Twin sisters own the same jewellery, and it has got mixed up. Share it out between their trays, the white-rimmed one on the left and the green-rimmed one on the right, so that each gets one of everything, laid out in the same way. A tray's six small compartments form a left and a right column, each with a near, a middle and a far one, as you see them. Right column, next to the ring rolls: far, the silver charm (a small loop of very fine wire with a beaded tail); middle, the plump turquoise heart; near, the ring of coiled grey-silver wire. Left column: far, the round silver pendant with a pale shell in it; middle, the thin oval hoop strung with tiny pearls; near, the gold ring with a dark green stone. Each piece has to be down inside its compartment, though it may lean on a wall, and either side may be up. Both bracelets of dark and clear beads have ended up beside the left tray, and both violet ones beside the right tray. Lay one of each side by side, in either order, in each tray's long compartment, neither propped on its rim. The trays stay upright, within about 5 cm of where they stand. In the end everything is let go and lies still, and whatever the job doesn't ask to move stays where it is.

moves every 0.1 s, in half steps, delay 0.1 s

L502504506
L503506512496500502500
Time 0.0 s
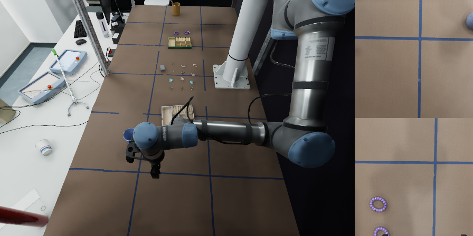C556 R490691718501600498504502600089 L477695321504600508504491600089

L512524540494502504467
L519540567490504504467
L535566615488508507467
L547590654488510507490
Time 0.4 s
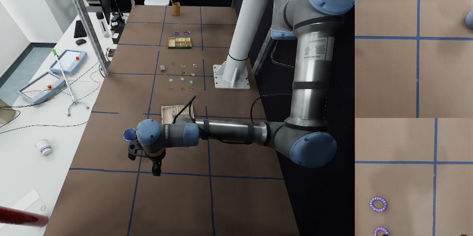C556 R490691718501600498504502600089 L478698325503600506504494600082

L556610690488512507481
L565622715490512506500
L568626723494512504500
L570626727498512502500
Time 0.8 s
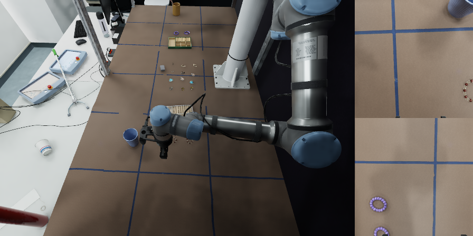C556 R490691718501600498504502600089 L485712349501600500510500600055

L563612701500510502500
L556598676500510502500
L542572628500506500500
L530548589
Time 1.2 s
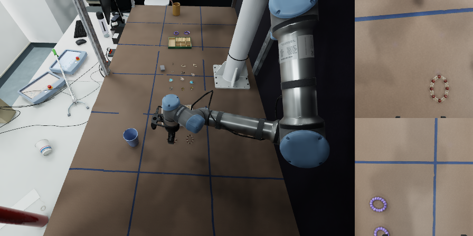C556 R490691718501600498504502600089 L492724370500600500514500599055

L516528555
L507514532
L503506518
L500502510
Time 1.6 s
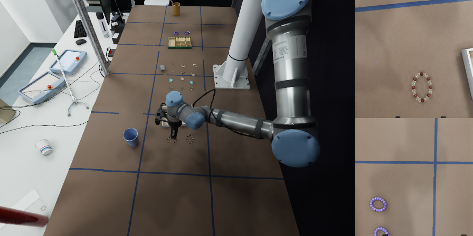C556 R490691718501600498504502600089 L494729379501600499515500599055

L500500506
hold
hold
hold
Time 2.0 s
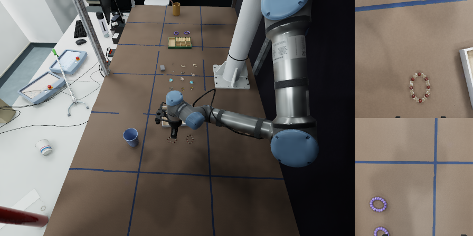C556 R490691718501600498504502600089 L495729379501600500515500599055

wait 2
R500502498 L496508500
R500504496500496500500 L494518500
R501514488502488502473 L486540501
R503522482502478502473 L482558503
R505538468504462502473 L476576503
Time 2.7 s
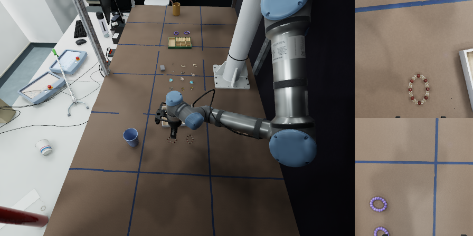C556 R490692718501600498502502600089 L493732380500600500515500599055

R506550458504450502490 L474588505
R508560448502440502487 L476590503
R507568442502432502500 L480590503
R507572438502428502500 L486576503
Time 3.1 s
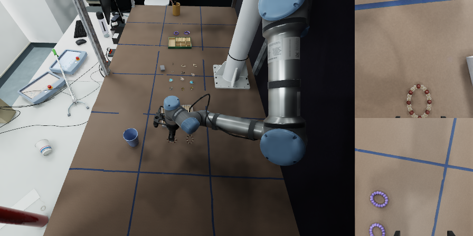C556 R491698713501600500481501598062 L490742381500600500515500599055

R509576436500426502500 L492564500
R509578436500426500500 L496548500
R509578436500424500500 L500536498
R509578436500424500500 L500524498
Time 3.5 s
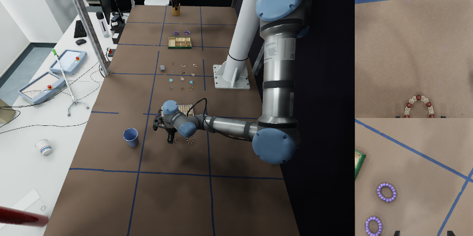C556 R492707705500600500452500588062 L489749381500600500515500599055

R509578436500424500500 L502518498
R511578435500424500500 L502512498
R511578435500424500500 L502508498
R511578435500426500500 L500506498
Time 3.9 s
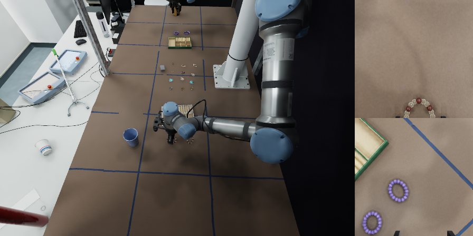C556 R493716697500600500427500568062 L489750381500600500515500599055

R509576438500428500500 L500504498
R508566446500438500500 L500504498500500500460
R506556454500446500500 L500502498500500500460
R505540466500460500500 L500502500500500500460
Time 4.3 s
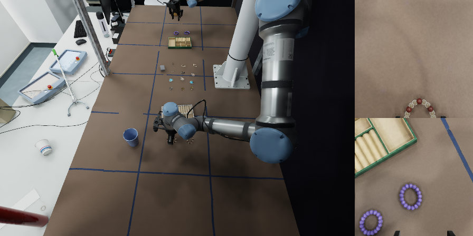C556 R494725690500600500411500545062 L489751381500600500515500599055

R503528476500472500500
R501518486500484500500 L502496498500498500460
R500510492500492500500 L504492498500498500460
R500506496 L504482498500500500460
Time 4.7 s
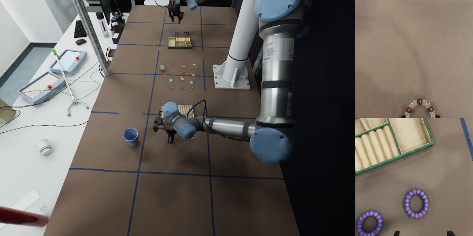C556 R494728687500600500406500535062 L489751381500600500515500599041

R500502496 L502474500500500500460
L500454504
L498440510
L494426538
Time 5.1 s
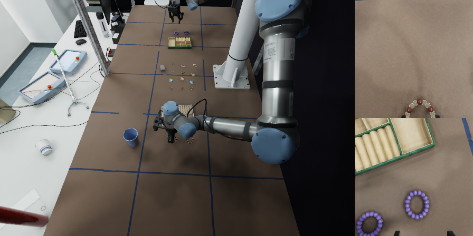C556 R494728687500600500406500534062 L489747381500600500515500599041

L489418565
L481426609
L472434647
L466454682
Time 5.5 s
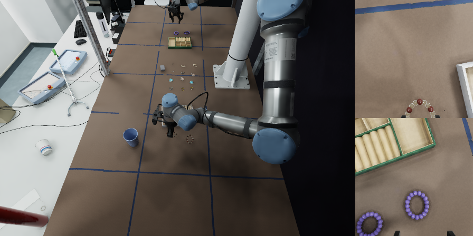C556 R494729687500600500406500534062 L488740388500600500515500599041

L463470704
L461482716
L462490724
L462494726
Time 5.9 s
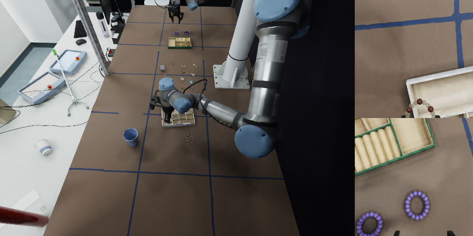C556 R494728687500600500406500534062 L483735414500600500515500599041

L460496728
L460498726
L460498728
L460496728
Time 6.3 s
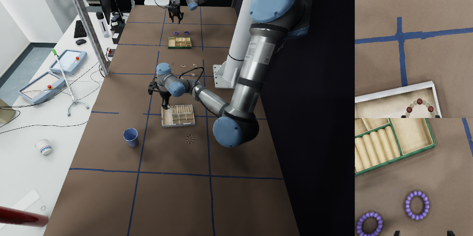C556 R494728687500600500406500534062 L479735438500600500515500599041

L460496728
L460496728
L460496728
L460498728
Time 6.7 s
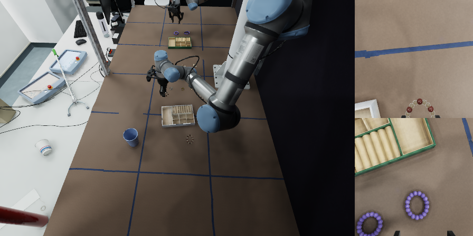C556 R494728687500600500406500534062 L473735469500600500515500599041

L460502728
L462506724
L461508718
L466510690
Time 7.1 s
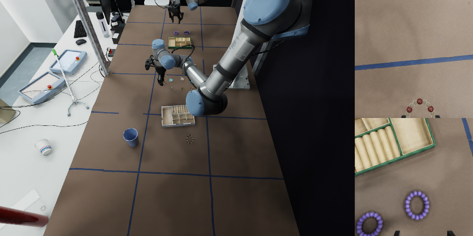C556 R494728687500600500406500534062 L468736493500600500515500599041

L471512663
L479510619
L488510583
L492506550
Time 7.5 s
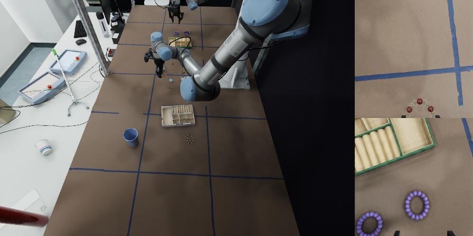C556 R494728687500600500406500534062 L464738514500600500515500599041

L497504528
L499502514
L500500506
hold
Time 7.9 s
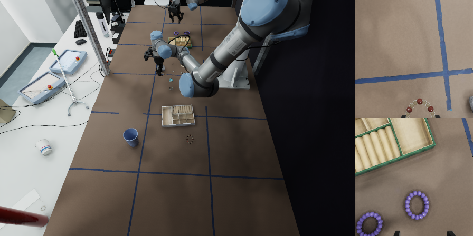C556 R494728687500600500406500534062 L464738517500600500515500599041

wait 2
R500510498 L500504502
R500518494 L498510502
R501540488 L498524502
R501560482 L498538502
R501578476 L498548500
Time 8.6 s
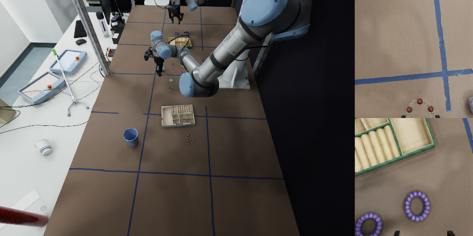C556 R494731686500600500406500535062 L464740518500600500515500599041

R501590474 L498554500
R501590476 L498552500
R503588478 L500548500
R503576484 L500538500
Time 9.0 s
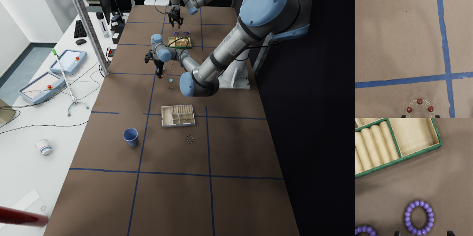C556 R494741683500600500406500534062 L464746518500600500515500599041

R502564490 L500530500
R502548494 L500522500
R502534496 L500516498
R502524498 L500510498
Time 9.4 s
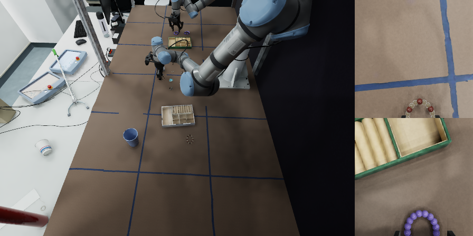C556 R494749682500600500406500534062 L464750518500600500515500599041

R500516498 L500506498
R500512498 L500504500
R500508498
R500506498 L500502500500500500517
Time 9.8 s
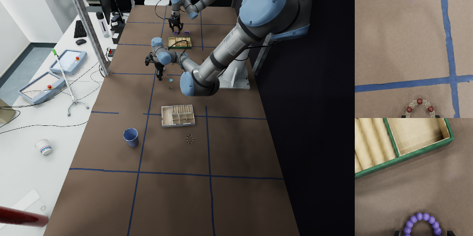C556 R494750682500600500406500535062 L464750518500600500515500599041

R502504498 L498502500500500500517
R500502498500498500460 L498500500500500500517
R500502498500498500460 L500500500500500500517
R500502498500498500460 L500490500500500500516
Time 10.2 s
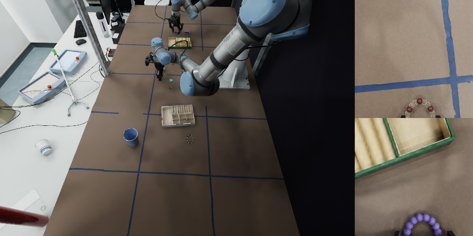C556 R494751682500600500406500534062 L464751518500600500515500599058

L500480500
R500500500500500500460 L502458496500502500500
R500500500500500500460 L502440494502504500500
R500490500500500500460 L511428479500516500482
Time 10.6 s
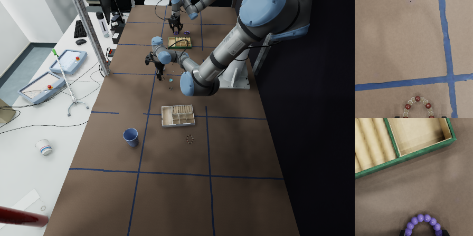C556 R494751682500600500406500534049 L464747518500600500515500599058

R500482500 L519420469500526500482
R500462496 L534426450500546500482
R498442492 L547436436500562500490
R491428468500494500490 L559456421500576500495
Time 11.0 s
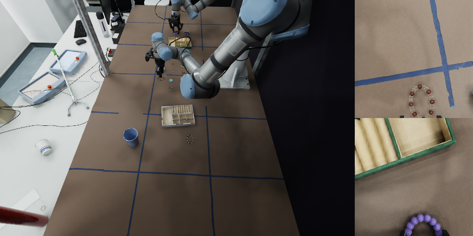C556 R494748681500600500406500533049 L467739515500600500528500596040

R486420447500488500490 L566472413500584500500
R474430407500480500490 L570484407500590500500
R465442375500474500490 L574492407500592500500
R459468350500468500490 L574496407500592500500
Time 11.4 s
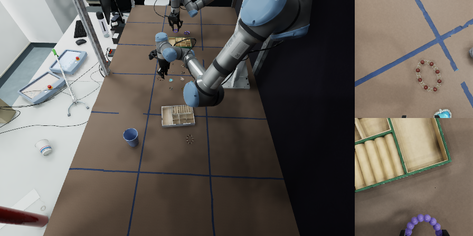C556 R492740674500600500404500528049 L475735504500600500560500580040

R457492334500466500490 L572498409500592500500
R459510346500468500490 L565500419500580500500
R464520361500472500490 L555500430500570500500
R474522399500478500490 L540500448500550500500
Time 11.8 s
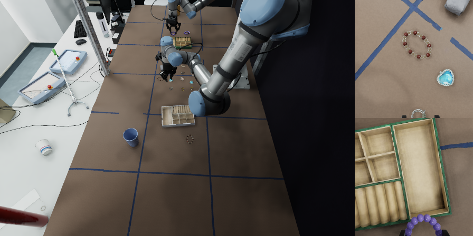C556 R487739655500600500401500515049 L483735494500600500584500554040

R483520431500486500490 L528500465500534500500
R490514458500492500490 L517500477500520500500
R495508478 L511500487500512500500
R498504490 L506500492500506500500
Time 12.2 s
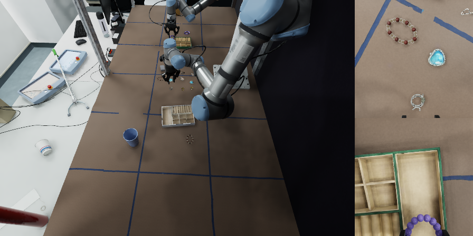C556 R485741647500600500400500509049 L486735490500600500591500542040

R500502496 L504500496
hold
hold
hold
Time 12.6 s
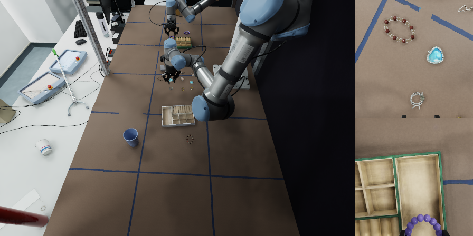C556 R485742646500600500400500509049 L486735490500600500591500540040

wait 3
R500504502
R498510502
R498516500
R498524500
R498522500
R498518498
R498512498
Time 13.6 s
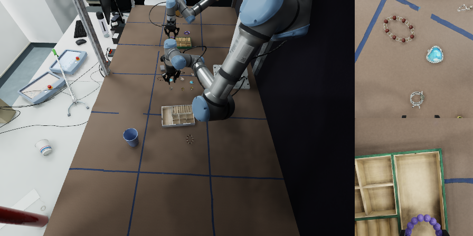C556 R485744647500600500400500509049 L486735490500600500591500540040

R498508498
R498504498500498500516 L498510502
R498502498500498500516 L496520502
R500502498500498500516 L494540506
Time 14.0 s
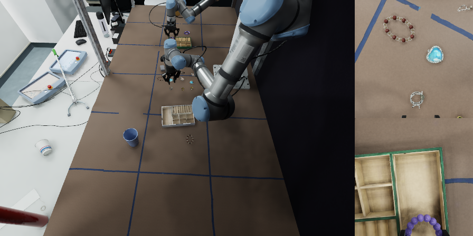C556 R484745647500600500400500509049 L486736490500600500591500541040

R500500498500498500516 L494558508498502502500
R500494498500500500515 L494570508
R500488500 L494576508
R500476500 L496568506
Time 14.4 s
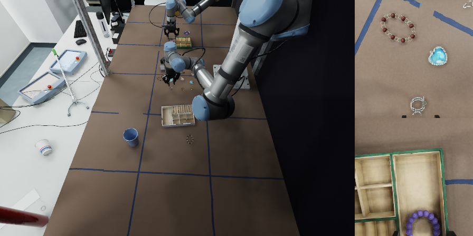C556 R484745646500600500400500508065 L486742491500600500592500540040

R500464500 L496558504
R498454502 L498544502
R500450502 L498532502
R500454502 L500522502
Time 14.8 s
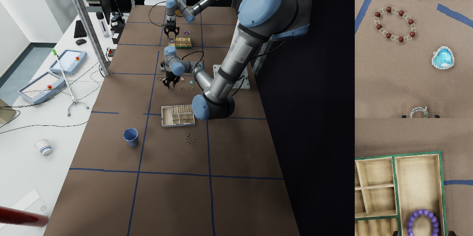C556 R484741646500600500400500508065 L485749491499600499592501540040

R500458502 L500516502
R500470502 L500510500
R500480504 L500508500
R498488504 L500504500
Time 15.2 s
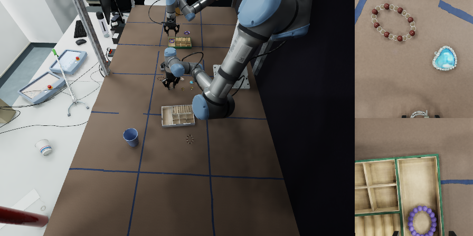C556 R485737646500600500400500508065 L485751491499600499592501540040

R498492504
R498494502
R500496502
R500496502
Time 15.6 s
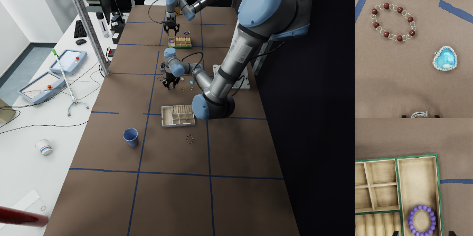C556 R484736646500600500400500508065 L485751491499600500592501540040

hold
hold
hold
L500502500
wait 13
R500498494 L502500498
R500498490500502500500 L502496498
R495494466500512500491 L502496498
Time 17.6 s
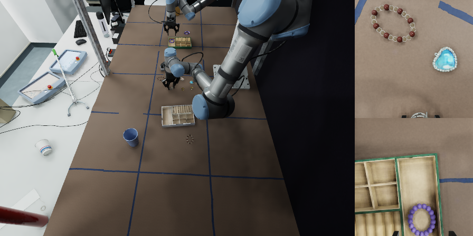C556 R484736646500600500400500508065 L485751491499600500592501540040

R492490444500520500491 L502496498
R488486404500536500491 L500496498500500498460
R484484373500546500490 L500496498500500498460
R481486343500556500500 L500498498500500500460
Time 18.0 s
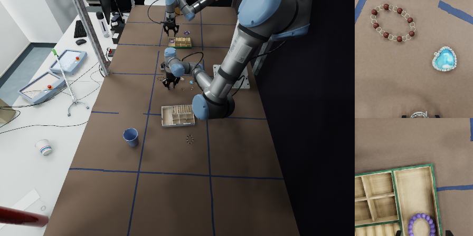C556 R483735639500600500402500518056 L485751491500600499592500540040

R478488325500564500500
R476492313500568500500 L496498500502500500473
R476494309500570500500 L498500500500500500474
R476498307500570500500 L498490500500500500474
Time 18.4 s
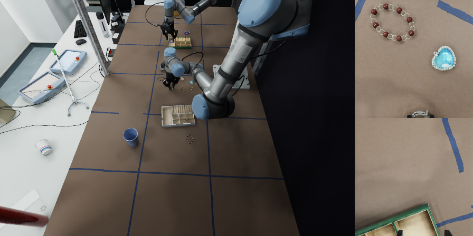C556 R480734617500600500410500543056 L485750491500600500592500540026

R475498305500570500500 L500482500
R475498305500570500500 L502462496500498500490
R475498305500572500500 L506446490500494500490
R475498305500572500500 L518432463500480500490
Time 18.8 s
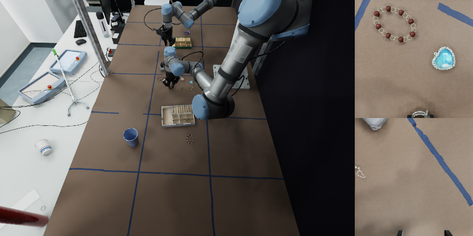C556 R478734597500600500424500565056 L485748491500600500592500540026

R475498305500572500500 L531424437500466500490
R475498305500572500500 L553430394500442500490
R475498303500572500500 L572440357500424500490
R477498303500572500500 L588458326500406500490
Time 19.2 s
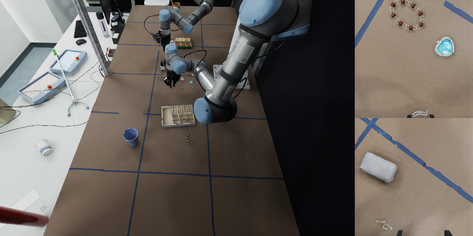C556 R474734571500600500450500586056 L489739482500600500584500555026

R477498303500570500500 L600474303500396500490
R477498305500570500500 L607486291500388500490
R475498305500570500500 L611496287500384500490
R476498309500570500500 L611506289500386500490
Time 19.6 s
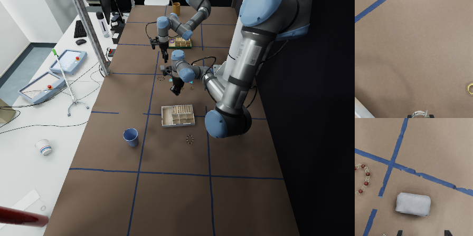C556 R471734547500600500477500597056 L501736458500600500552500585026

R476498313500568500500 L609512293500388500490
R481498337500560500500 L594516320500402500490
R484498359500550500500 L581518344500416500490
R490498398500536500500 L559518387500438500490
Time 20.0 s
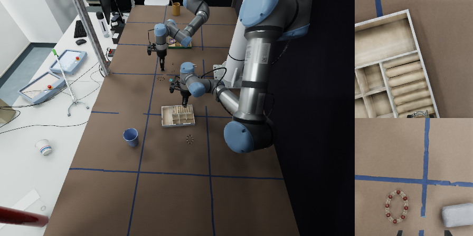C556 R468734526500600500504500600056 L513738434500600500510500599026

R493498428500526500500 L543516422500458500490
R496498458500516500500 L526512455500474500490
R497498476500508500500 L515508475500486500490
R497498488 L510504490500492500490
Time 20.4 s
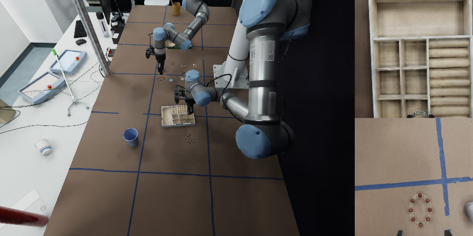C556 R468734518500600500514500599056 L517739425500600500493500600026

R498498494 L506502496
R500498496 L504502498
hold
hold
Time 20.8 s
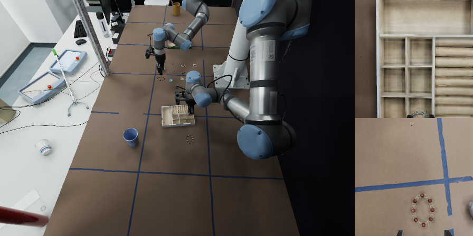C556 R467734518500600500515500599056 L518740424500600500491500600026

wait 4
R496510502 L498506500
R494522504 L496510502
R488546507 L496518502
R482564509 L494524502
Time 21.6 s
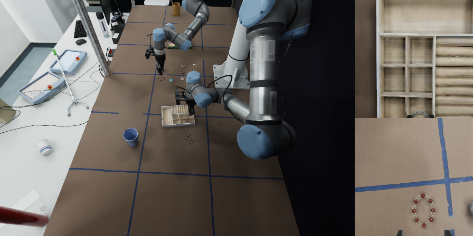C556 R467735518500600500515500599056 L518740424500600500491500600026

R482576509 L496522502
R482582509 L496518502
R488572507 L498512500
R492562504 L498508500
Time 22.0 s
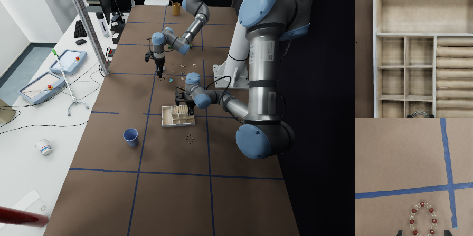C556 R465744519500600500515500599056 L518743425500600500491500600026

R496546504 L498504500502500500516
R498534502 L498502500502500500516
R498524502 L498502500502500500516
R498516500 L500500500500500500516
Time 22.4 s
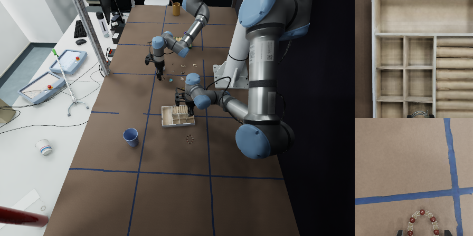C556 R464750519500600500515500599056 L518743425500600500492500600028

R498512500 L500494498500500500513
R500508500 L500488498
R500506500 L500478504
L500466508
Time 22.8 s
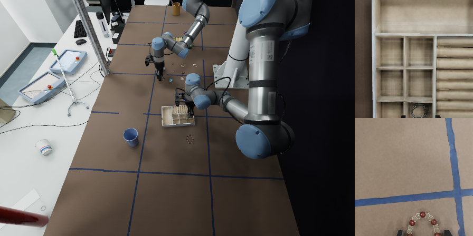C556 R464751519500600500515500599056 L517743425500600500491500600042

R500502500500500500460 L499458530
R500500500500500500460 L498454550500502500500
R500500500500500500460 L496456584500504500500
L493462612
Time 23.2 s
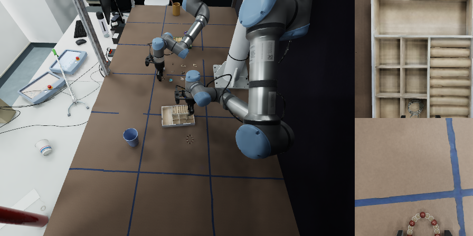C556 R464751519500600500515500599042 L517738428500600500492500600042

R500500500500500500460 L492472636500508500500
R500500500500500500460 L493482652500508500500
R500490500500500500460 L493488662500508500500
R500482500500500500460 L493494666500508500500
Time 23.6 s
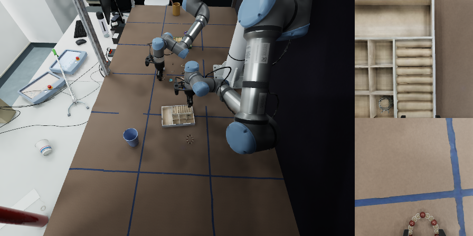C556 R464751519500600500515500599041 L516735442500600500494500600042

R500460506 L493498666500508500500
R501444512500504500490 L493498668500508500500
R504430544500514500490 L493498668500508500500
R507422572500526500490 L493498670498508500500
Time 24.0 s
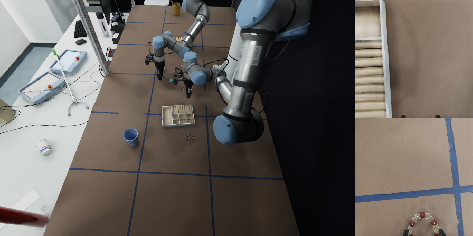C556 R465746519500600500515500599041 L515735465500600501497499600042

R515428617500544500490 L493498670498508500500
R523436653500558500490 L493498670498508500500
R530456687500572500490 L493498670500508500500
R535470709500580500490 L493498670500508500500
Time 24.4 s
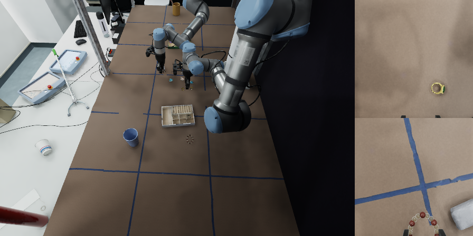C556 R467738533500600500533500594041 L514735485500600500500500600042

R538482723500586500490 L493498670500508500500
R540490728500588500490 L493498670500508500500
R540492730500590500490 L493498670500508500500
R540494732500590500490 L493498670500508500500
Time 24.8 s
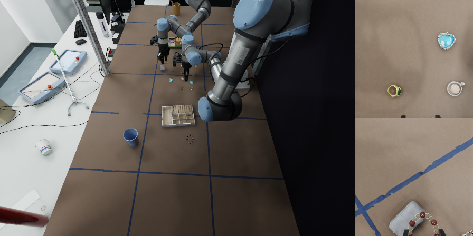C556 R472737559500600500564500577041 L513735505500600500504500600042

R542496732500590500490 L493498670500508500500
R542496732500590500490 L493498670500508500500
R542498732500590500490 L493498670500508500500
R542502732500590500490 L493498670500508500500
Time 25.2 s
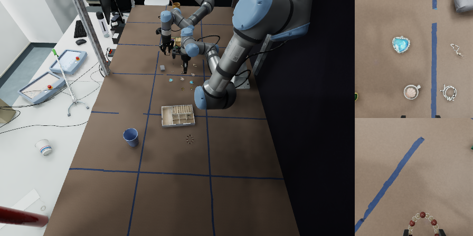C556 R477737587500600500588500548041 L512735526500600500507500600042

R540510726500588500490 L495498666500508500500
R540516720500586500490 L495498664500508500500
R534522691500576500490 L496498642500508500500
R529524665500566500490 L497496624500506500500
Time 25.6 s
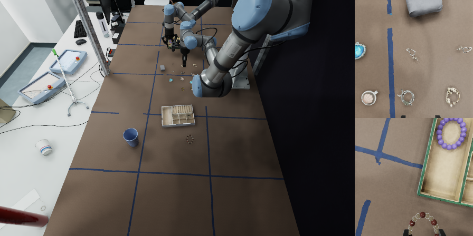C556 R482739613500600500599500513041 L511735545500600500509500600042

R521522621500548500490 L498496590
R516518583500532500490 L501496562
R508512552500520500490 L502498538
R505508530500510500490 L501498522
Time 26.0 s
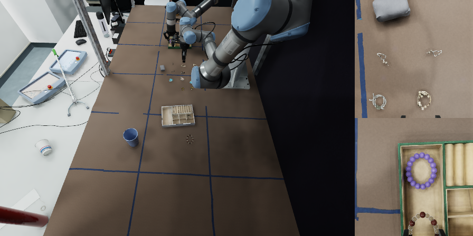C556 R484741627500600500600500494041 L510735555500600500511500599042

R501504518 L503498512
R500502510 L502498508
R498500508 L502498504
R498500506 L502498504
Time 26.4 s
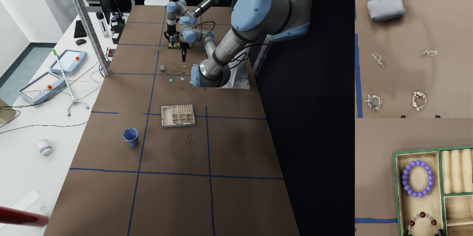C556 R485742628500600500600500492041 L510735557500600500511500599042

R498500504
hold
hold
hold
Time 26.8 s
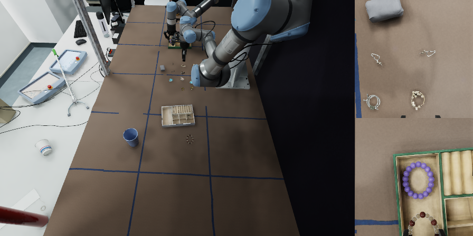C556 R484742629500600500600500492041 L510735557500600500511500599042

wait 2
R500504500
R500508500
R500516500
R502520500
R502520500
R502518498
R502512498
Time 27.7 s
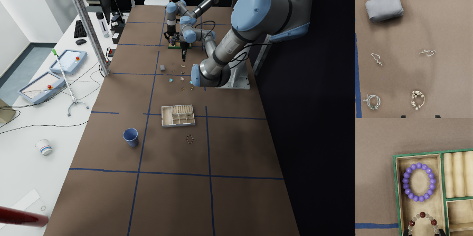C556 R484744629500600500600500492041 L510735557500600500511500599042

R502508498
R502506498500500500518 L498510500
R502504496500500500518 L498520500
R502502496500500500518 L496542500
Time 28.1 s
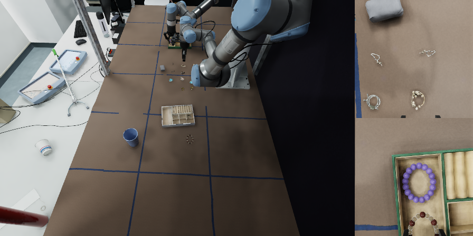C556 R484745630500600500600500492041 L510735557500600500511500599042

R502502496500500500518 L494560498
R500496498500500500517 L494572500
R500488498 L494578500
R500476500 L496572500
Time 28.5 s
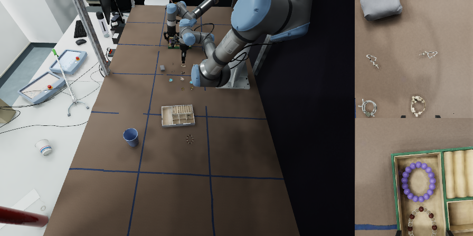C556 R485745629500600500600500492059 L509742557500600500511500599042

R500464500 L498560500
R498456502 L500544502
R498450502 L502532504
R498454502 L502522504
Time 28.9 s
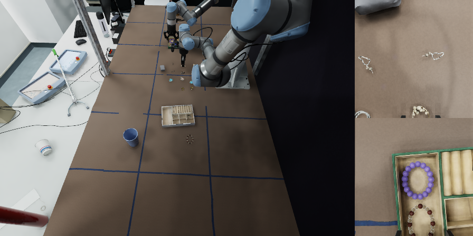C556 R485742629500600500600500492059 L509749557500600500511500599042

R498460502 L502516504
R498470504 L502510504
R498480504 L500506504
R498488504 L500504504
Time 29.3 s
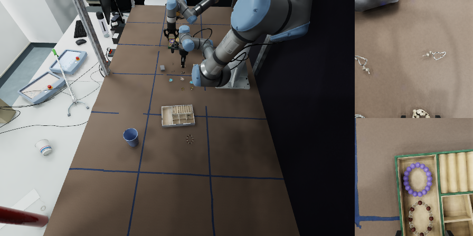C556 R485737629500600500600500492059 L509751557500600500511500599042

R498492504
R498494502
R500496502
hold
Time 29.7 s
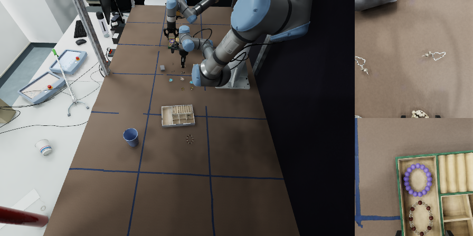C556 R485736629500600500600500492059 L509751557500600500511500599042

hold
L500500500
L500502498
hold
hold
hold
hold
hold
hold
hold
hold
hold
hold
L500502498
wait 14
L500498498
L500496498
L500496498
L500496498
L500496500498498500460
L500496502500498500460
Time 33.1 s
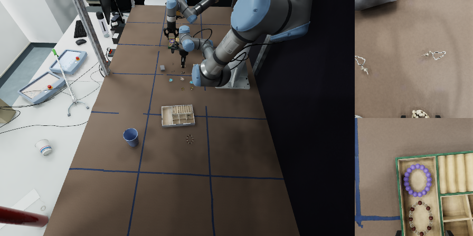C556 R485736629500600500600500492059 L509751557500600500511500599042

R500498498500496500500 L500496502500498500460
R500498494500494500500 L500496504
R505496476500482500482 L500494502500500500472
R510494460500470500482 L498494504500500500475
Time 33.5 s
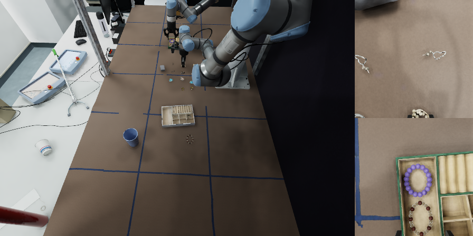C556 R485736629500600500600500493059 L509751557500600500511500599024

R517494431500448500482 L498486504500500500475
R524494407500430500490 L498478504500500502475
R529496387500416502495 L498458498
R533496374500406502500 L498442490
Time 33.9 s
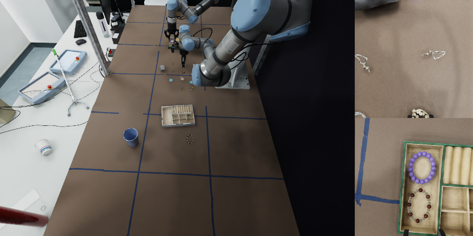C556 R487735620500600500599500516040 L509749557500600500510500599024

R534498366500400500500 L496430460500496500490
R536498362500396500500 L497424428500492500490
R536498360500394500500 L497432382500486500490
R538498358500394500500 L497440344500480500490
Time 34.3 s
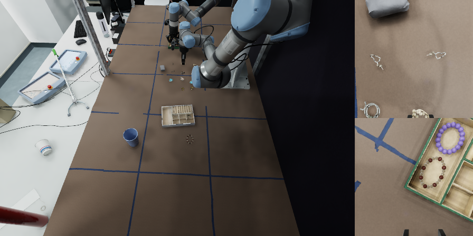C556 R491735605500600500584500555040 L509741552500600500508500600024

R538500358500394500500 L496458308500476500490
R538500358500394500500 L497474286500474500490
R538500358500394500500 L496484272500472500490
R538502358500394500500 L496492264500470500490
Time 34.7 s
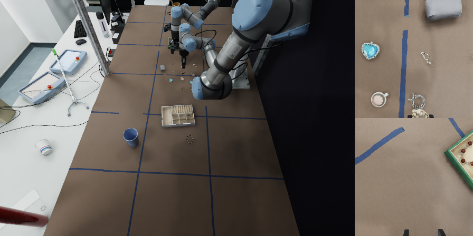C556 R495735587500600500552500586040 L509736529500600500498500600024

R538502358500394500500 L496494262500470500490
R538502358500394500500 L496496260500470500490
R536502360500394500500 L498496262500470500490
R536502360500394500500 L498496262500470500490
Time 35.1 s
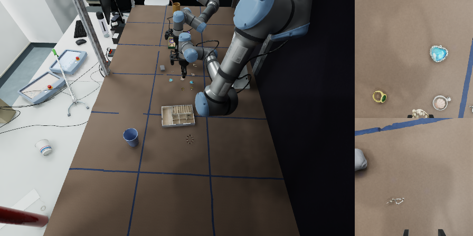C556 R499735571500600500510500600040 L508736500500600500486500599024

R536502360500394500500 L498498262500470500490
R538500360500394500500 L498498262500470500490
R536500362500396500500 L498498262502470500490
R536500366500398500500 L498496262502470500490
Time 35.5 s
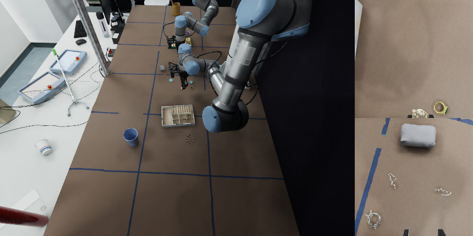C556 R503735554500600500466500594040 L507736472500600499473501596024

R531500383500412500500 L498498262502470500490
R528502399500424500500 L498502262500470500490
R521502427500446500500 L498508268500472500490
R514502449500462500500 L496512274500472500490
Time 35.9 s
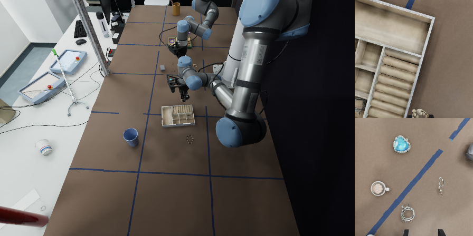C556 R507735540500600500435500576040 L507736443500600500461500592024

R509502470500478500500 L497516302500476500490
R505502484500488500500 L499518330500480500490
R504502492 L498520374500484500490
R504502496 L500518412500490500490
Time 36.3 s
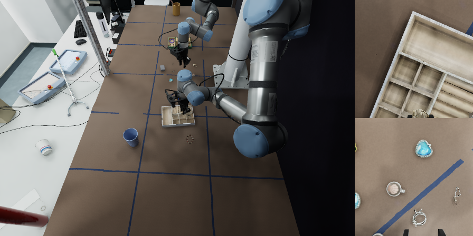C556 R508735537500600500428500570040 L506738420500600500453500588024

L500512446500494500490
L501508470
L499504484
L500502492
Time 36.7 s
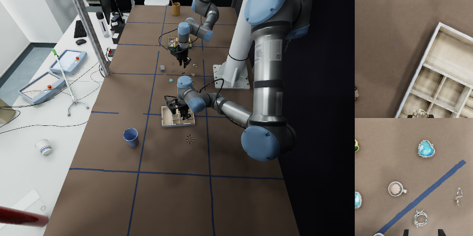C556 R508735536500600500428500569040 L507739414500600500450500587024

L500502494
L500502496
hold
hold
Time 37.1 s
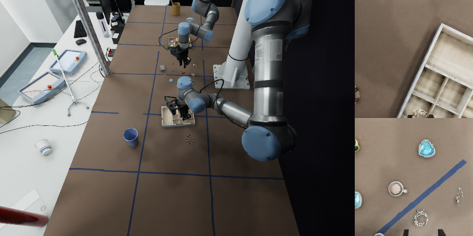C556 R508735536500600500428500569040 L506739414500600500450500587024

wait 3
L500506500
L500512500
L500520500
L500526500
L500524502
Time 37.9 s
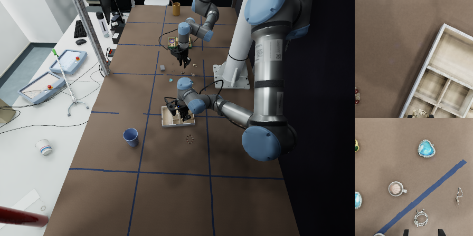C556 R508735536500600500428500569040 L506741413500600500450500587024

L500520502
L500514502
L500508502
R498510500 L498504504502498500516
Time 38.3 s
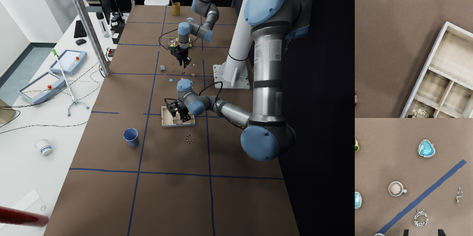C556 R508735536500600500428500569040 L506743413500600500450500587024

R500520500 L498502504502498500516
R500542502 L498502504502498500516
R502560502 L500500502500500500516
R504572502 L500494502500500500512
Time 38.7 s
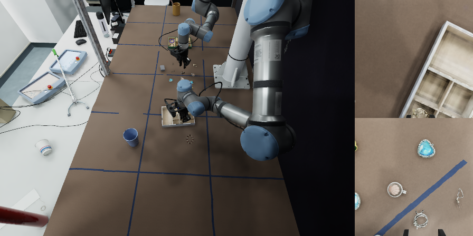C556 R508738536500600500428500569040 L506744413500600500450500586040

R504578502 L500490500
R504570502 L500478500
R504562500 L500468500
R504548500 L500462498
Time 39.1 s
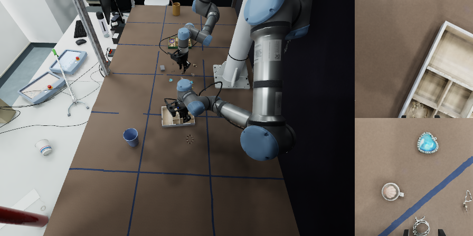C556 R508746537500600500428500569040 L506742414500600500450500586040

R504536500 L500458498
R504526500 L500460498
R502518500 L500466498
R502514500 L502476498
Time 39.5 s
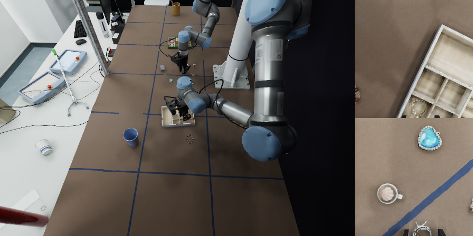C556 R508750537500600500428500569040 L506738414500600500450500586040

R502510500 L502484496
R502508500 L502490496
R502506500 L500494496
R504504500 L500496498
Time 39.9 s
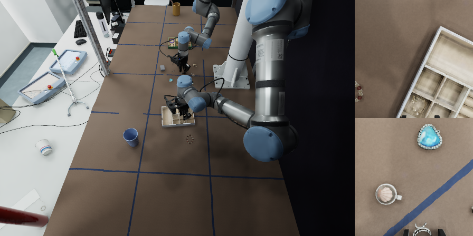C556 R508751537500600500428500569040 L506736414500600500450500586040

R504502500
hold
R502502500
hold
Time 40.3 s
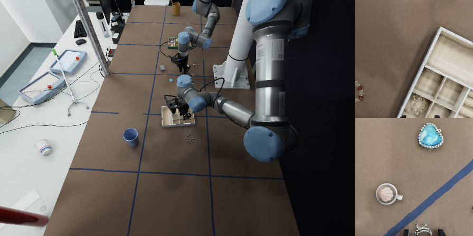C556 R508751537500600500428500569041 L506736414500600500450500587040

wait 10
R500500502 L500500504
R500496502 L502500506500502500500
R500496500 L505498524500508500507
L510496542500514500507
R500496500502500500460 L515494571500526500507
R500496500500500500460 L520492595500534500507
R500496500500500500460 L525494615500540500500
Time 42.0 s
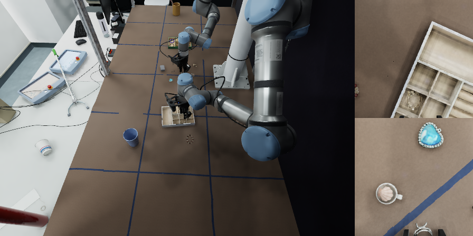C556 R508751537500600500428500570041 L507735419500600500456500590047

L528494629500544500500
R500494500500500500474 L530496637500548500500
R500494500500500500475 L530496641500548500500
R500486500500500500475 L530498643500550500500
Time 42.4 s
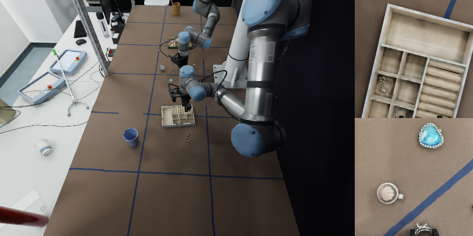C556 R509751537500600500428500569025 L511735434500600500473500596047

R500478500500500500475 L532498643500550500500
R500460504 L532498645500550500500
R498442510500504500490 L532498645500550500500
R502428540500514500490 L532498645500550500500
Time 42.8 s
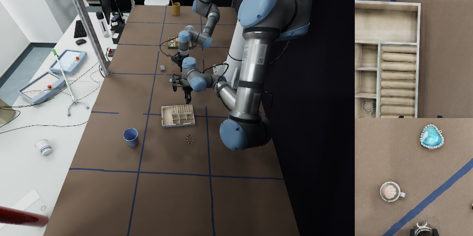C556 R509748537500600500428500569025 L514735452500600500494500600047

R505422570500522500490 L532498645500550500500
R513428616500538500490 L532500643500550500500
R521438653500550500490 L532500643500550500500
R526456685500562500490 L532500643500550500500
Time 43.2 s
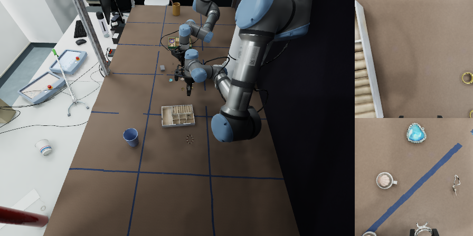C556 R510739546500600500436500577025 L518735469500600500514500599047

R529470707500570500490 L532500643500550500500
R532482721500574500490 L532500643500550500500
R534488727500576502490 L532500643498550500500
R534492731500578502490 L530498639498548500500
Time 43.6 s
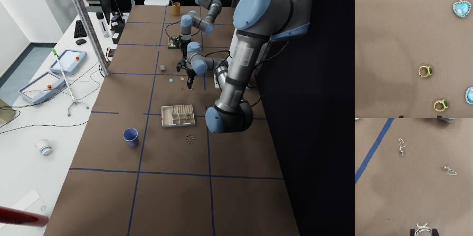C556 R514736571501600500460500592025 L521735486500600500534500594047

R534494733500578502490 L530498637498548500500
R534498733500580500490 L525498619500542500500
R534500733498580500490 L523500603500536500500
R534508727498578500490 L517500573500526500500
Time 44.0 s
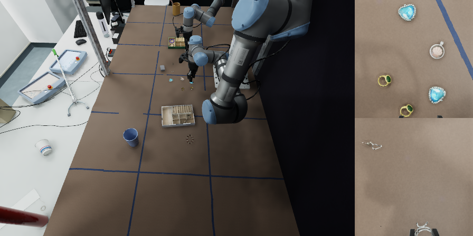C556 R518736599500600501492499600025 L525735502500600500551500586047

R534514721498574500490 L512500552500518500500
R530518693500566500490 L507500530500510500500
R527522667500556500490 L505500516500506500500
R519520621500540500490 L502500508
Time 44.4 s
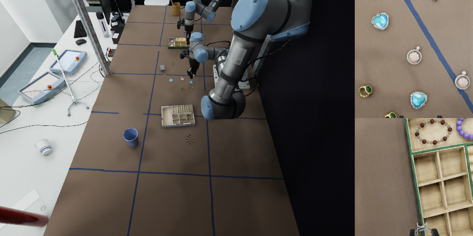C556 R522738624500600500522500598025 L526735507500600500557500582047

R514518585500528500490 L502500504
R506514552500518500490
R503508530500510500490
R501504516
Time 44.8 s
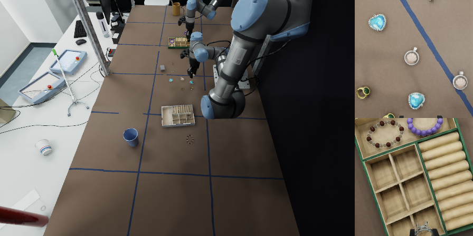C556 R524740633500600500533500595025 L526735508500600500558500582047

R498502510
R498500506
R498500504
hold
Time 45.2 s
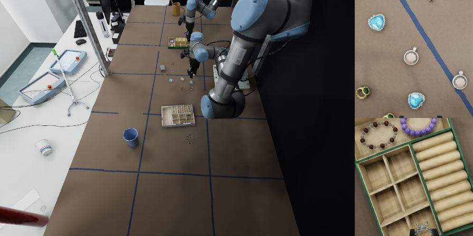C556 R524740634501600500533500594025 L526735508500600500558500582047

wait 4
R500506500 L498510500
R500512500 L496520498
R500522502 L494540498
R498528502 L492558496
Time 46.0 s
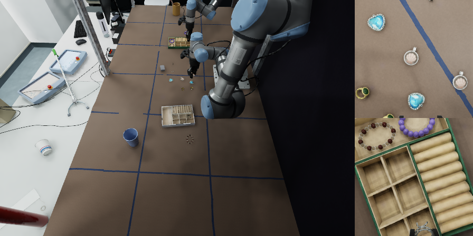C556 R524741635500600500534500594025 L526736508500600500558500582047

R500526500 L492568496
R500522498 L492574496
R500514498 L494568498
R500508496 L496558498
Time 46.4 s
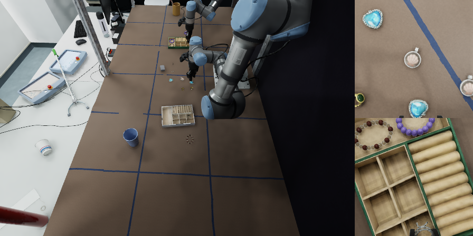C556 R524744636500600500534500594025 L525744508500600500558500582047

R500506496500500502517 L498546498
R500504496500500502517 L500534498
R502502496500500502517 L500524498
R502502498500500500517 L500516500
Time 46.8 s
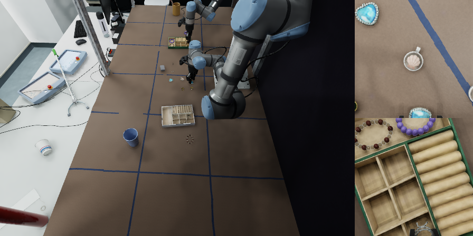C556 R524745635500600500534500594028 L525749508500600500558500582047

R502494498500500500514 L500512500
R502486500 L500508500
R500470502 L500506500
R500456506500498500500
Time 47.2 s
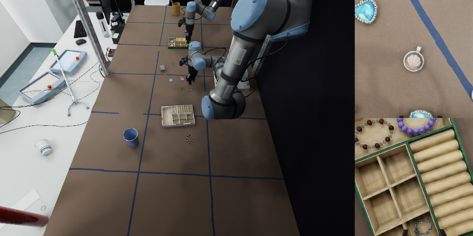C556 R524744635500600500534500594042 L525750507500600500558500582047

R499446520500492500520 L500502500500500500460
R499440532500488500520 L500502500500500500460
R500444552500480500520 L500500500500500500460
R499452568500474500520
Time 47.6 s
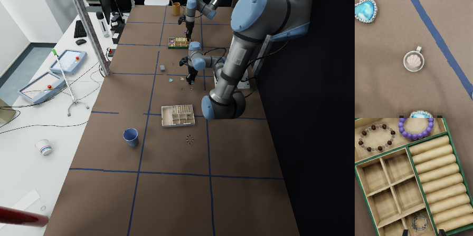C556 R524739637500600500531500595049 L525751507500600500558500582040

R500466584500468500507 L500500500500500500466
R500476592500464500500 L500500500500500500469
R500486598500462500500 L500490500500500500469
R500492602500462500500 L500480500500500500469
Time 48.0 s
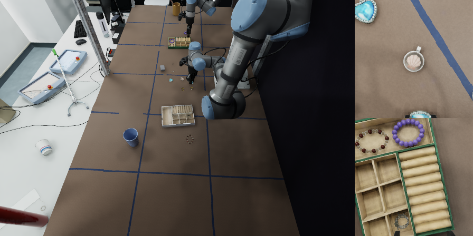C556 R524734646500600500519500598062 L525751508500600500558500582031

R501496606500462500500 L500460494
R501498606500462500500 L498442490500496500490
R501498606500460500500 L490428460500486500490
R503498606500460500500 L483422433500476500490
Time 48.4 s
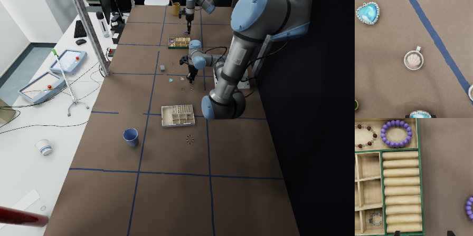C556 R524734659500600500501500600062 L525746507500600500557500582031

R503498606500460500500 L473428387500460500490
R503498608500460500500 L465436349500446500490
R503498604500462500500 L458456316500434500490
R500498602500462500500 L453470292500426500490
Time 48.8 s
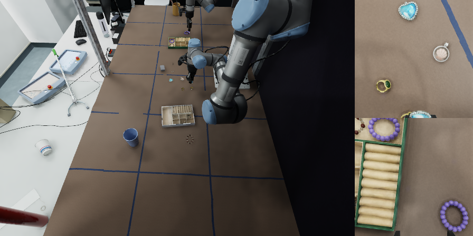C556 R524734672499600500484500599062 L521738493500600500542500591031

R502498590500468500500 L450482280500420500490
R501498578500472500500 L448488272500418500490
R500498556500480500500 L448494270500418500490
R502498540500486500500 L448498268502416500490
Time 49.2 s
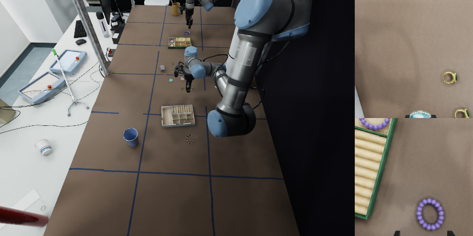C556 R524734682499600500471500596062 L515737466500600499510501599031

R501498524500492500500 L450506274502418500490
R501498514 L452510278502420500490
R500498508 L459514306500430500490
R500498504 L465520329500440500490
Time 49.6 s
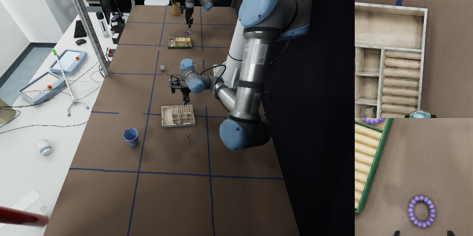C556 R524734685499600500468500595062 L509738440500600500477500597031

L475518377500456500490
L482516415500470500490
L488510448500482500490
L493506470500490500490
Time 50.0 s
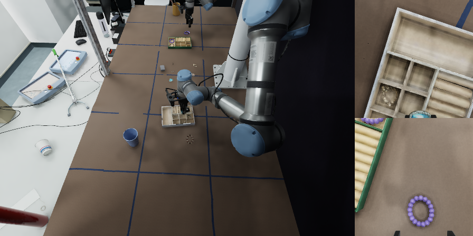C556 R524734685499600500468500595062 L506740425500600500460500592031

L495504484
L498502492
L500500496
hold
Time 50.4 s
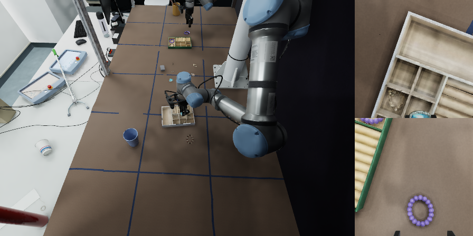C556 R524734685499600500468500595062 L506740424500600500458500591031

hold
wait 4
R496512498500494500500 L498504500
R494522498500488500500 L498510500
R488546495500478498500 L498516500
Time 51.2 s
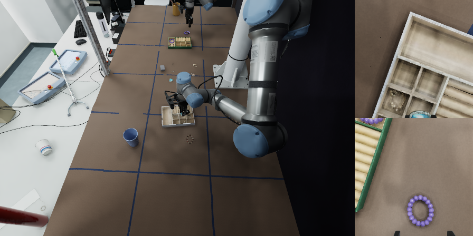C556 R524734685499600500467500594062 L506740424500600500458500591031

R482566495500470498500 L498524500
R482576493500468498500 L500522500
R482582493500470500500 L500520500
R486572495500478500500 L500514500
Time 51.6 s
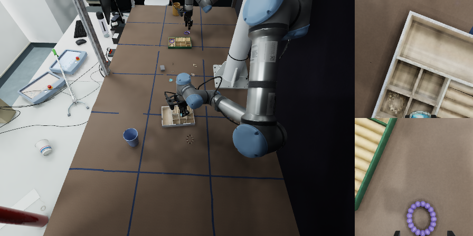C556 R522742684500600500456500590062 L505742423500600500458500591031

R492562496500486500500 L500510500
R496548498500492500500 L500506502500500500516
R498536500 L500504502500500500516
R498524500 L500502502500500500516
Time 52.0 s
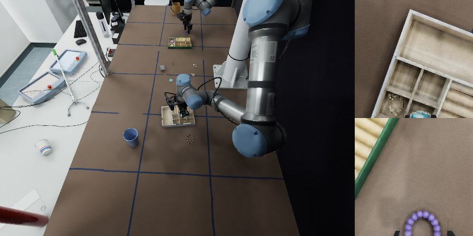C556 R521749684500600500451500587062 L505743423500600500458500591031

R498516500 L500502500500500500516
R498512500 L500494500500500500514
R500508500 L500488500
R500506500 L502472498
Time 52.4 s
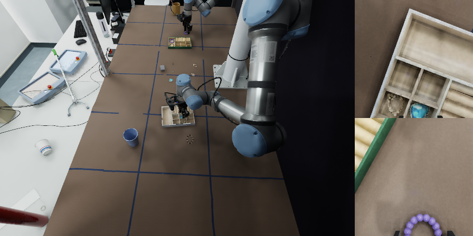C556 R521750684500600500451500587062 L505744423500600500458500591047

L502458496500496500500
R500502500500500500460 L505448482500488500508
R498502500500500500460 L507442472500480500508
R498502500500500500460 L514446453500464500508
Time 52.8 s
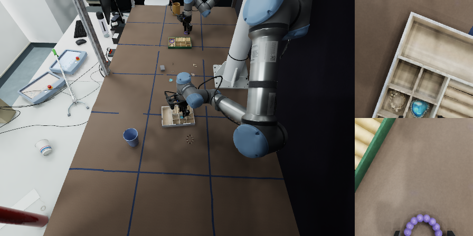C556 R521751684500600500451500587062 L506739423500600500455500590048

L517454439500452500508
R500500500500500500460 L523466425500442500500
R500500500500500500460 L524478417500436500500
R500490500500500500460 L526486411500432500500
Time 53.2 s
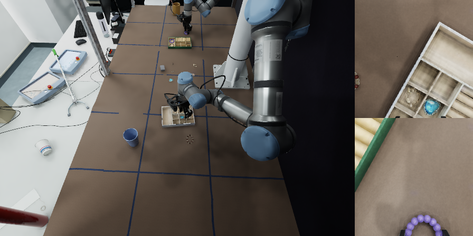C556 R521751684500600500451500587049 L508734415500600500438500579056

R500482500 L528492409500430500500
R500460494 L528494407500428500500
R500442490 L528494407500428500500
R496428462 L528496407500428500500
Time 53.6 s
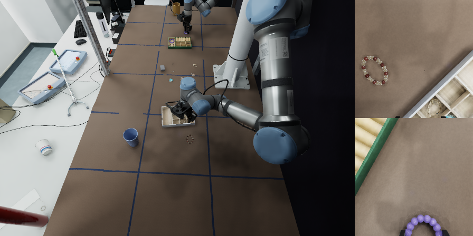C556 R521749683500600500451500587049 L511734406500600500420500561056

R495420436 L530496405500428500500
R491428390 L528498407500430500500
R488436352 L528498409500430500500
R486456318 L524498419500440500500
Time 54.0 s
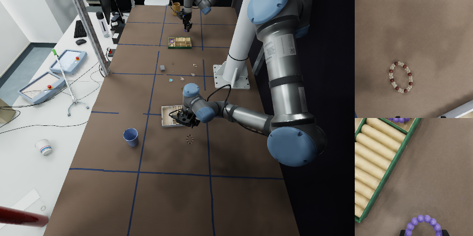C556 R520741676500600500451500587049 L514733395500600500406500535056

R483470295 L521498429500448500500
R482482281 L516498449500462500500
R484490272 L510498464500474500500
R484494268 L507498478500484500500
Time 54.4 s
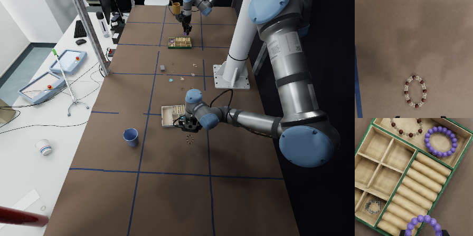C556 R518737650500600500451500587049 L517733386500600500401500511056

R484496268 L505498486500492500500
R484496266 L504498492
R484496266 L502498496
R484496266 L502498496
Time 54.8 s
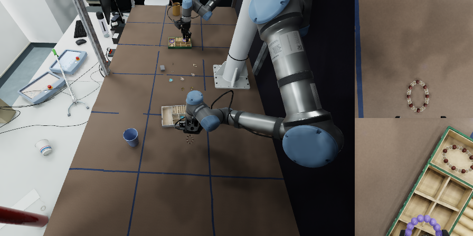C556 R515737622500600500451500587049 L517733384500600500400500508056

R484496268
R484500268
R484502268
R484506274
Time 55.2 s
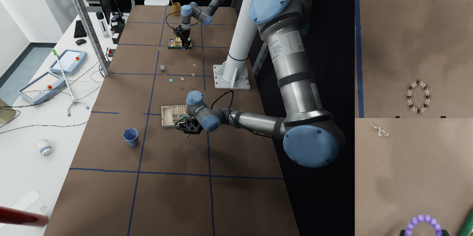C556 R513736594500600500451500587049 L517733384500600500400500508056

R484508280
R486512308
R487514334
R491512380
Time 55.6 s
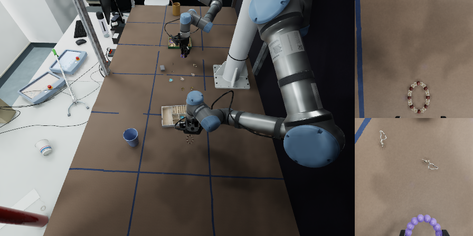C556 R511738568500600500451500587049 L517733384500600500400500508056

R494510418
R498508452
R499504474
R499502488
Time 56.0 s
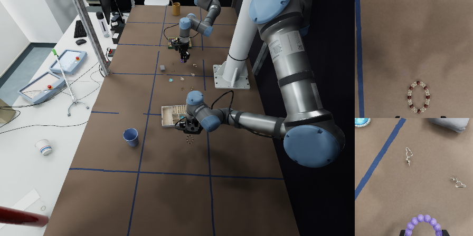C556 R510739559500600500451500587049 L517733384500600500400500508056

R500502496
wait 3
R502506500 L500512498
R502510500 L500524496
R502522500 L500546490
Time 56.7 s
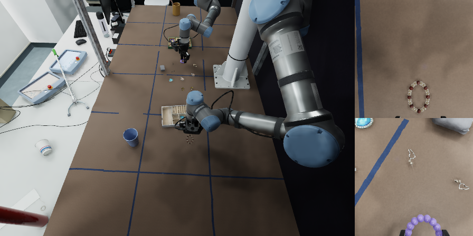C556 R510740558500600500451500587049 L517733384500600500400500508056

R500532500 L499566486
R500540500 L501576484
R500546502 L501582486500502500500
R500546502 L501574488
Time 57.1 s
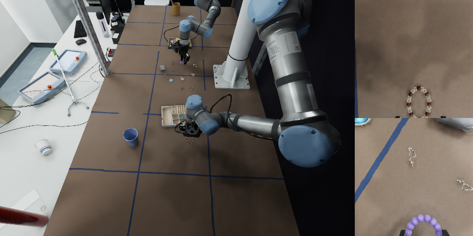C556 R510743558500600500451500587049 L517741383500600500400500508056

R500544502 L502562492
R500536502 L500546496
R500530502 L500534498
R500522502 L500524498
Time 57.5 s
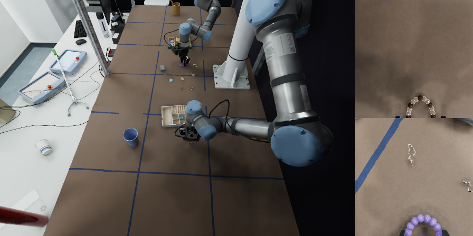C556 R510748558500600500451500587049 L517748382500600500400500509056

R500516502 L500516498
R500512502 L500512498
R500508502 L500508498
R500506502 L500506500
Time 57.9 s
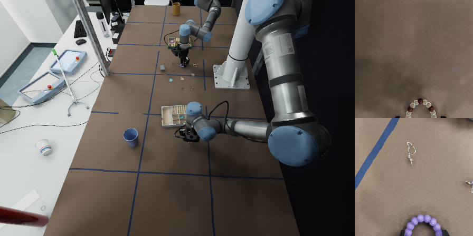C556 R510750558500600500451500587049 L517750382500600500400500509056

hold
R500502502500500500516 L500502500500500500460
R500500502500500500516 L500502498500500500460
R500500500500500500516 L500500498500500500460
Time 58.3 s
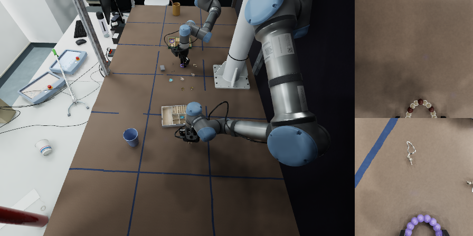C556 R510750558500600500451500587049 L517750382500600500400500509056

R500500500500500500516
R500490500500500500515 L500500500500500500460
R500480500 L500500498500500500460
R502460500500502500500 L500490498500500500460
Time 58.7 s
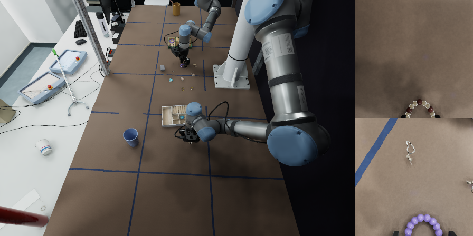C556 R510750558500600500451500587065 L517750382500600500400500509040

R504440500500506500500 L500482498500500500460
R512426501498522500476 L496460502
R520418501498536500476 L492442506
R536424502500562500476 L475428523500498500490
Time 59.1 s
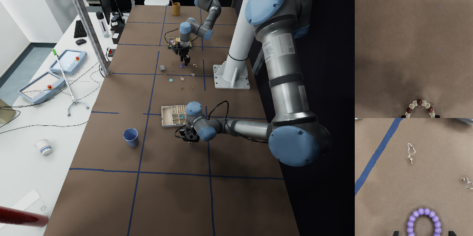C556 R512743558500600500455500589065 L517748382500600500400500509040

R550434504500584500490 L458420540500496500490
R564454503500602500489 L427428567500494500490
R574472503500614500500 L402436592500492500490
R578484503500622500500 L379458611500492500490
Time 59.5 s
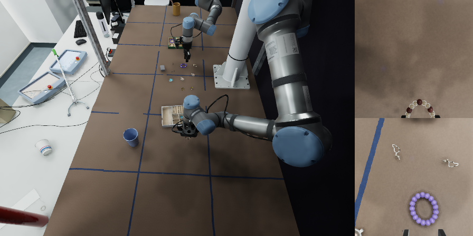C556 R518736559500600500489500599041 L511739387500600500400500507040

R582490504500626500500 L365476626500490500490
R580494505500626500500 L360494630500490500490
R580496505500624500500 L357508628500490500490
R570498503500608500500 L375516616500492500490
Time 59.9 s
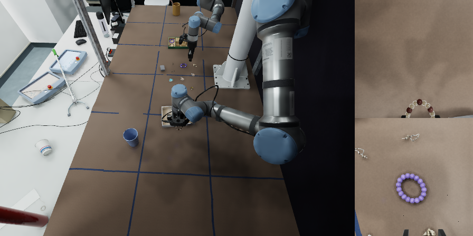C556 R527735559500600500541500591041 L495737402500600500400500504040

R560498501500592500500 L390520601500492500490
R544498502500566500500 L421520574500494500490
R530498501500546500500 L444518550
R518498501500528500500 L467512529
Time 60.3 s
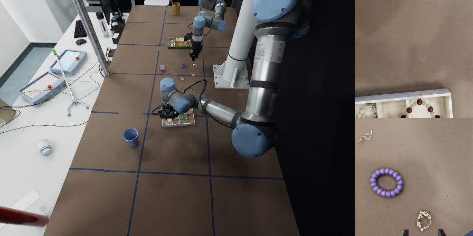C556 R534735559500600500568500573041 L484739412500600500400500501040

R510498500500516500500 L483506515
R504498500500508500500 L490504508
L496500504
L498500502
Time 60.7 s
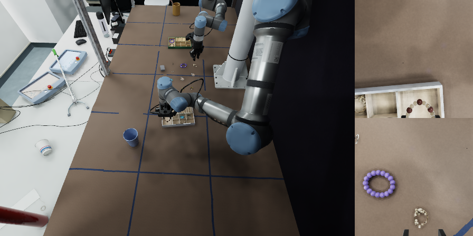C556 R535735559500600500575500566041 L481740415500600500400500500040

hold
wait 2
R500508500 L500504498
R500518500 L500510500
R498538500 L500516500
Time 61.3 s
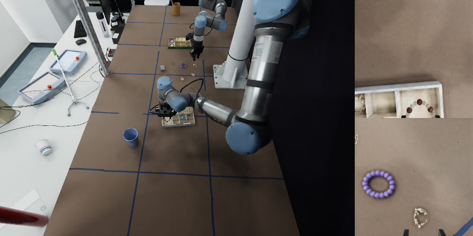C556 R535735559500600500575500566041 L480741415500600500400500500040

R498558502500496500500 L500522502
R498570502 L500522502
R498576502 L500520502
R498568502 L500514502
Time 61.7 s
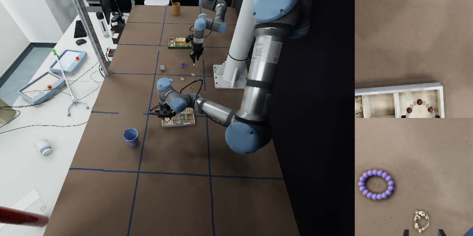C556 R535742559500600500574500567041 L480743415500600500400500500040

R498560502 L500508502
R500546502 L500504502500500500518
R500534502 L500502502500500500518
R500524502 L502502500500500500517
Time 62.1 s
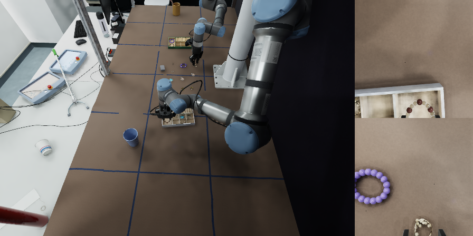C556 R535748559500600500574500567041 L480744415500600500400500500040

R500518502 L502502500500500500517
R500514502 L502494500500500500515
R500510500 L500486500
R500508500 L502472504
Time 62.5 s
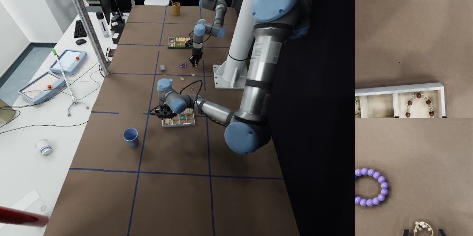C556 R535750560500600500574500567041 L480744415500600500400500500058

R500506500 L502458510500502500500
R500504500500500500460 L508448536500506500500
R498502500500500500460 L513442562500512500500
R498502500500500500460 L523446605500518500500
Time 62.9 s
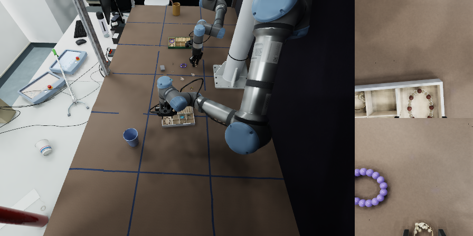C556 R535751560500600500574500567041 L481740417500600500400500501058

L532454643500526500500
R498500500500500500473 L540468674500530500500
R500500502500500500476 L545478694500534500500
R500490502500500500476 L549486708500536500500
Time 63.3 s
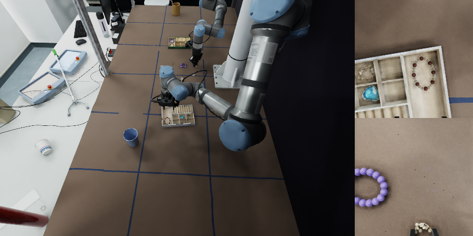C556 R535751559500600500574500567025 L484735432500600500400500510058

R500482502500500500476 L549492714500538500500
R498462506500498500490 L552494718500538500500
R496442510500496500490 L552496718500538500500
R487430533500486500490 L552496718500538500500
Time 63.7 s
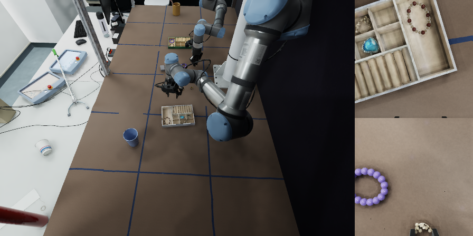C556 R535748560500600500574500568025 L490734461500600500404500527058

R480420553500476500490 L552498718500538500500
R468428587500458500490 L552498718500538500500
R457436616500444500490 L552498718500540500500
R448454642500432500490 L552498718500540500500
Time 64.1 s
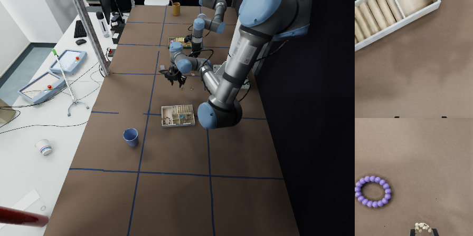C556 R532740567500600500565500576025 L496734487500600500409500542058

R443470661500422500490 L552496718500540500500
R439482671500418500490 L552496720500538500500
R438490677500414500490 L552496720500538500500
R438496679500414500490 L552496720500538500500
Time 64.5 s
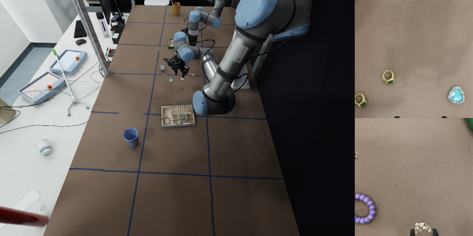C556 R526737584500600500541500591025 L502734510500600500416500554058

R438500679498414500490 L552496720500538500500
R440508675498416500490 L549496714500538500500
R439516673500418500490 L547496708500536500500
R449520652500428500490 L542496680500532500500
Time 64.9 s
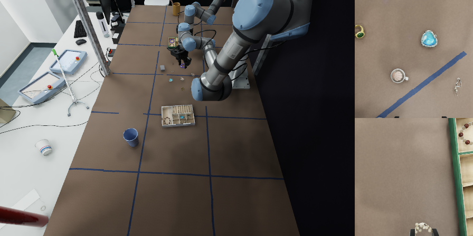C556 R518737607500600500502500600025 L509734540500600500427500568058

R456524632500438500490 L537496657500528500500
R468522597500454500490 L527496613500520500500
R477518567500468500490 L517498577500514500500
R486512541500482500490 L510498548500508500500
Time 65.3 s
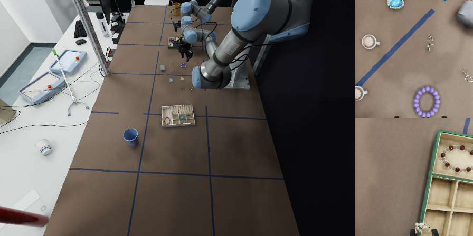C556 R513740622500600500478500597025 L513734557500600500435500576058

R493508522500490500490 L505498526
R497504512 L503498514
R498502506 L500498506
R498500504 L500498504
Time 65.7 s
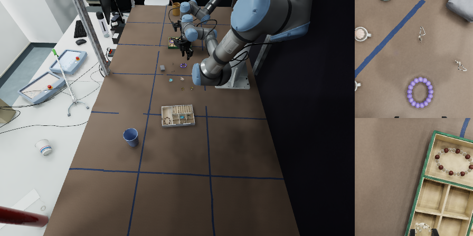C556 R512741624500600500474500596025 L513734560500600500436500577058

hold
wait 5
L496510496
L490522492
L483544487
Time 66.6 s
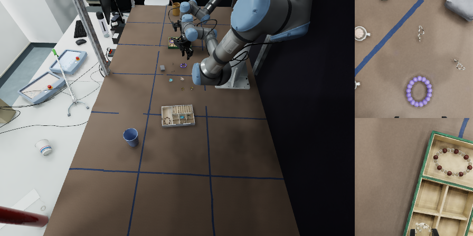C556 R512741625500600500473500596025 L513734560500600500436500577058

L475566481
L473578477
L475584477
L481576483
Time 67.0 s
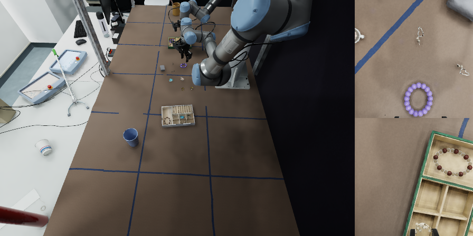C556 R512741625500600500473500596025 L511741559500600500436500577058

L487564487
R500504500 L492550490
R500510500 L496538492
R500518500 L498526494
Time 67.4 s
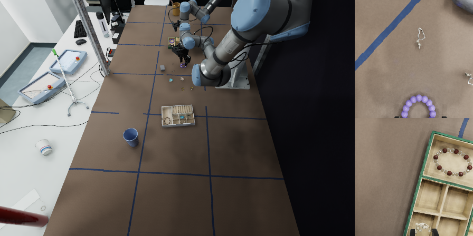C556 R512741625500600500474500596025 L509748558500600500436500577058

R500524500 L500520494
R500522500 L500514496
R500520500 L500510496
R500514500 L500508496
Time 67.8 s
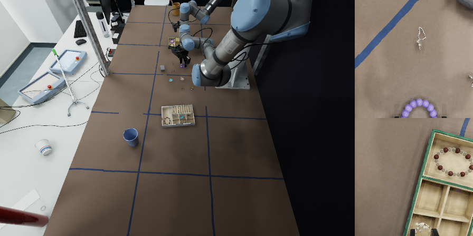C556 R512743625500600500474500596025 L509750558500600500436500577058

R500510500 L500506496
R500506500500500500516 L500506496500498500460
R500504500500500500516 L500504496500498500460
R500502498500500500516 L500502498500500500460
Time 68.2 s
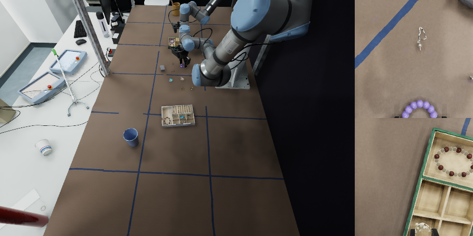C556 R511744625500600500474500596025 L509751557500600500436500577058

R500502498500500500516
R500494500500500500513 L500496500500500500460
R500488500 L500496500500500500460
R500474494 L500486500500500500460
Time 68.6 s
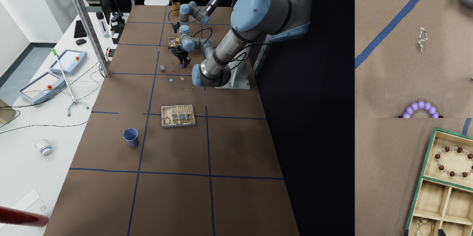C556 R511745625500600500474500596040 L509751557500600500436500577049

R498460490500498500500 L500478500
R490452462500494500507 L500458494
R483446437500490502507 L498440490500498500490
R471450391500484502507 L488426460500490500490
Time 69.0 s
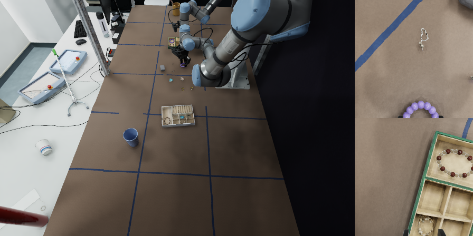C556 R511741622501600500472500596040 L509748557500600500436500577049

R462456354500480502507 L481418435500484500490
R454468320500476500500 L471424389500472500490
R451478298500472500500 L461434352500464500490
R447488286500470500500 L454452318500456500490
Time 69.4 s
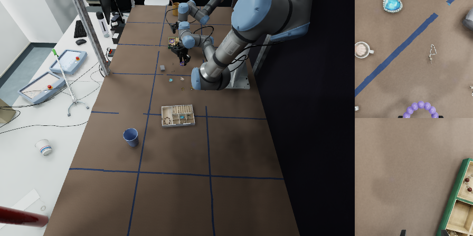C556 R506736604500600500464500593048 L507739548500600500430500571049

R446492278500470500500 L449468296500452500490
R446496274500468500500 L447480284500448500490
R446496272500468500500 L444486276500446500490
R446496272500468500500 L444490274500446500490
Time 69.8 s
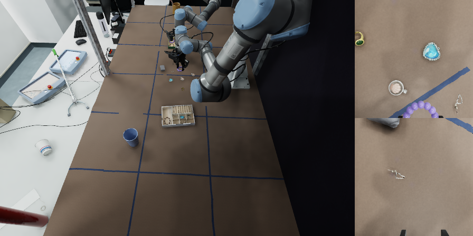C556 R499736577500600500452500588048 L501737523500600499417500555049

R444496272500468500500 L444490272502444500490
R444496272500468500500 L444492272502444500490
R444496272500468500500 L444492272502444500490
R446496278500470500500 L444492272502444500490
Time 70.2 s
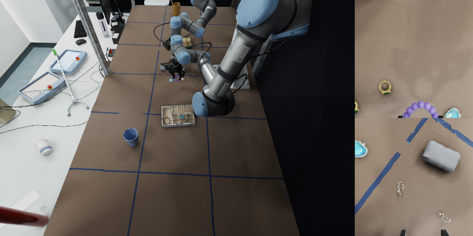C556 R493736550500600500441500581048 L494736495500600500406500535049

R448496282500470500500 L444492272500446500490
R454496310500474500500 L444496272500446500490
R461496336500478500500 L444498274500446500490
R471496381500484500500 L446506278500446500490
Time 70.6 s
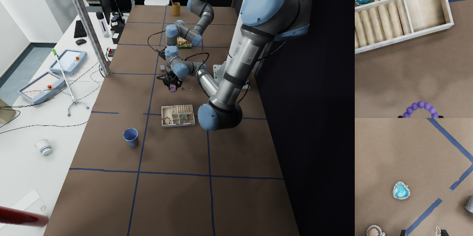C556 R486736525500600500432500573048 L487737467500600500401501512049

R480496419500488500500 L449510284502446500490
R488496452500492500500 L454516312502454500490
R495496474 L461520338502460500490
R497498486 L471518383500472500490
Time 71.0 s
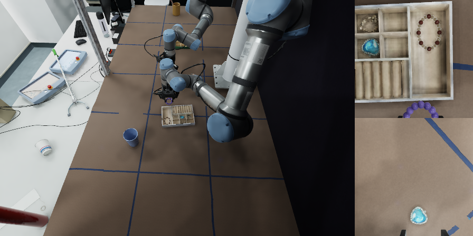C556 R484735516500600500429500570048 L481738443501600500400501491049

R500498494 L481516421500480500490
L488510452500488500490
L491504474500494502490
L493502488
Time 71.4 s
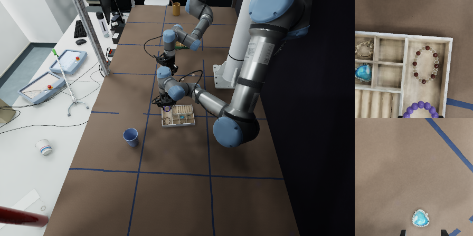C556 R484735515500600500428500570048 L479740433501600500401501483049

L496498496
L496498498
L496498500
L498498502
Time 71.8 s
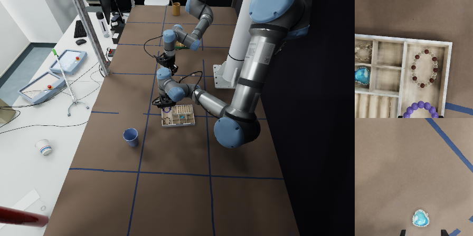C556 R484735515500600500428500569048 L479740432500600500402500483049

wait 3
R500510500
R500520500
R500540502
R502558504
R502570504 L500504500
R504578506 L500510500
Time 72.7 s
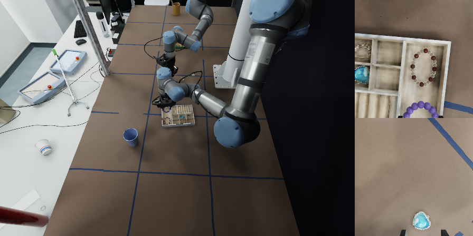C556 R484739515500600500428500569048 L479740433500600500401500483049

R502572506 L500518500
R502562506 L500524498
R502548504 L500524498
R500538504 L502520498
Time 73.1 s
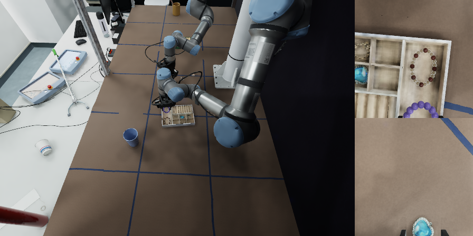C556 R484746515500600500428500569048 L479741433500600500402500483049

R500528504 L502516500
R500520502 L502510500
R500514502 L502508500500500498516
R500510500 L500506500500500498516
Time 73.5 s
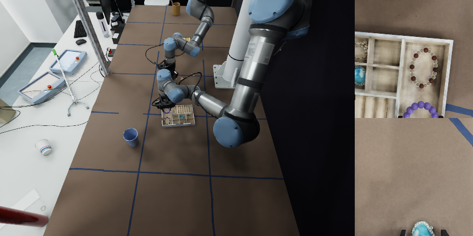C556 R485750515500600500428500569048 L478743433500600500402500483049

R500506500 L500504498500500498516
R500504500 L500504498500500498516
R500502500500500500460 L500496498500500500514
R500502500500500500460 L500488498
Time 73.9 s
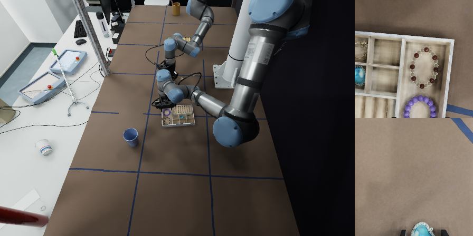C556 R485751515500600500428500570048 L479744433501600500402501483065

R500502500500500500460 L500474502
L502462506
R500500500500500500467 L507454524500500500478
R500500500500500500470 L514448539500498500479
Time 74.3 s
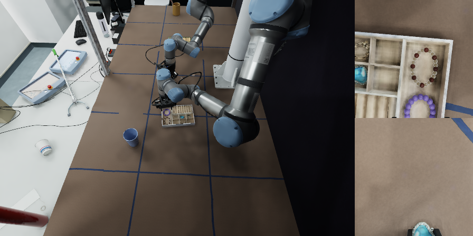C556 R484751515500600500428500570031 L479741433500600500402500483064

R500490502500500500470 L523452569500498500479
R500482502500500500470 L530458593
R502460506500502500490 L537470614500498500492
R503444512 L542482626
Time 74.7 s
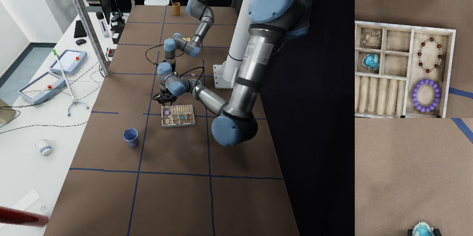C556 R485750515500600500428500569031 L481736442501600500402501482043

R506430542500510500490 L544488636500496502500
R509422568500516500490 L546494640
R519428611500526500490 L546496642
R528438647500534500490 L546496642
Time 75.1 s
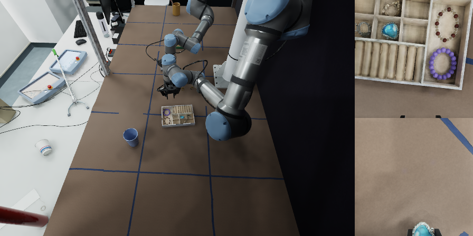C556 R486742520500600500431500572031 L487735458500600500402500481043

R536456679500542500490 L546496644500496500500
R541470700500546500490 L546496644
R543482712500548500490 L546498642
R546488720500550500490 L548498642
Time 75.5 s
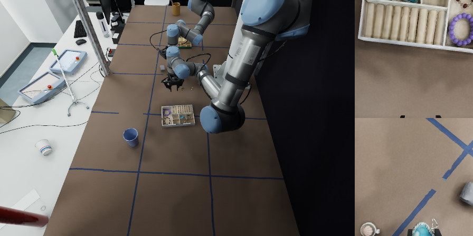C556 R491737541500600500444500583031 L492734475500600500402500479043

R548492722500552500490 L548498642500496500500
R548494724500552500490 L548498642
R548494722500552500490 L548500642
R548494722500552500490 L546500642500496500500
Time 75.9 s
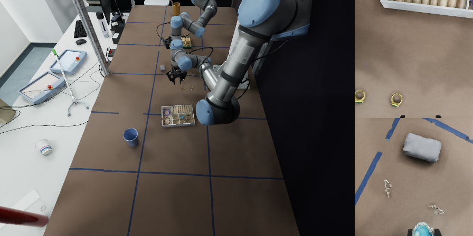C556 R496737564500600500461500592031 L497734490501600500402501478043

R548494722500552500490 L546500638
R550494722500552500490 L544498636
R550498722500552500490 L539498618500496502500
R550500722500552500490 L535498603
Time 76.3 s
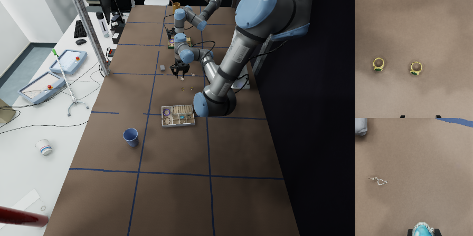C556 R502737591500600500482500598031 L502735506501600500403501477043

R547508716500550500490 L525498573
R547514710500548500490 L518498551
R540518684500542500490 L511498530
R535522659500536500490 L507500516
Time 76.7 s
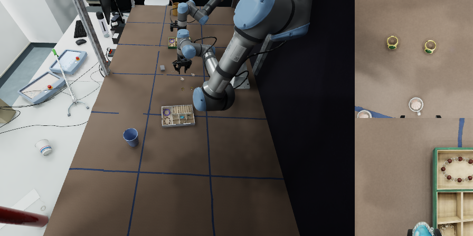C556 R507738617500600500502500600031 L506734516500600500403500476043

R525518615500526500490 L502500508
R517516579500518500490 L502500504
R510512550500512500490
R505508530500508500490
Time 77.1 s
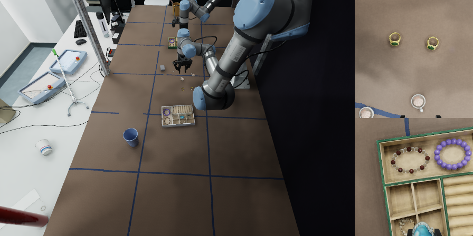C556 R511741632500600500515500599031 L506735518500600500403500476043

R503504516
R500502510
R498500506
R498498504
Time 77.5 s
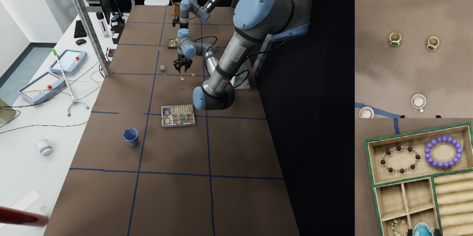C556 R512742634500600500517500599031 L506735518500600500403500476043

R498498504
hold
hold
hold
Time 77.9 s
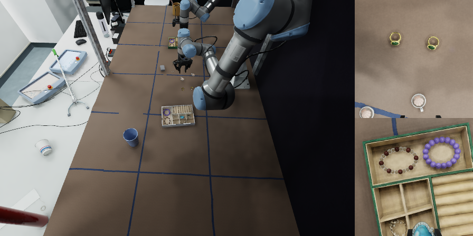C556 R511741635500600500517500599031 L506734518500600500403500476043

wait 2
R500506498 L498510500
R500510498 L500520500
R500518498 L500540498500504498500
R502524498 L500560498
R502522498 L500572496
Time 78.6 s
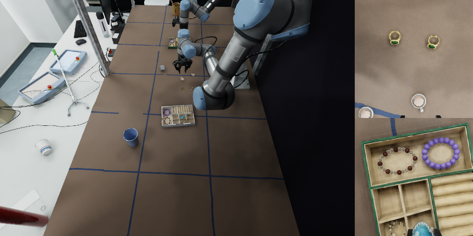C556 R511742635500600500517500598031 L506737518500600500403500477043

R502518498 L500578496498504498500
R502514498 L500570496
R502508498 L500562496
R500506498500498500517 L500548496
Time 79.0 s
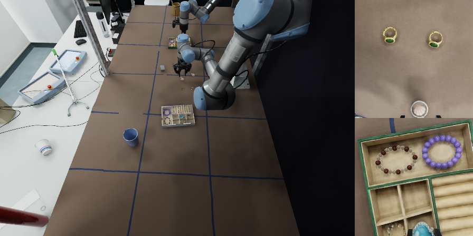C556 R511744635500600500517500598031 L506745518501600500402501478043

R500504498500498500517 L500536498
R500504496500498500517 L500524498
R500502496500498500517 L500518500
R500496498500500500514 L500512500
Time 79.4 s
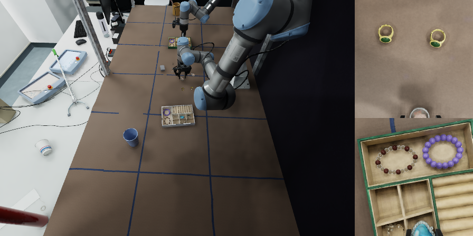C556 R511745635500600500517500599041 L506749518501600500402501478043

R500488498 L500510500
R502474496 L500506500
R502462492 L500504500
R505452476 L500504500500500500460
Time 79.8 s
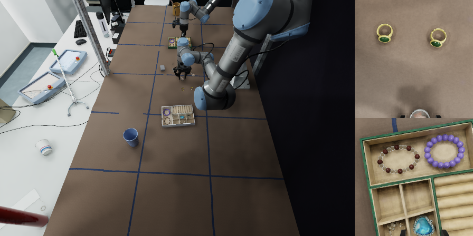C556 R511743634500600500516500599048 L506750518501600499402501478043

R506446462500502500495 L500502500500500500460
R511450433500504500495 L500502500500500500460
R514456407500506500495
R521470385500508500490 L500500500500500500470
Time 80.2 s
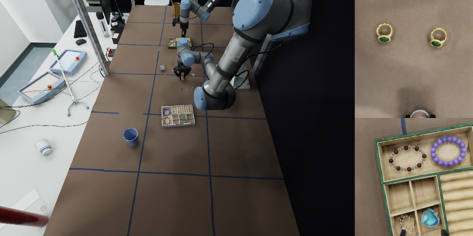C556 R512738630500600500517500599046 L506750518501600499402501478027

R522480371500508500500 L500500500500500500475
R526488363500508500500 L500492500500500500475
R526492359500508500500 L500482500500500500475
R526494357500508500505 L500462494500504500490
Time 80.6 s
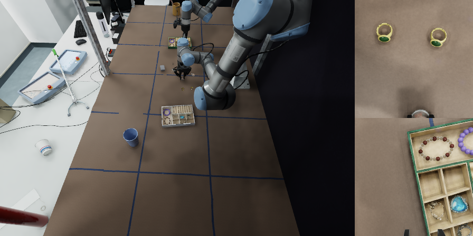C556 R515736613500600500520500598038 L506750518501600499402501478025

R526496355500508502505 L500442490
R526496355500510502505 L494428462500518500490
R528496355500510500505 L491422434500528500490
R528498355500510500500 L485428391500550500490
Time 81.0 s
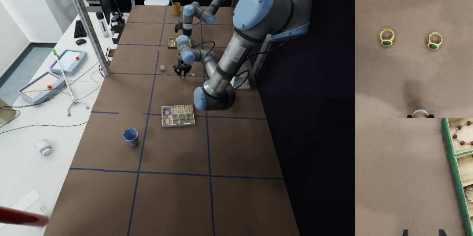C556 R518735595500600500524500597044 L506744516501600499402501482025

R528498357500510500500 L482438355500566500490
R526500357500508500500 L478456323500580500490
R526498357500508500500 L477472303500590500490
R526500357500508500500 L475482291502596500490
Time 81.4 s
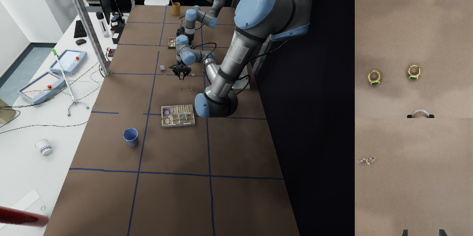C556 R521735578500600500527500596043 L504737498501600499401501510025

R526498355500508500500 L475488285502598500490
R526498355500510500500 L475492283502600500490
R526498355500510500500 L476494281500600500490
R526498357500510500500 L476494281500600500490
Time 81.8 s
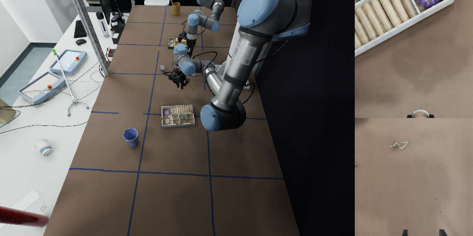C556 R524735562500600500530500595043 L501736476501600499411501545025

R526500357500508500500 L476494281500600500490
R526500361500508500500 L476498281500602500490
R524500363500508500500 L476500281502602500490
R521498381500508500500 L477506285502600500490
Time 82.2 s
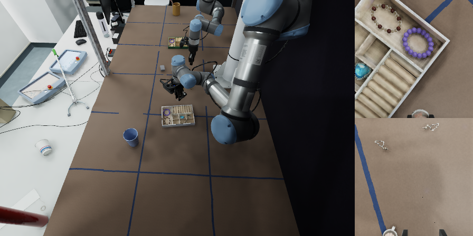C556 R527735545500600500533500594043 L498736449500600499437501577025

R518498397500506500500 L477510291502596500490
R513498427 L480514317500584500490
R510498450 L483518341500572500490
R505500472 L489518382500552500490
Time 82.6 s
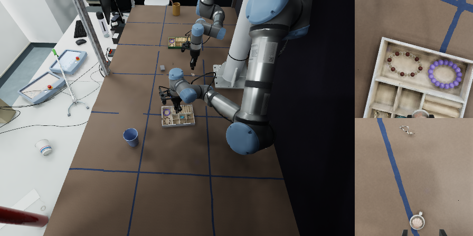C556 R529735532500600500535500594043 L495738425500600500472500596025

R503500484 L492516418500536500490
R502500494 L496510450500520500490
L497506472500512500490
L499502484
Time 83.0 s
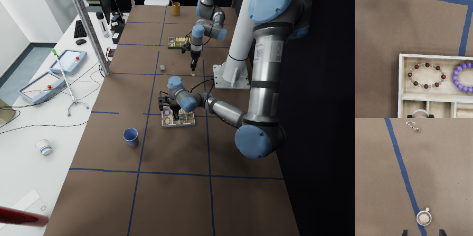C556 R530735529500600500536500593043 L494740413500600500490500599025

L500500492
L500500496
hold
hold
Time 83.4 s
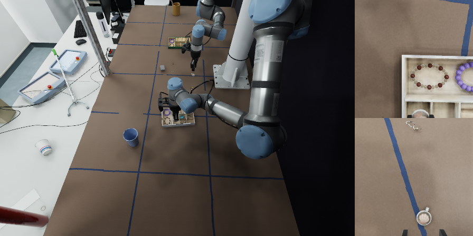C556 R530735529500600500536500593043 L494740413500600500491500600025

hold
R500508500 L500504498
R500518502 L500510498
R500538504 L500516498
R502558506500502500500 L502522500
R502570508 L502520502
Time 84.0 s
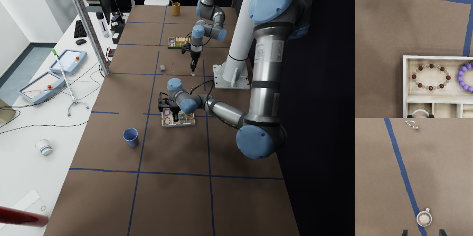C556 R530738530500600500536500593043 L494741412500600500491500600025

R502576508 L502518502
R502568506 L500512504
R502560504 L500508504
R502546504 L500504504502500500517
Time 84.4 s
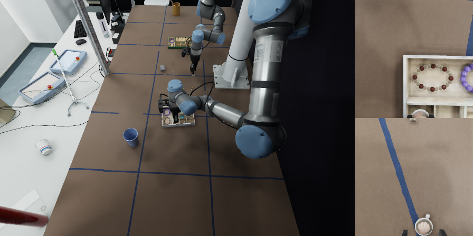C556 R530746530500600500537500593043 L494743412500600500491500600025

R502534502 L500502504502500500517
R500524502 L500502504500500500517
R500518502 L500502502500498500517
R500514502 L500496502500498500514
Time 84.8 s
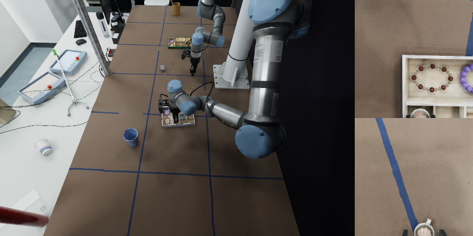C556 R530750530500600500537500593043 L494743412500600500491500600043

R500510502 L500490502
R502508502 L500478504
R502506502 L500466508500498500500
R500504502500500500460 L503456522500490500495
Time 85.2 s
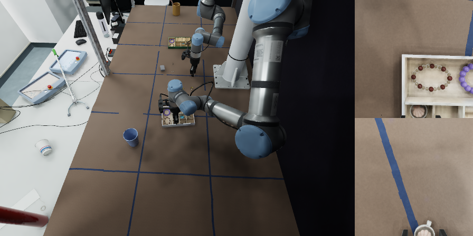C556 R530750530500600500537500593043 L494742413500600500491500600042

R500504502500500500460 L505450534500482500495
R500502502500500500460 L511454560500470500495
L514460583500460500490
R500500500500500500471 L516472601500452500500
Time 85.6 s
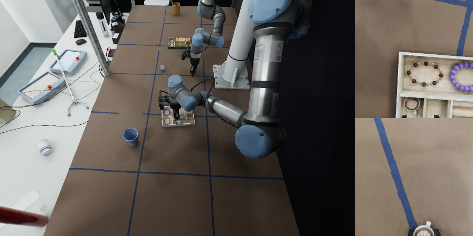C556 R530751530500600500537500593026 L495737417500600500482500598037

R500500500500500500475 L519482615500446500500
R500490500500500500475 L519490621500442500500
R500482500500500500475 L521494625500440500504
R498462506 L522496627500440500506
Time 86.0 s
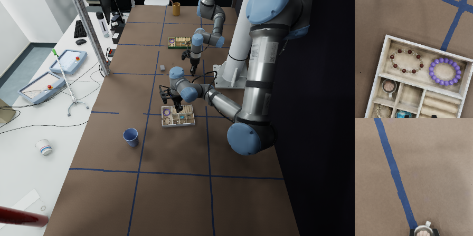C556 R530751531500600500537500593026 L497735431500600500460500592032

R496442510 L522496629500440500506
R486428537500496500490 L522496629500440500506
R477420563 L522496629500440500500
R463426606500490500490 L522498629500438500500
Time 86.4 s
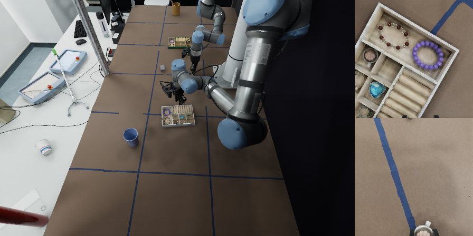C556 R529744533500600500536500593026 L500735447501600500438500579038

R452434642500488500490 L522498629500438500500
R442454675500484500490 L522500627500438500500
R435468697500482500490 L522500627500438500500
R431480709500480500490 L522500627500438500500
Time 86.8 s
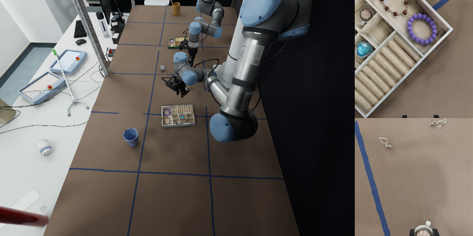C556 R524738551500600500531500595026 L502735462500600501420500560038

R429486715500480500490 L522498627498440500500
R429490717500480500490 L521498625498440500500
R429492719500480500490 L521498621498442500500
R428496719498480500490 L519500605500450500500
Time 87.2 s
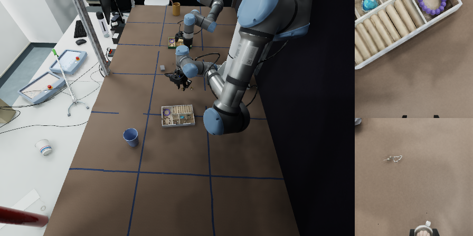C556 R515737577500600500523500597026 L505735478500600500408500538038

R428500721498480500490 L516500591500456500500
R429506715498480500490 L511500566500468500500
R433512711500480500490 L506500546500478500500
R442520685500484500490 L503500526500488500500
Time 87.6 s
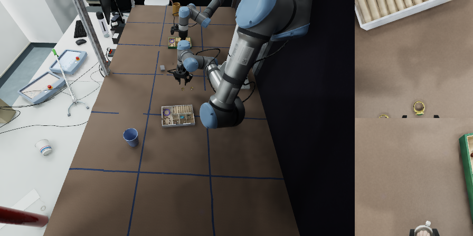C556 R507738603500600500515500599026 L507735488500600500402500522038

R449522660500486500490 L503500514500494500500
R463520616500490500490 L500500506
R473518579500494500490
R482512547
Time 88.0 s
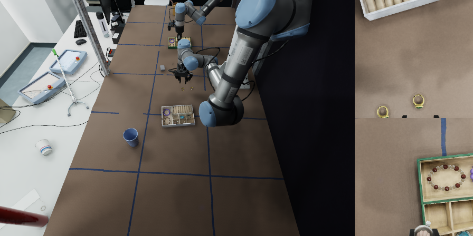C556 R501740621501600500509500600026 L507735490500600501402500519038

R489506526
R493502512
R496500506
R496498502
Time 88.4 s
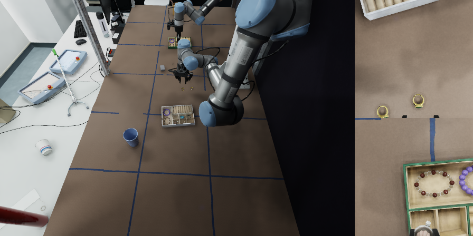C556 R500741624501600500508500600026 L507735490500600500402500519038

hold
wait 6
R502506500 L500508498
R502510500 L500518498
R502518500 L500538496500502500500
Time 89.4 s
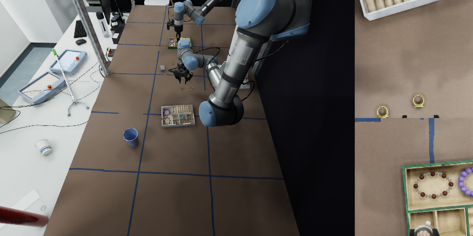C556 R500741624500600500508500600026 L507735490500600501402500519038

R502524500 L500556496
R502522498 L500568496498504500500
R502518498 L500574496
R502514498 L500566496
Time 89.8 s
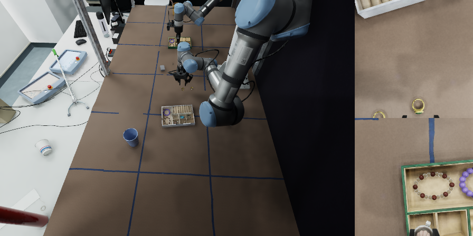C556 R500743624500600500509500600026 L507740489500600500402500520038

R502508500 L502558498
R502506500500498502517 L502544498
R502504500500498502517 L502534500
R502504500500498500517 L502524500
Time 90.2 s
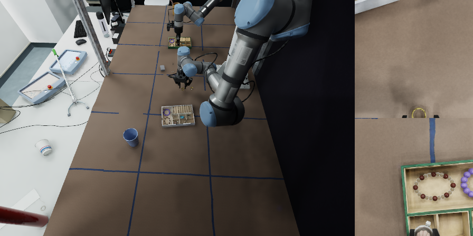C556 R500744624500600500508500600026 L507747489500600500402500521038

R502502500500498500517 L500518500
R502496500500500500514 L500512500
R500490500 L500508500
R502476494 L500506502
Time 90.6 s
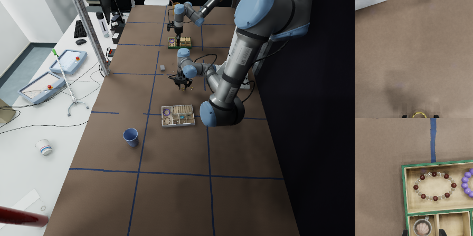C556 R500745624500600500508500600043 L507750489500600500402500521038

R501462488 L502504502
R505452466500508500500 L502502502500500500462
R508446444500514500500 L500500502500500500462
R516450403500526500500 L500500500500500500462
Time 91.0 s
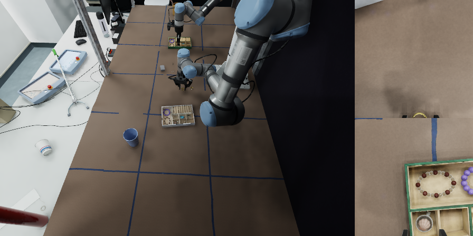C556 R500741622500600500509500600043 L507750489500600500402500521038

R522456369500532500500
R529470339500540500500 L500500500500500500475
R532480318498544500500 L500500500500500500480
R536488308498546500500 L500490500500500500480
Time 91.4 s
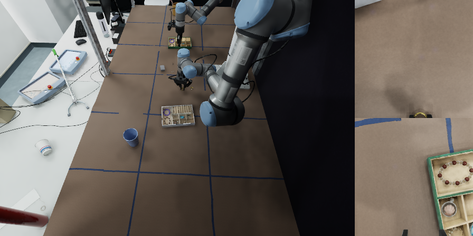C556 R503736608500600500521500598043 L507750489500600500402500521020

R537492302498548500500 L500482500500500500480
R537494300500548500500 L500462494500502500490
R537496298500550500500 L502444490500504500490
R537496298500550500500 L504430464500518500490
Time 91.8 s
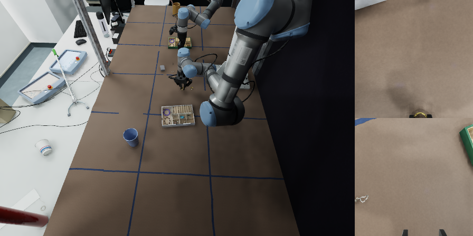C556 R508735582500600500542500591043 L507748489500600500402500522020

R539496298500550500500 L507422440500528500490
R539496298500550500500 L514428397500548500490
R539498298500548500500 L518438365500564500490
R539498298500548500500 L523456335500580500490
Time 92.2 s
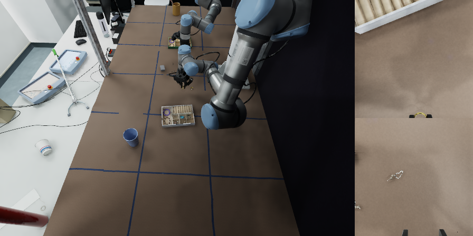C556 R512735558500600500559500580043 L508739481500600500406500535020

R537498298500548500500 L528472315500590500490
R537496298500550500500 L530482305500596500490
R537496298500550500500 L531488298500598500490
R537496298500550500500 L531494294500600500490
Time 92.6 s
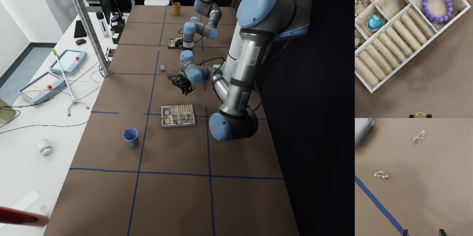C556 R516736537500600500572500569043 L511737461500600499422500563020

R537496296500550500500 L531498294502600500490
R537496302500548500500 L531506298502598500490
R536496306500546500500 L531510302502596500490
R531496333500540500500 L527514329500584500490
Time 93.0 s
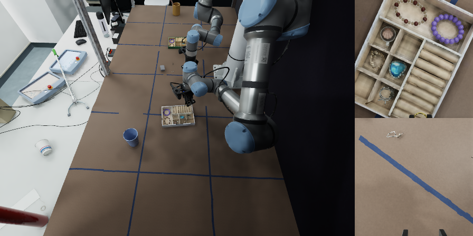C556 R520736513500600500585500553043 L514737437500600500454500589020

R528494355500534500500 L524518351500572500490
R519494395500526500500 L517516391500552500490
R513494427500518500500 L513516423500536500490
R508496456500512500500 L508510454500522500490
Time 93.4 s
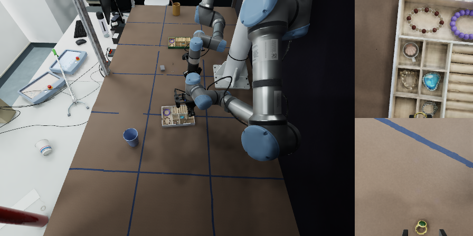C556 R524736494500600500592500539043 L518739418500600500486500599020

R503496476500506500500 L505506474500512500490
R501496486 L501504486
R500496492 L500502492
R500496496 L500500494
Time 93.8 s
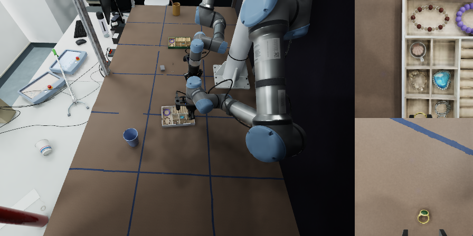C556 R525736491500600500593500536043 L518740415500600500491500600020

R498496496 L500500496
L500500496
hold
hold
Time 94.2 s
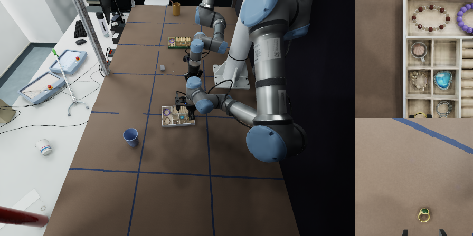C556 R525735490500600500593500536043 L518740414500600500491500600020

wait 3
R500510504
R500520506
R502540508500502500500
R504558510
R506570510500504500500
R508576510
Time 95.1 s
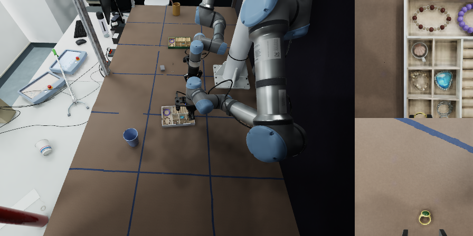C556 R524739491500600500594500535043 L518740414500600500491500600020

R508568508 L500504500
R506560506 L500510500
R506548504 L500516500
R506536502 L502522500
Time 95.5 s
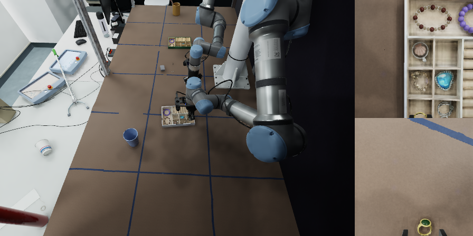C556 R525747492500600500594500534043 L518740414500600500491500600020

R504528502 L502520500
R504520502 L500518500
R504514502 L500512502
R504512502 L500508502
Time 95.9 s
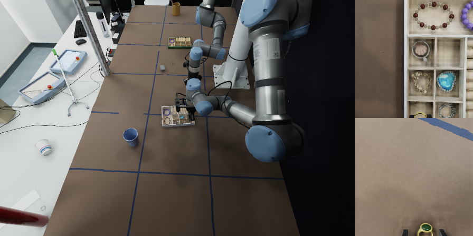C556 R525750492500600500594500534043 L518743414500600500491500600020

R506508502 L500504502500500500516
R504506502 L500502502500500500516
R504504502500500500460 L500500502500500500516
R502502500500500500460 L500500502500500500516
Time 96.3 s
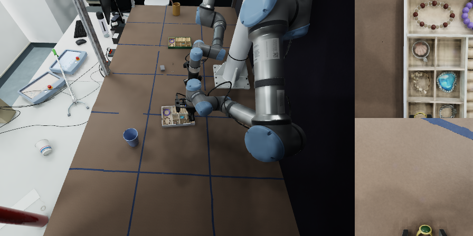C556 R525751492500600500594500534043 L518743414500600500491500600022

R500500500500500500460 L500494500500500500512
L500490500
R498498500500500500472 L498478506
R498498500500500500480 L497466512
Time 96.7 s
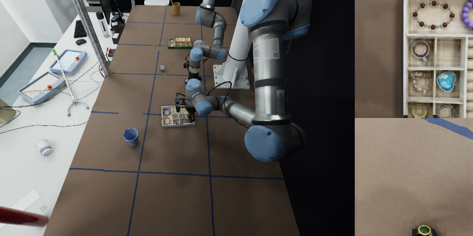C556 R525751492500600500594500534021 L518743414500600500491500600036

R498490500500500500480 L492458538500496500486
R498480500500500500480 L487454567500492500486
R498460506 L477456615500484500486
R498442510500498500490 L469462656500480500490
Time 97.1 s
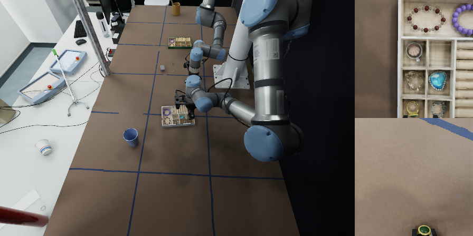C556 R526750492500600500594500534020 L517738419500600500489500599025

R498430542500490500490 L462472690500474500500
R497422570500482500490 L459482712500472500500
R495430618500468500490 L458488726500470500500
R495438658500458500490 L456494730500470500500
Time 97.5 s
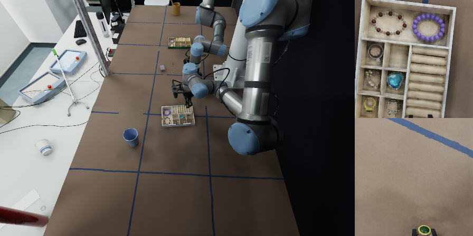C556 R526743496500600500593500538020 L513735439500600500480500598022

R494456694500448500490 L454496734500470500500
R496470718500442500490 L454496736500470500500
R496482732500438500490 L454496738500470500500
R496488738500438500490 L454496738500470500500
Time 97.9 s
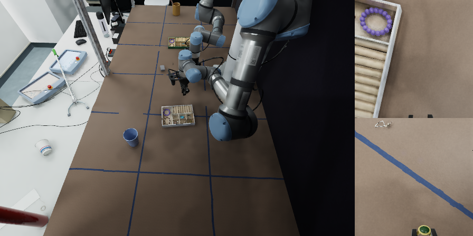C556 R525737521500600500581500558020 L507735471500600500466500594022

R497492742500436500490 L454496738500468500500
R497492742498436500490 L454498738500468500500
R499492742498436500490 L454498738500468500500
R499492742498436500490 L454498740500468500500
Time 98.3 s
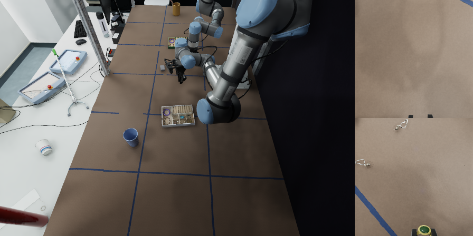C556 R525737550500600500563500578020 L501735499500600500454500589022

R499494742500436500490 L456496734500470500500
R499494742500434500490 L458496728500472500500
R497496742500434500490 L463496698500474500500
R497500742500434500490 L467496672500478500500
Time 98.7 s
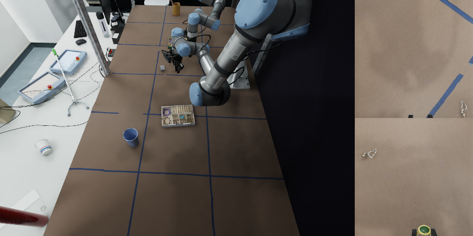C556 R525737580500600500540500592020 L496735527500600500443500582022

R498506736498436500490 L477496625500484500500
R498512730498438500490 L484498585500490500500
R499518700498446500490 L492498550500494500500
R500520672500454500490 L495498528
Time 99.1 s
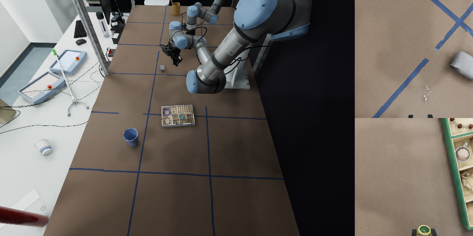C556 R524738608500600500514500599020 L493735541500600500438500579022

R500520626500468500490 L499498514
R500518588500478500490 L498500508
R498512552500486500490 L500500504
R499508528500492500490
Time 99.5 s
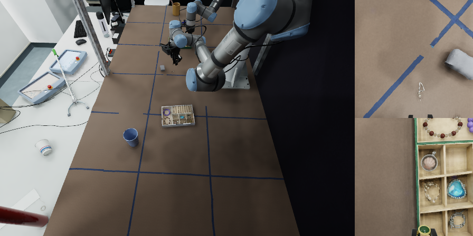C556 R524741622500600500501500600020 L493735543500600500437500578022

R499504514
R498502508
R498500504
hold
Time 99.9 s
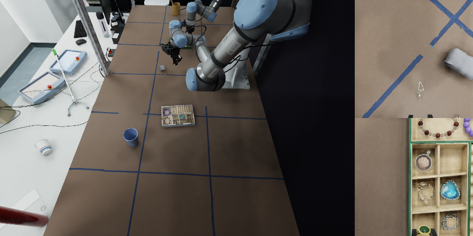C556 R524741624501600500499500600020 L493735543500600500438500578022

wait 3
R500504500 L498508498
R500510500 L496518496
R500516500 L492536494
R500522500 L490554490
R500522498 L489566488
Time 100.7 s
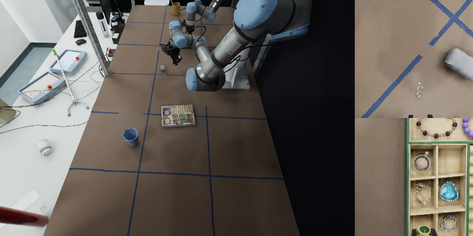C556 R524742625500600500499500600020 L492737543500600500438500578022

R500518496 L491574488
R502512496 L494568490
R502508496 L496560492
R502504496500500502516 L498546494
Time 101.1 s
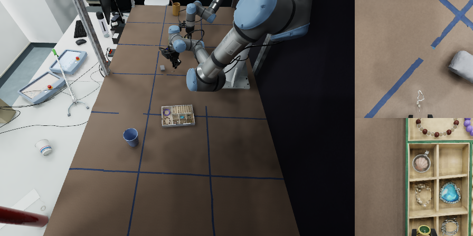C556 R524744625500600500499500600020 L491745542500600500438500578022

R502502496500500502516 L500536494
R502502496500500500516 L500526496
R502502498500500500516 L500518496
R502494498500500500511 L500514498
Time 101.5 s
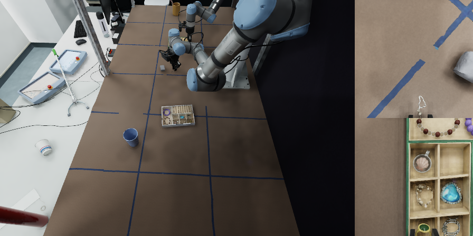C556 R524745624500600500499500600036 L491749542500600500438500578022

R500488500 L500510498
R498474496500502500500 L500506498
R496464494500504500500 L500504498
R487454481500514500486 L500502498500500500478
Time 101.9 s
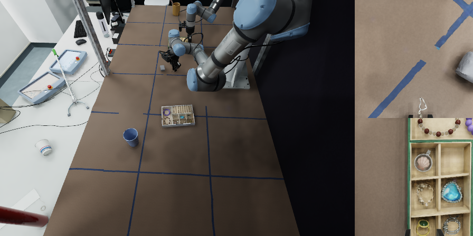C556 R524743624500600500499500600036 L491750542500600500438500578022

R479448469500524500486 L500502500500500500478
R464452444500542500486 L500502498500500500478
R453458424498554500490 L500502498
R442470406498568500500 L500500498500500500491
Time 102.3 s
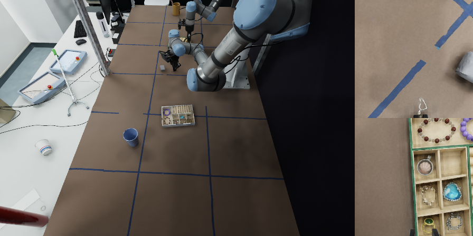C556 R522738619500600500511500599022 L491750542500600500438500578002

R435480395500576500500
R431488387500580500500 L500492498
R429494385500582500500 L500482498
R427496383500584500500 L500464494
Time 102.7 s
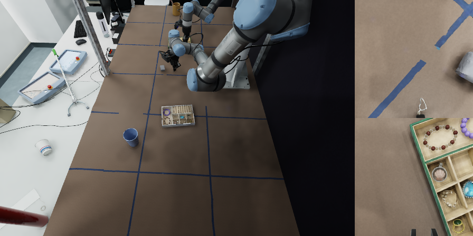C556 R514735606500600500541500591022 L491750542500600500438500578002

R427496383500584500500 L500444490
R427496383500584500500 L498430462500506500498
R427496381500584500500 L499422438500510500498
R427496381500584500500 L503430394500516500498
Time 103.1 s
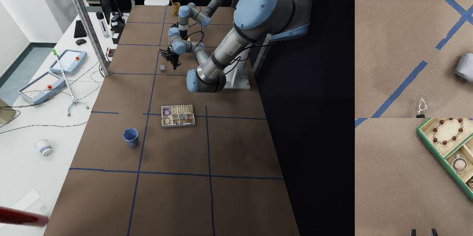C556 R507735594500600500567500574022 L491745540500600500438500579002

R427496381500584500500 L506438358500520500498
R427496383500586500500 L508456325500524500498
R427498383500586500500 L509470303500528500498
R427498385500584500500 L511482291500530500498
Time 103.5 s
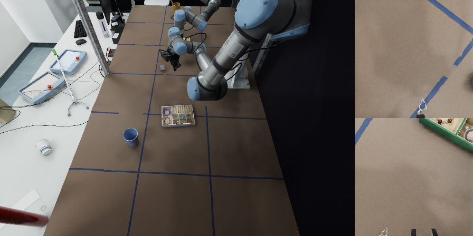C556 R498735577500600500590500543022 L492737522500600500445500584002

R429498387500580500500 L511488285500530500498
R438496403500570500500 L510492281500530500498
R446496416500560500500 L510492281500530500498
R459496440500544500500 L510492281502532500498
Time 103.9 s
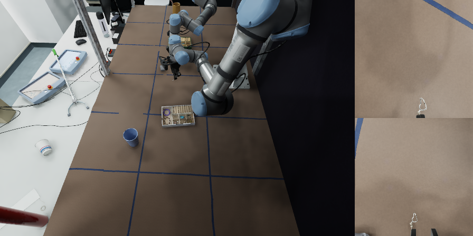C556 R490736564500600500599500512022 L493737495500600499456501590002

R470496459500530500500 L512494281502532500498
R481496477500518500500 L512494281502532500498
R487496489500510500500 L512494281500532500498
R492498496 L512496281500530500498
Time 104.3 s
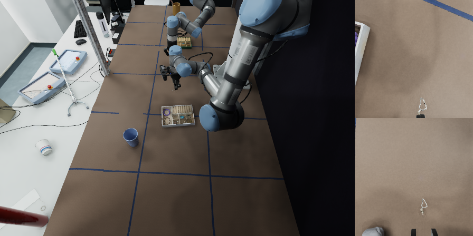C556 R487735559500600500600500501022 L495737472500600500467500594002

R494498500 L512498281500530500498
R494498502 L511504287500530500498
R496498502 L511510293502530500498
R496498502 L510514319502526500498
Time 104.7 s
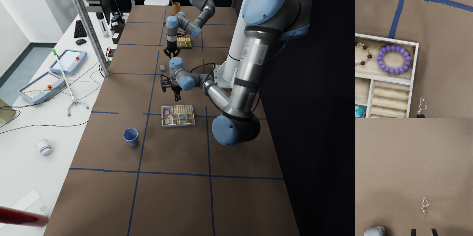C556 R486735559500600500600500499022 L496737443500600499481501598001

L509516343502522500498
L507514388500516500498
L505512424500512500498
L502510454500508500498
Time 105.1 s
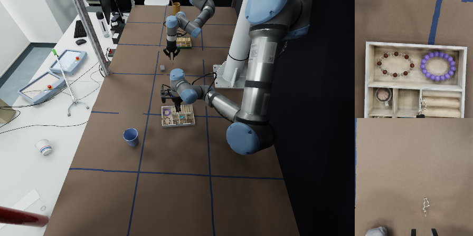C556 R486735559500600500600500499022 L498739425501600500489500599001

L499506476
L497502488
L498500494
hold
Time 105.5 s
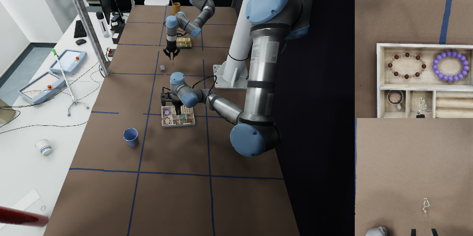C556 R486735559500600500600500499022 L498740422501600500491500600001

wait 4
R502510500 L500506500
R504518502 L500510500
R506538506 L500518502
R508554510 L502522502
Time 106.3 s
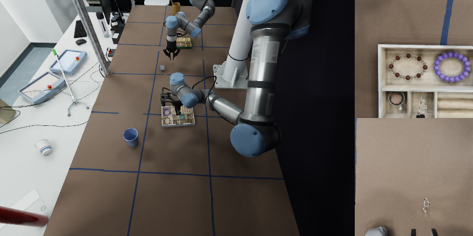C556 R486736559500600500600500499022 L497740422501600500492500600001

R508566510 L502522504
R508572510500498500500 L502518502
R506566508 L502512502
R504558506 L502508502
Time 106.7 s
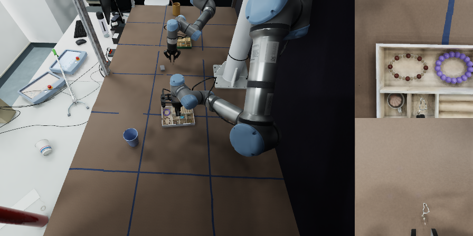C556 R487744560500600500600500499022 L497743422501600500492500600001

R502544504 L500504502500498500515
R502534502 L500502504500498500515
R502524502 L500502504500500500515
R502518502 L500500502500500500515
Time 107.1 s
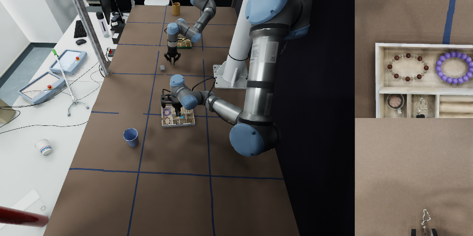C556 R487749561500600500600500500022 L497743422501600500491500600013

R502512500 L500486502
R500510500 L500470500
R500506500 L502436500
R500504500 L506408498
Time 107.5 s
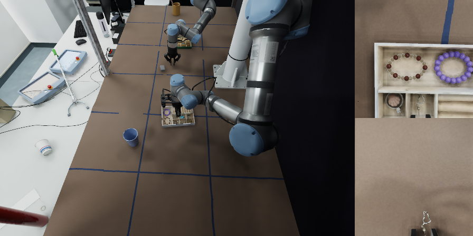C556 R487750561500600500600500500022 L498742422501600500491500600016

R500502500500500500478 L520386497500500500540
R500502500500500500478 L534372497500500500540
R500502500500500500478 L558384495500500500540
L578398495500500500540
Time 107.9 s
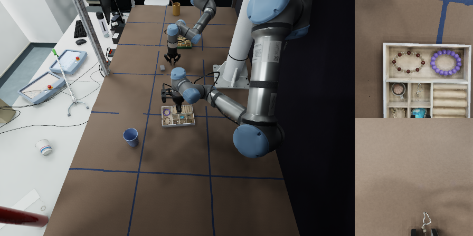C556 R487750561500600500600500500009 L500728422500600500491500600030

R500500500500500500491 L592428494500500500540
L602454496500500500540
R500492500 L594474496500500500532
R500482500 L584486496500500500532
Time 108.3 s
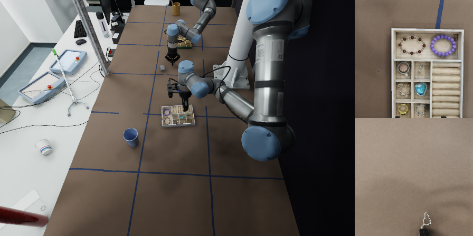C556 R487750561500600500600500500002 L510721422501600500491500600062

R502462506500498500499 L562492497500500500521
R502444510500494500499 L542496498500500500507
R506430540500482500499 L526496499
R511422570500470500499 L514498499
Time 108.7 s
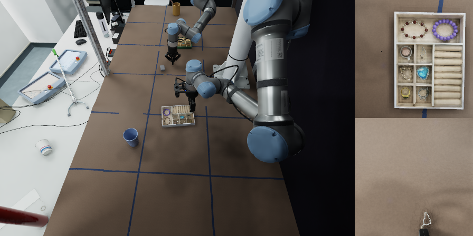C556 R488746561500600500600500502002 L518720421501600500491500600088

R519430617500448500499 L508498500
R529438655500430500499 L504498498
R534456691500414500499
R541470712500404500499
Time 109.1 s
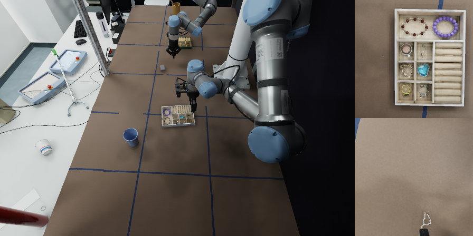C556 R491739576500600500597500524002 L519720421501600500491500600088

R544484724500398500499
R546494732500394500499
R546502728500396500499
R544510724500398500499
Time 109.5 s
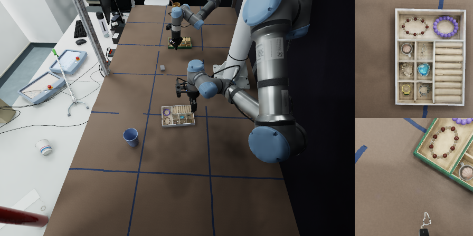C556 R496738603500600500578500562002 L519719421501600500491500600088

R539516697500410500499
R533518671500422500499
R525518623500444500499
R518514585498462500499
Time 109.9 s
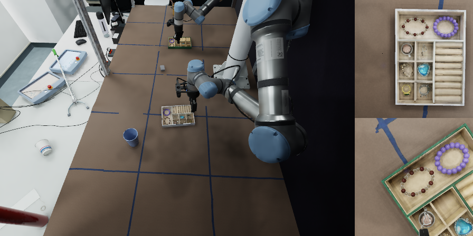C556 R500740624501600500554499584002 L519719421500600500491500600088

R510510552498478500499
R503506530500488500499
R501502516500494502499
R498500510
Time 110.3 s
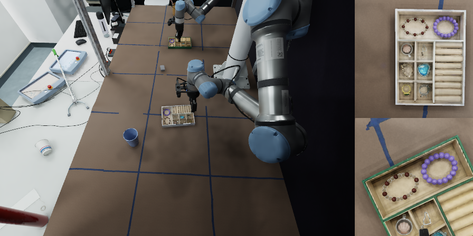C556 R502741631501600500543500590002 L519719421500600500491500600088

R498498506
R498498504
hold
hold
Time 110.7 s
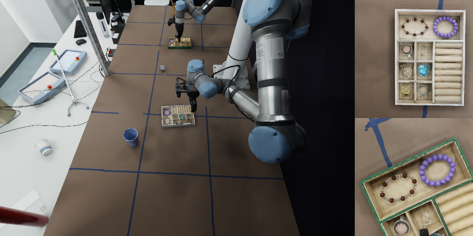C556 R502741632500600500542500591002 L519719421500600500491500600088

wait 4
R500506500
R502510500
R502518500
R502524500
R502524498
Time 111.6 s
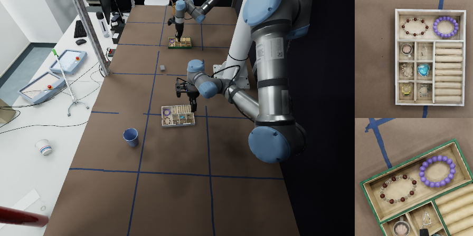C556 R501742632499600500542500591002 L519719421501600500491500600088

R502520498
R502516498
R502510498
R502508498500498498516
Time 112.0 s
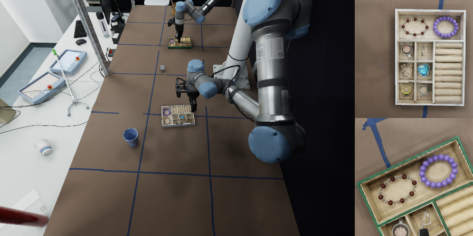C556 R501744632499600500542500591002 L519719421501600500491500600088

R502506498500498498516
R502504498500498498516
R502504500500500500516
R502486500
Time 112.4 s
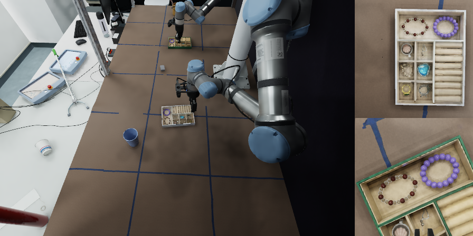C556 R501744632500600500541500591018 L519719421501600500491500600088

R502470500
R504436500500498500500
R506406502
R518382501500488500540
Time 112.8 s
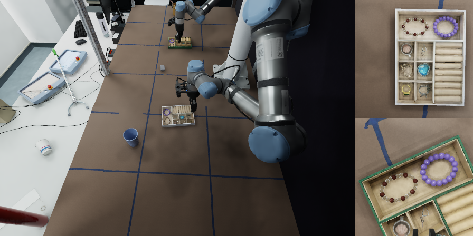C556 R502740632500600500541500591018 L519719421501600500491500600088

R534368501500482500540
R558380501500468500540
R578396501500456500540
R594426500500448500540
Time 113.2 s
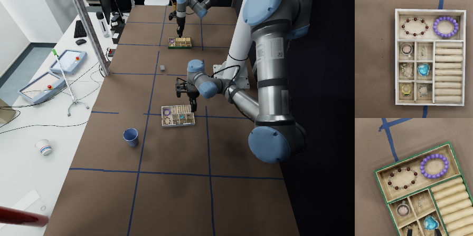C556 R506727632500600500534500594039 L519719421501600500491500600088

R602452500500442500540
R596474500500446500531
R586486500500452502531
R562492499500466502520
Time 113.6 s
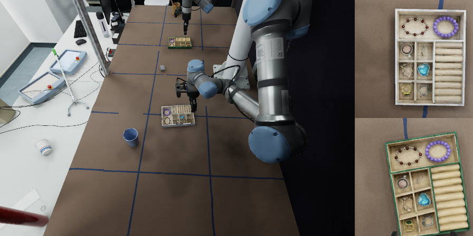C556 R518721632501600500510500600083 L519719421501600500491500600088

R544494498500476502506
R526496499500486500500
R514496499500492500500
R506496500
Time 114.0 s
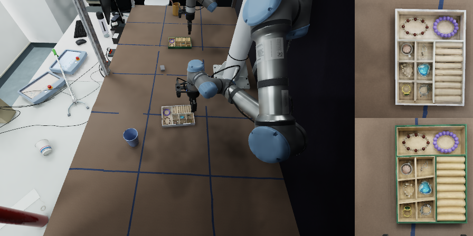C556 R524720632500600500500500600089 L519719421501600500491500600088

R502496500
hold
hold
hold
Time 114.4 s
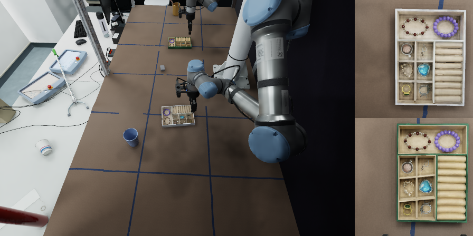C556 R524720632500600500499500600089 L519719421501600500491500600088

hold
hold
hold
hold
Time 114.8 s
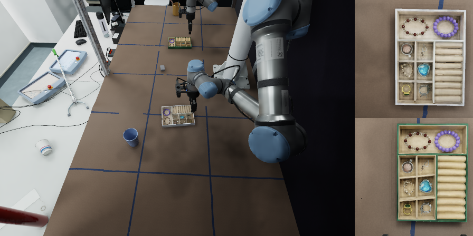C556 R524720632500600500499500600089 L519719421501600500491500600088

hold
hold
hold
hold
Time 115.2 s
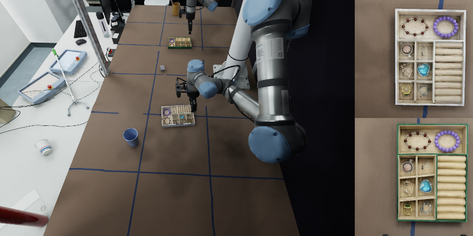C556 R524720632500600500499500600089 L519719421501600500491500600088

hold
hold
hold
hold
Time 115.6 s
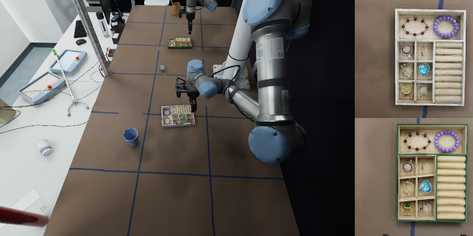C556 R524720632500600500499500600089 L519719421501600500491500600088

done
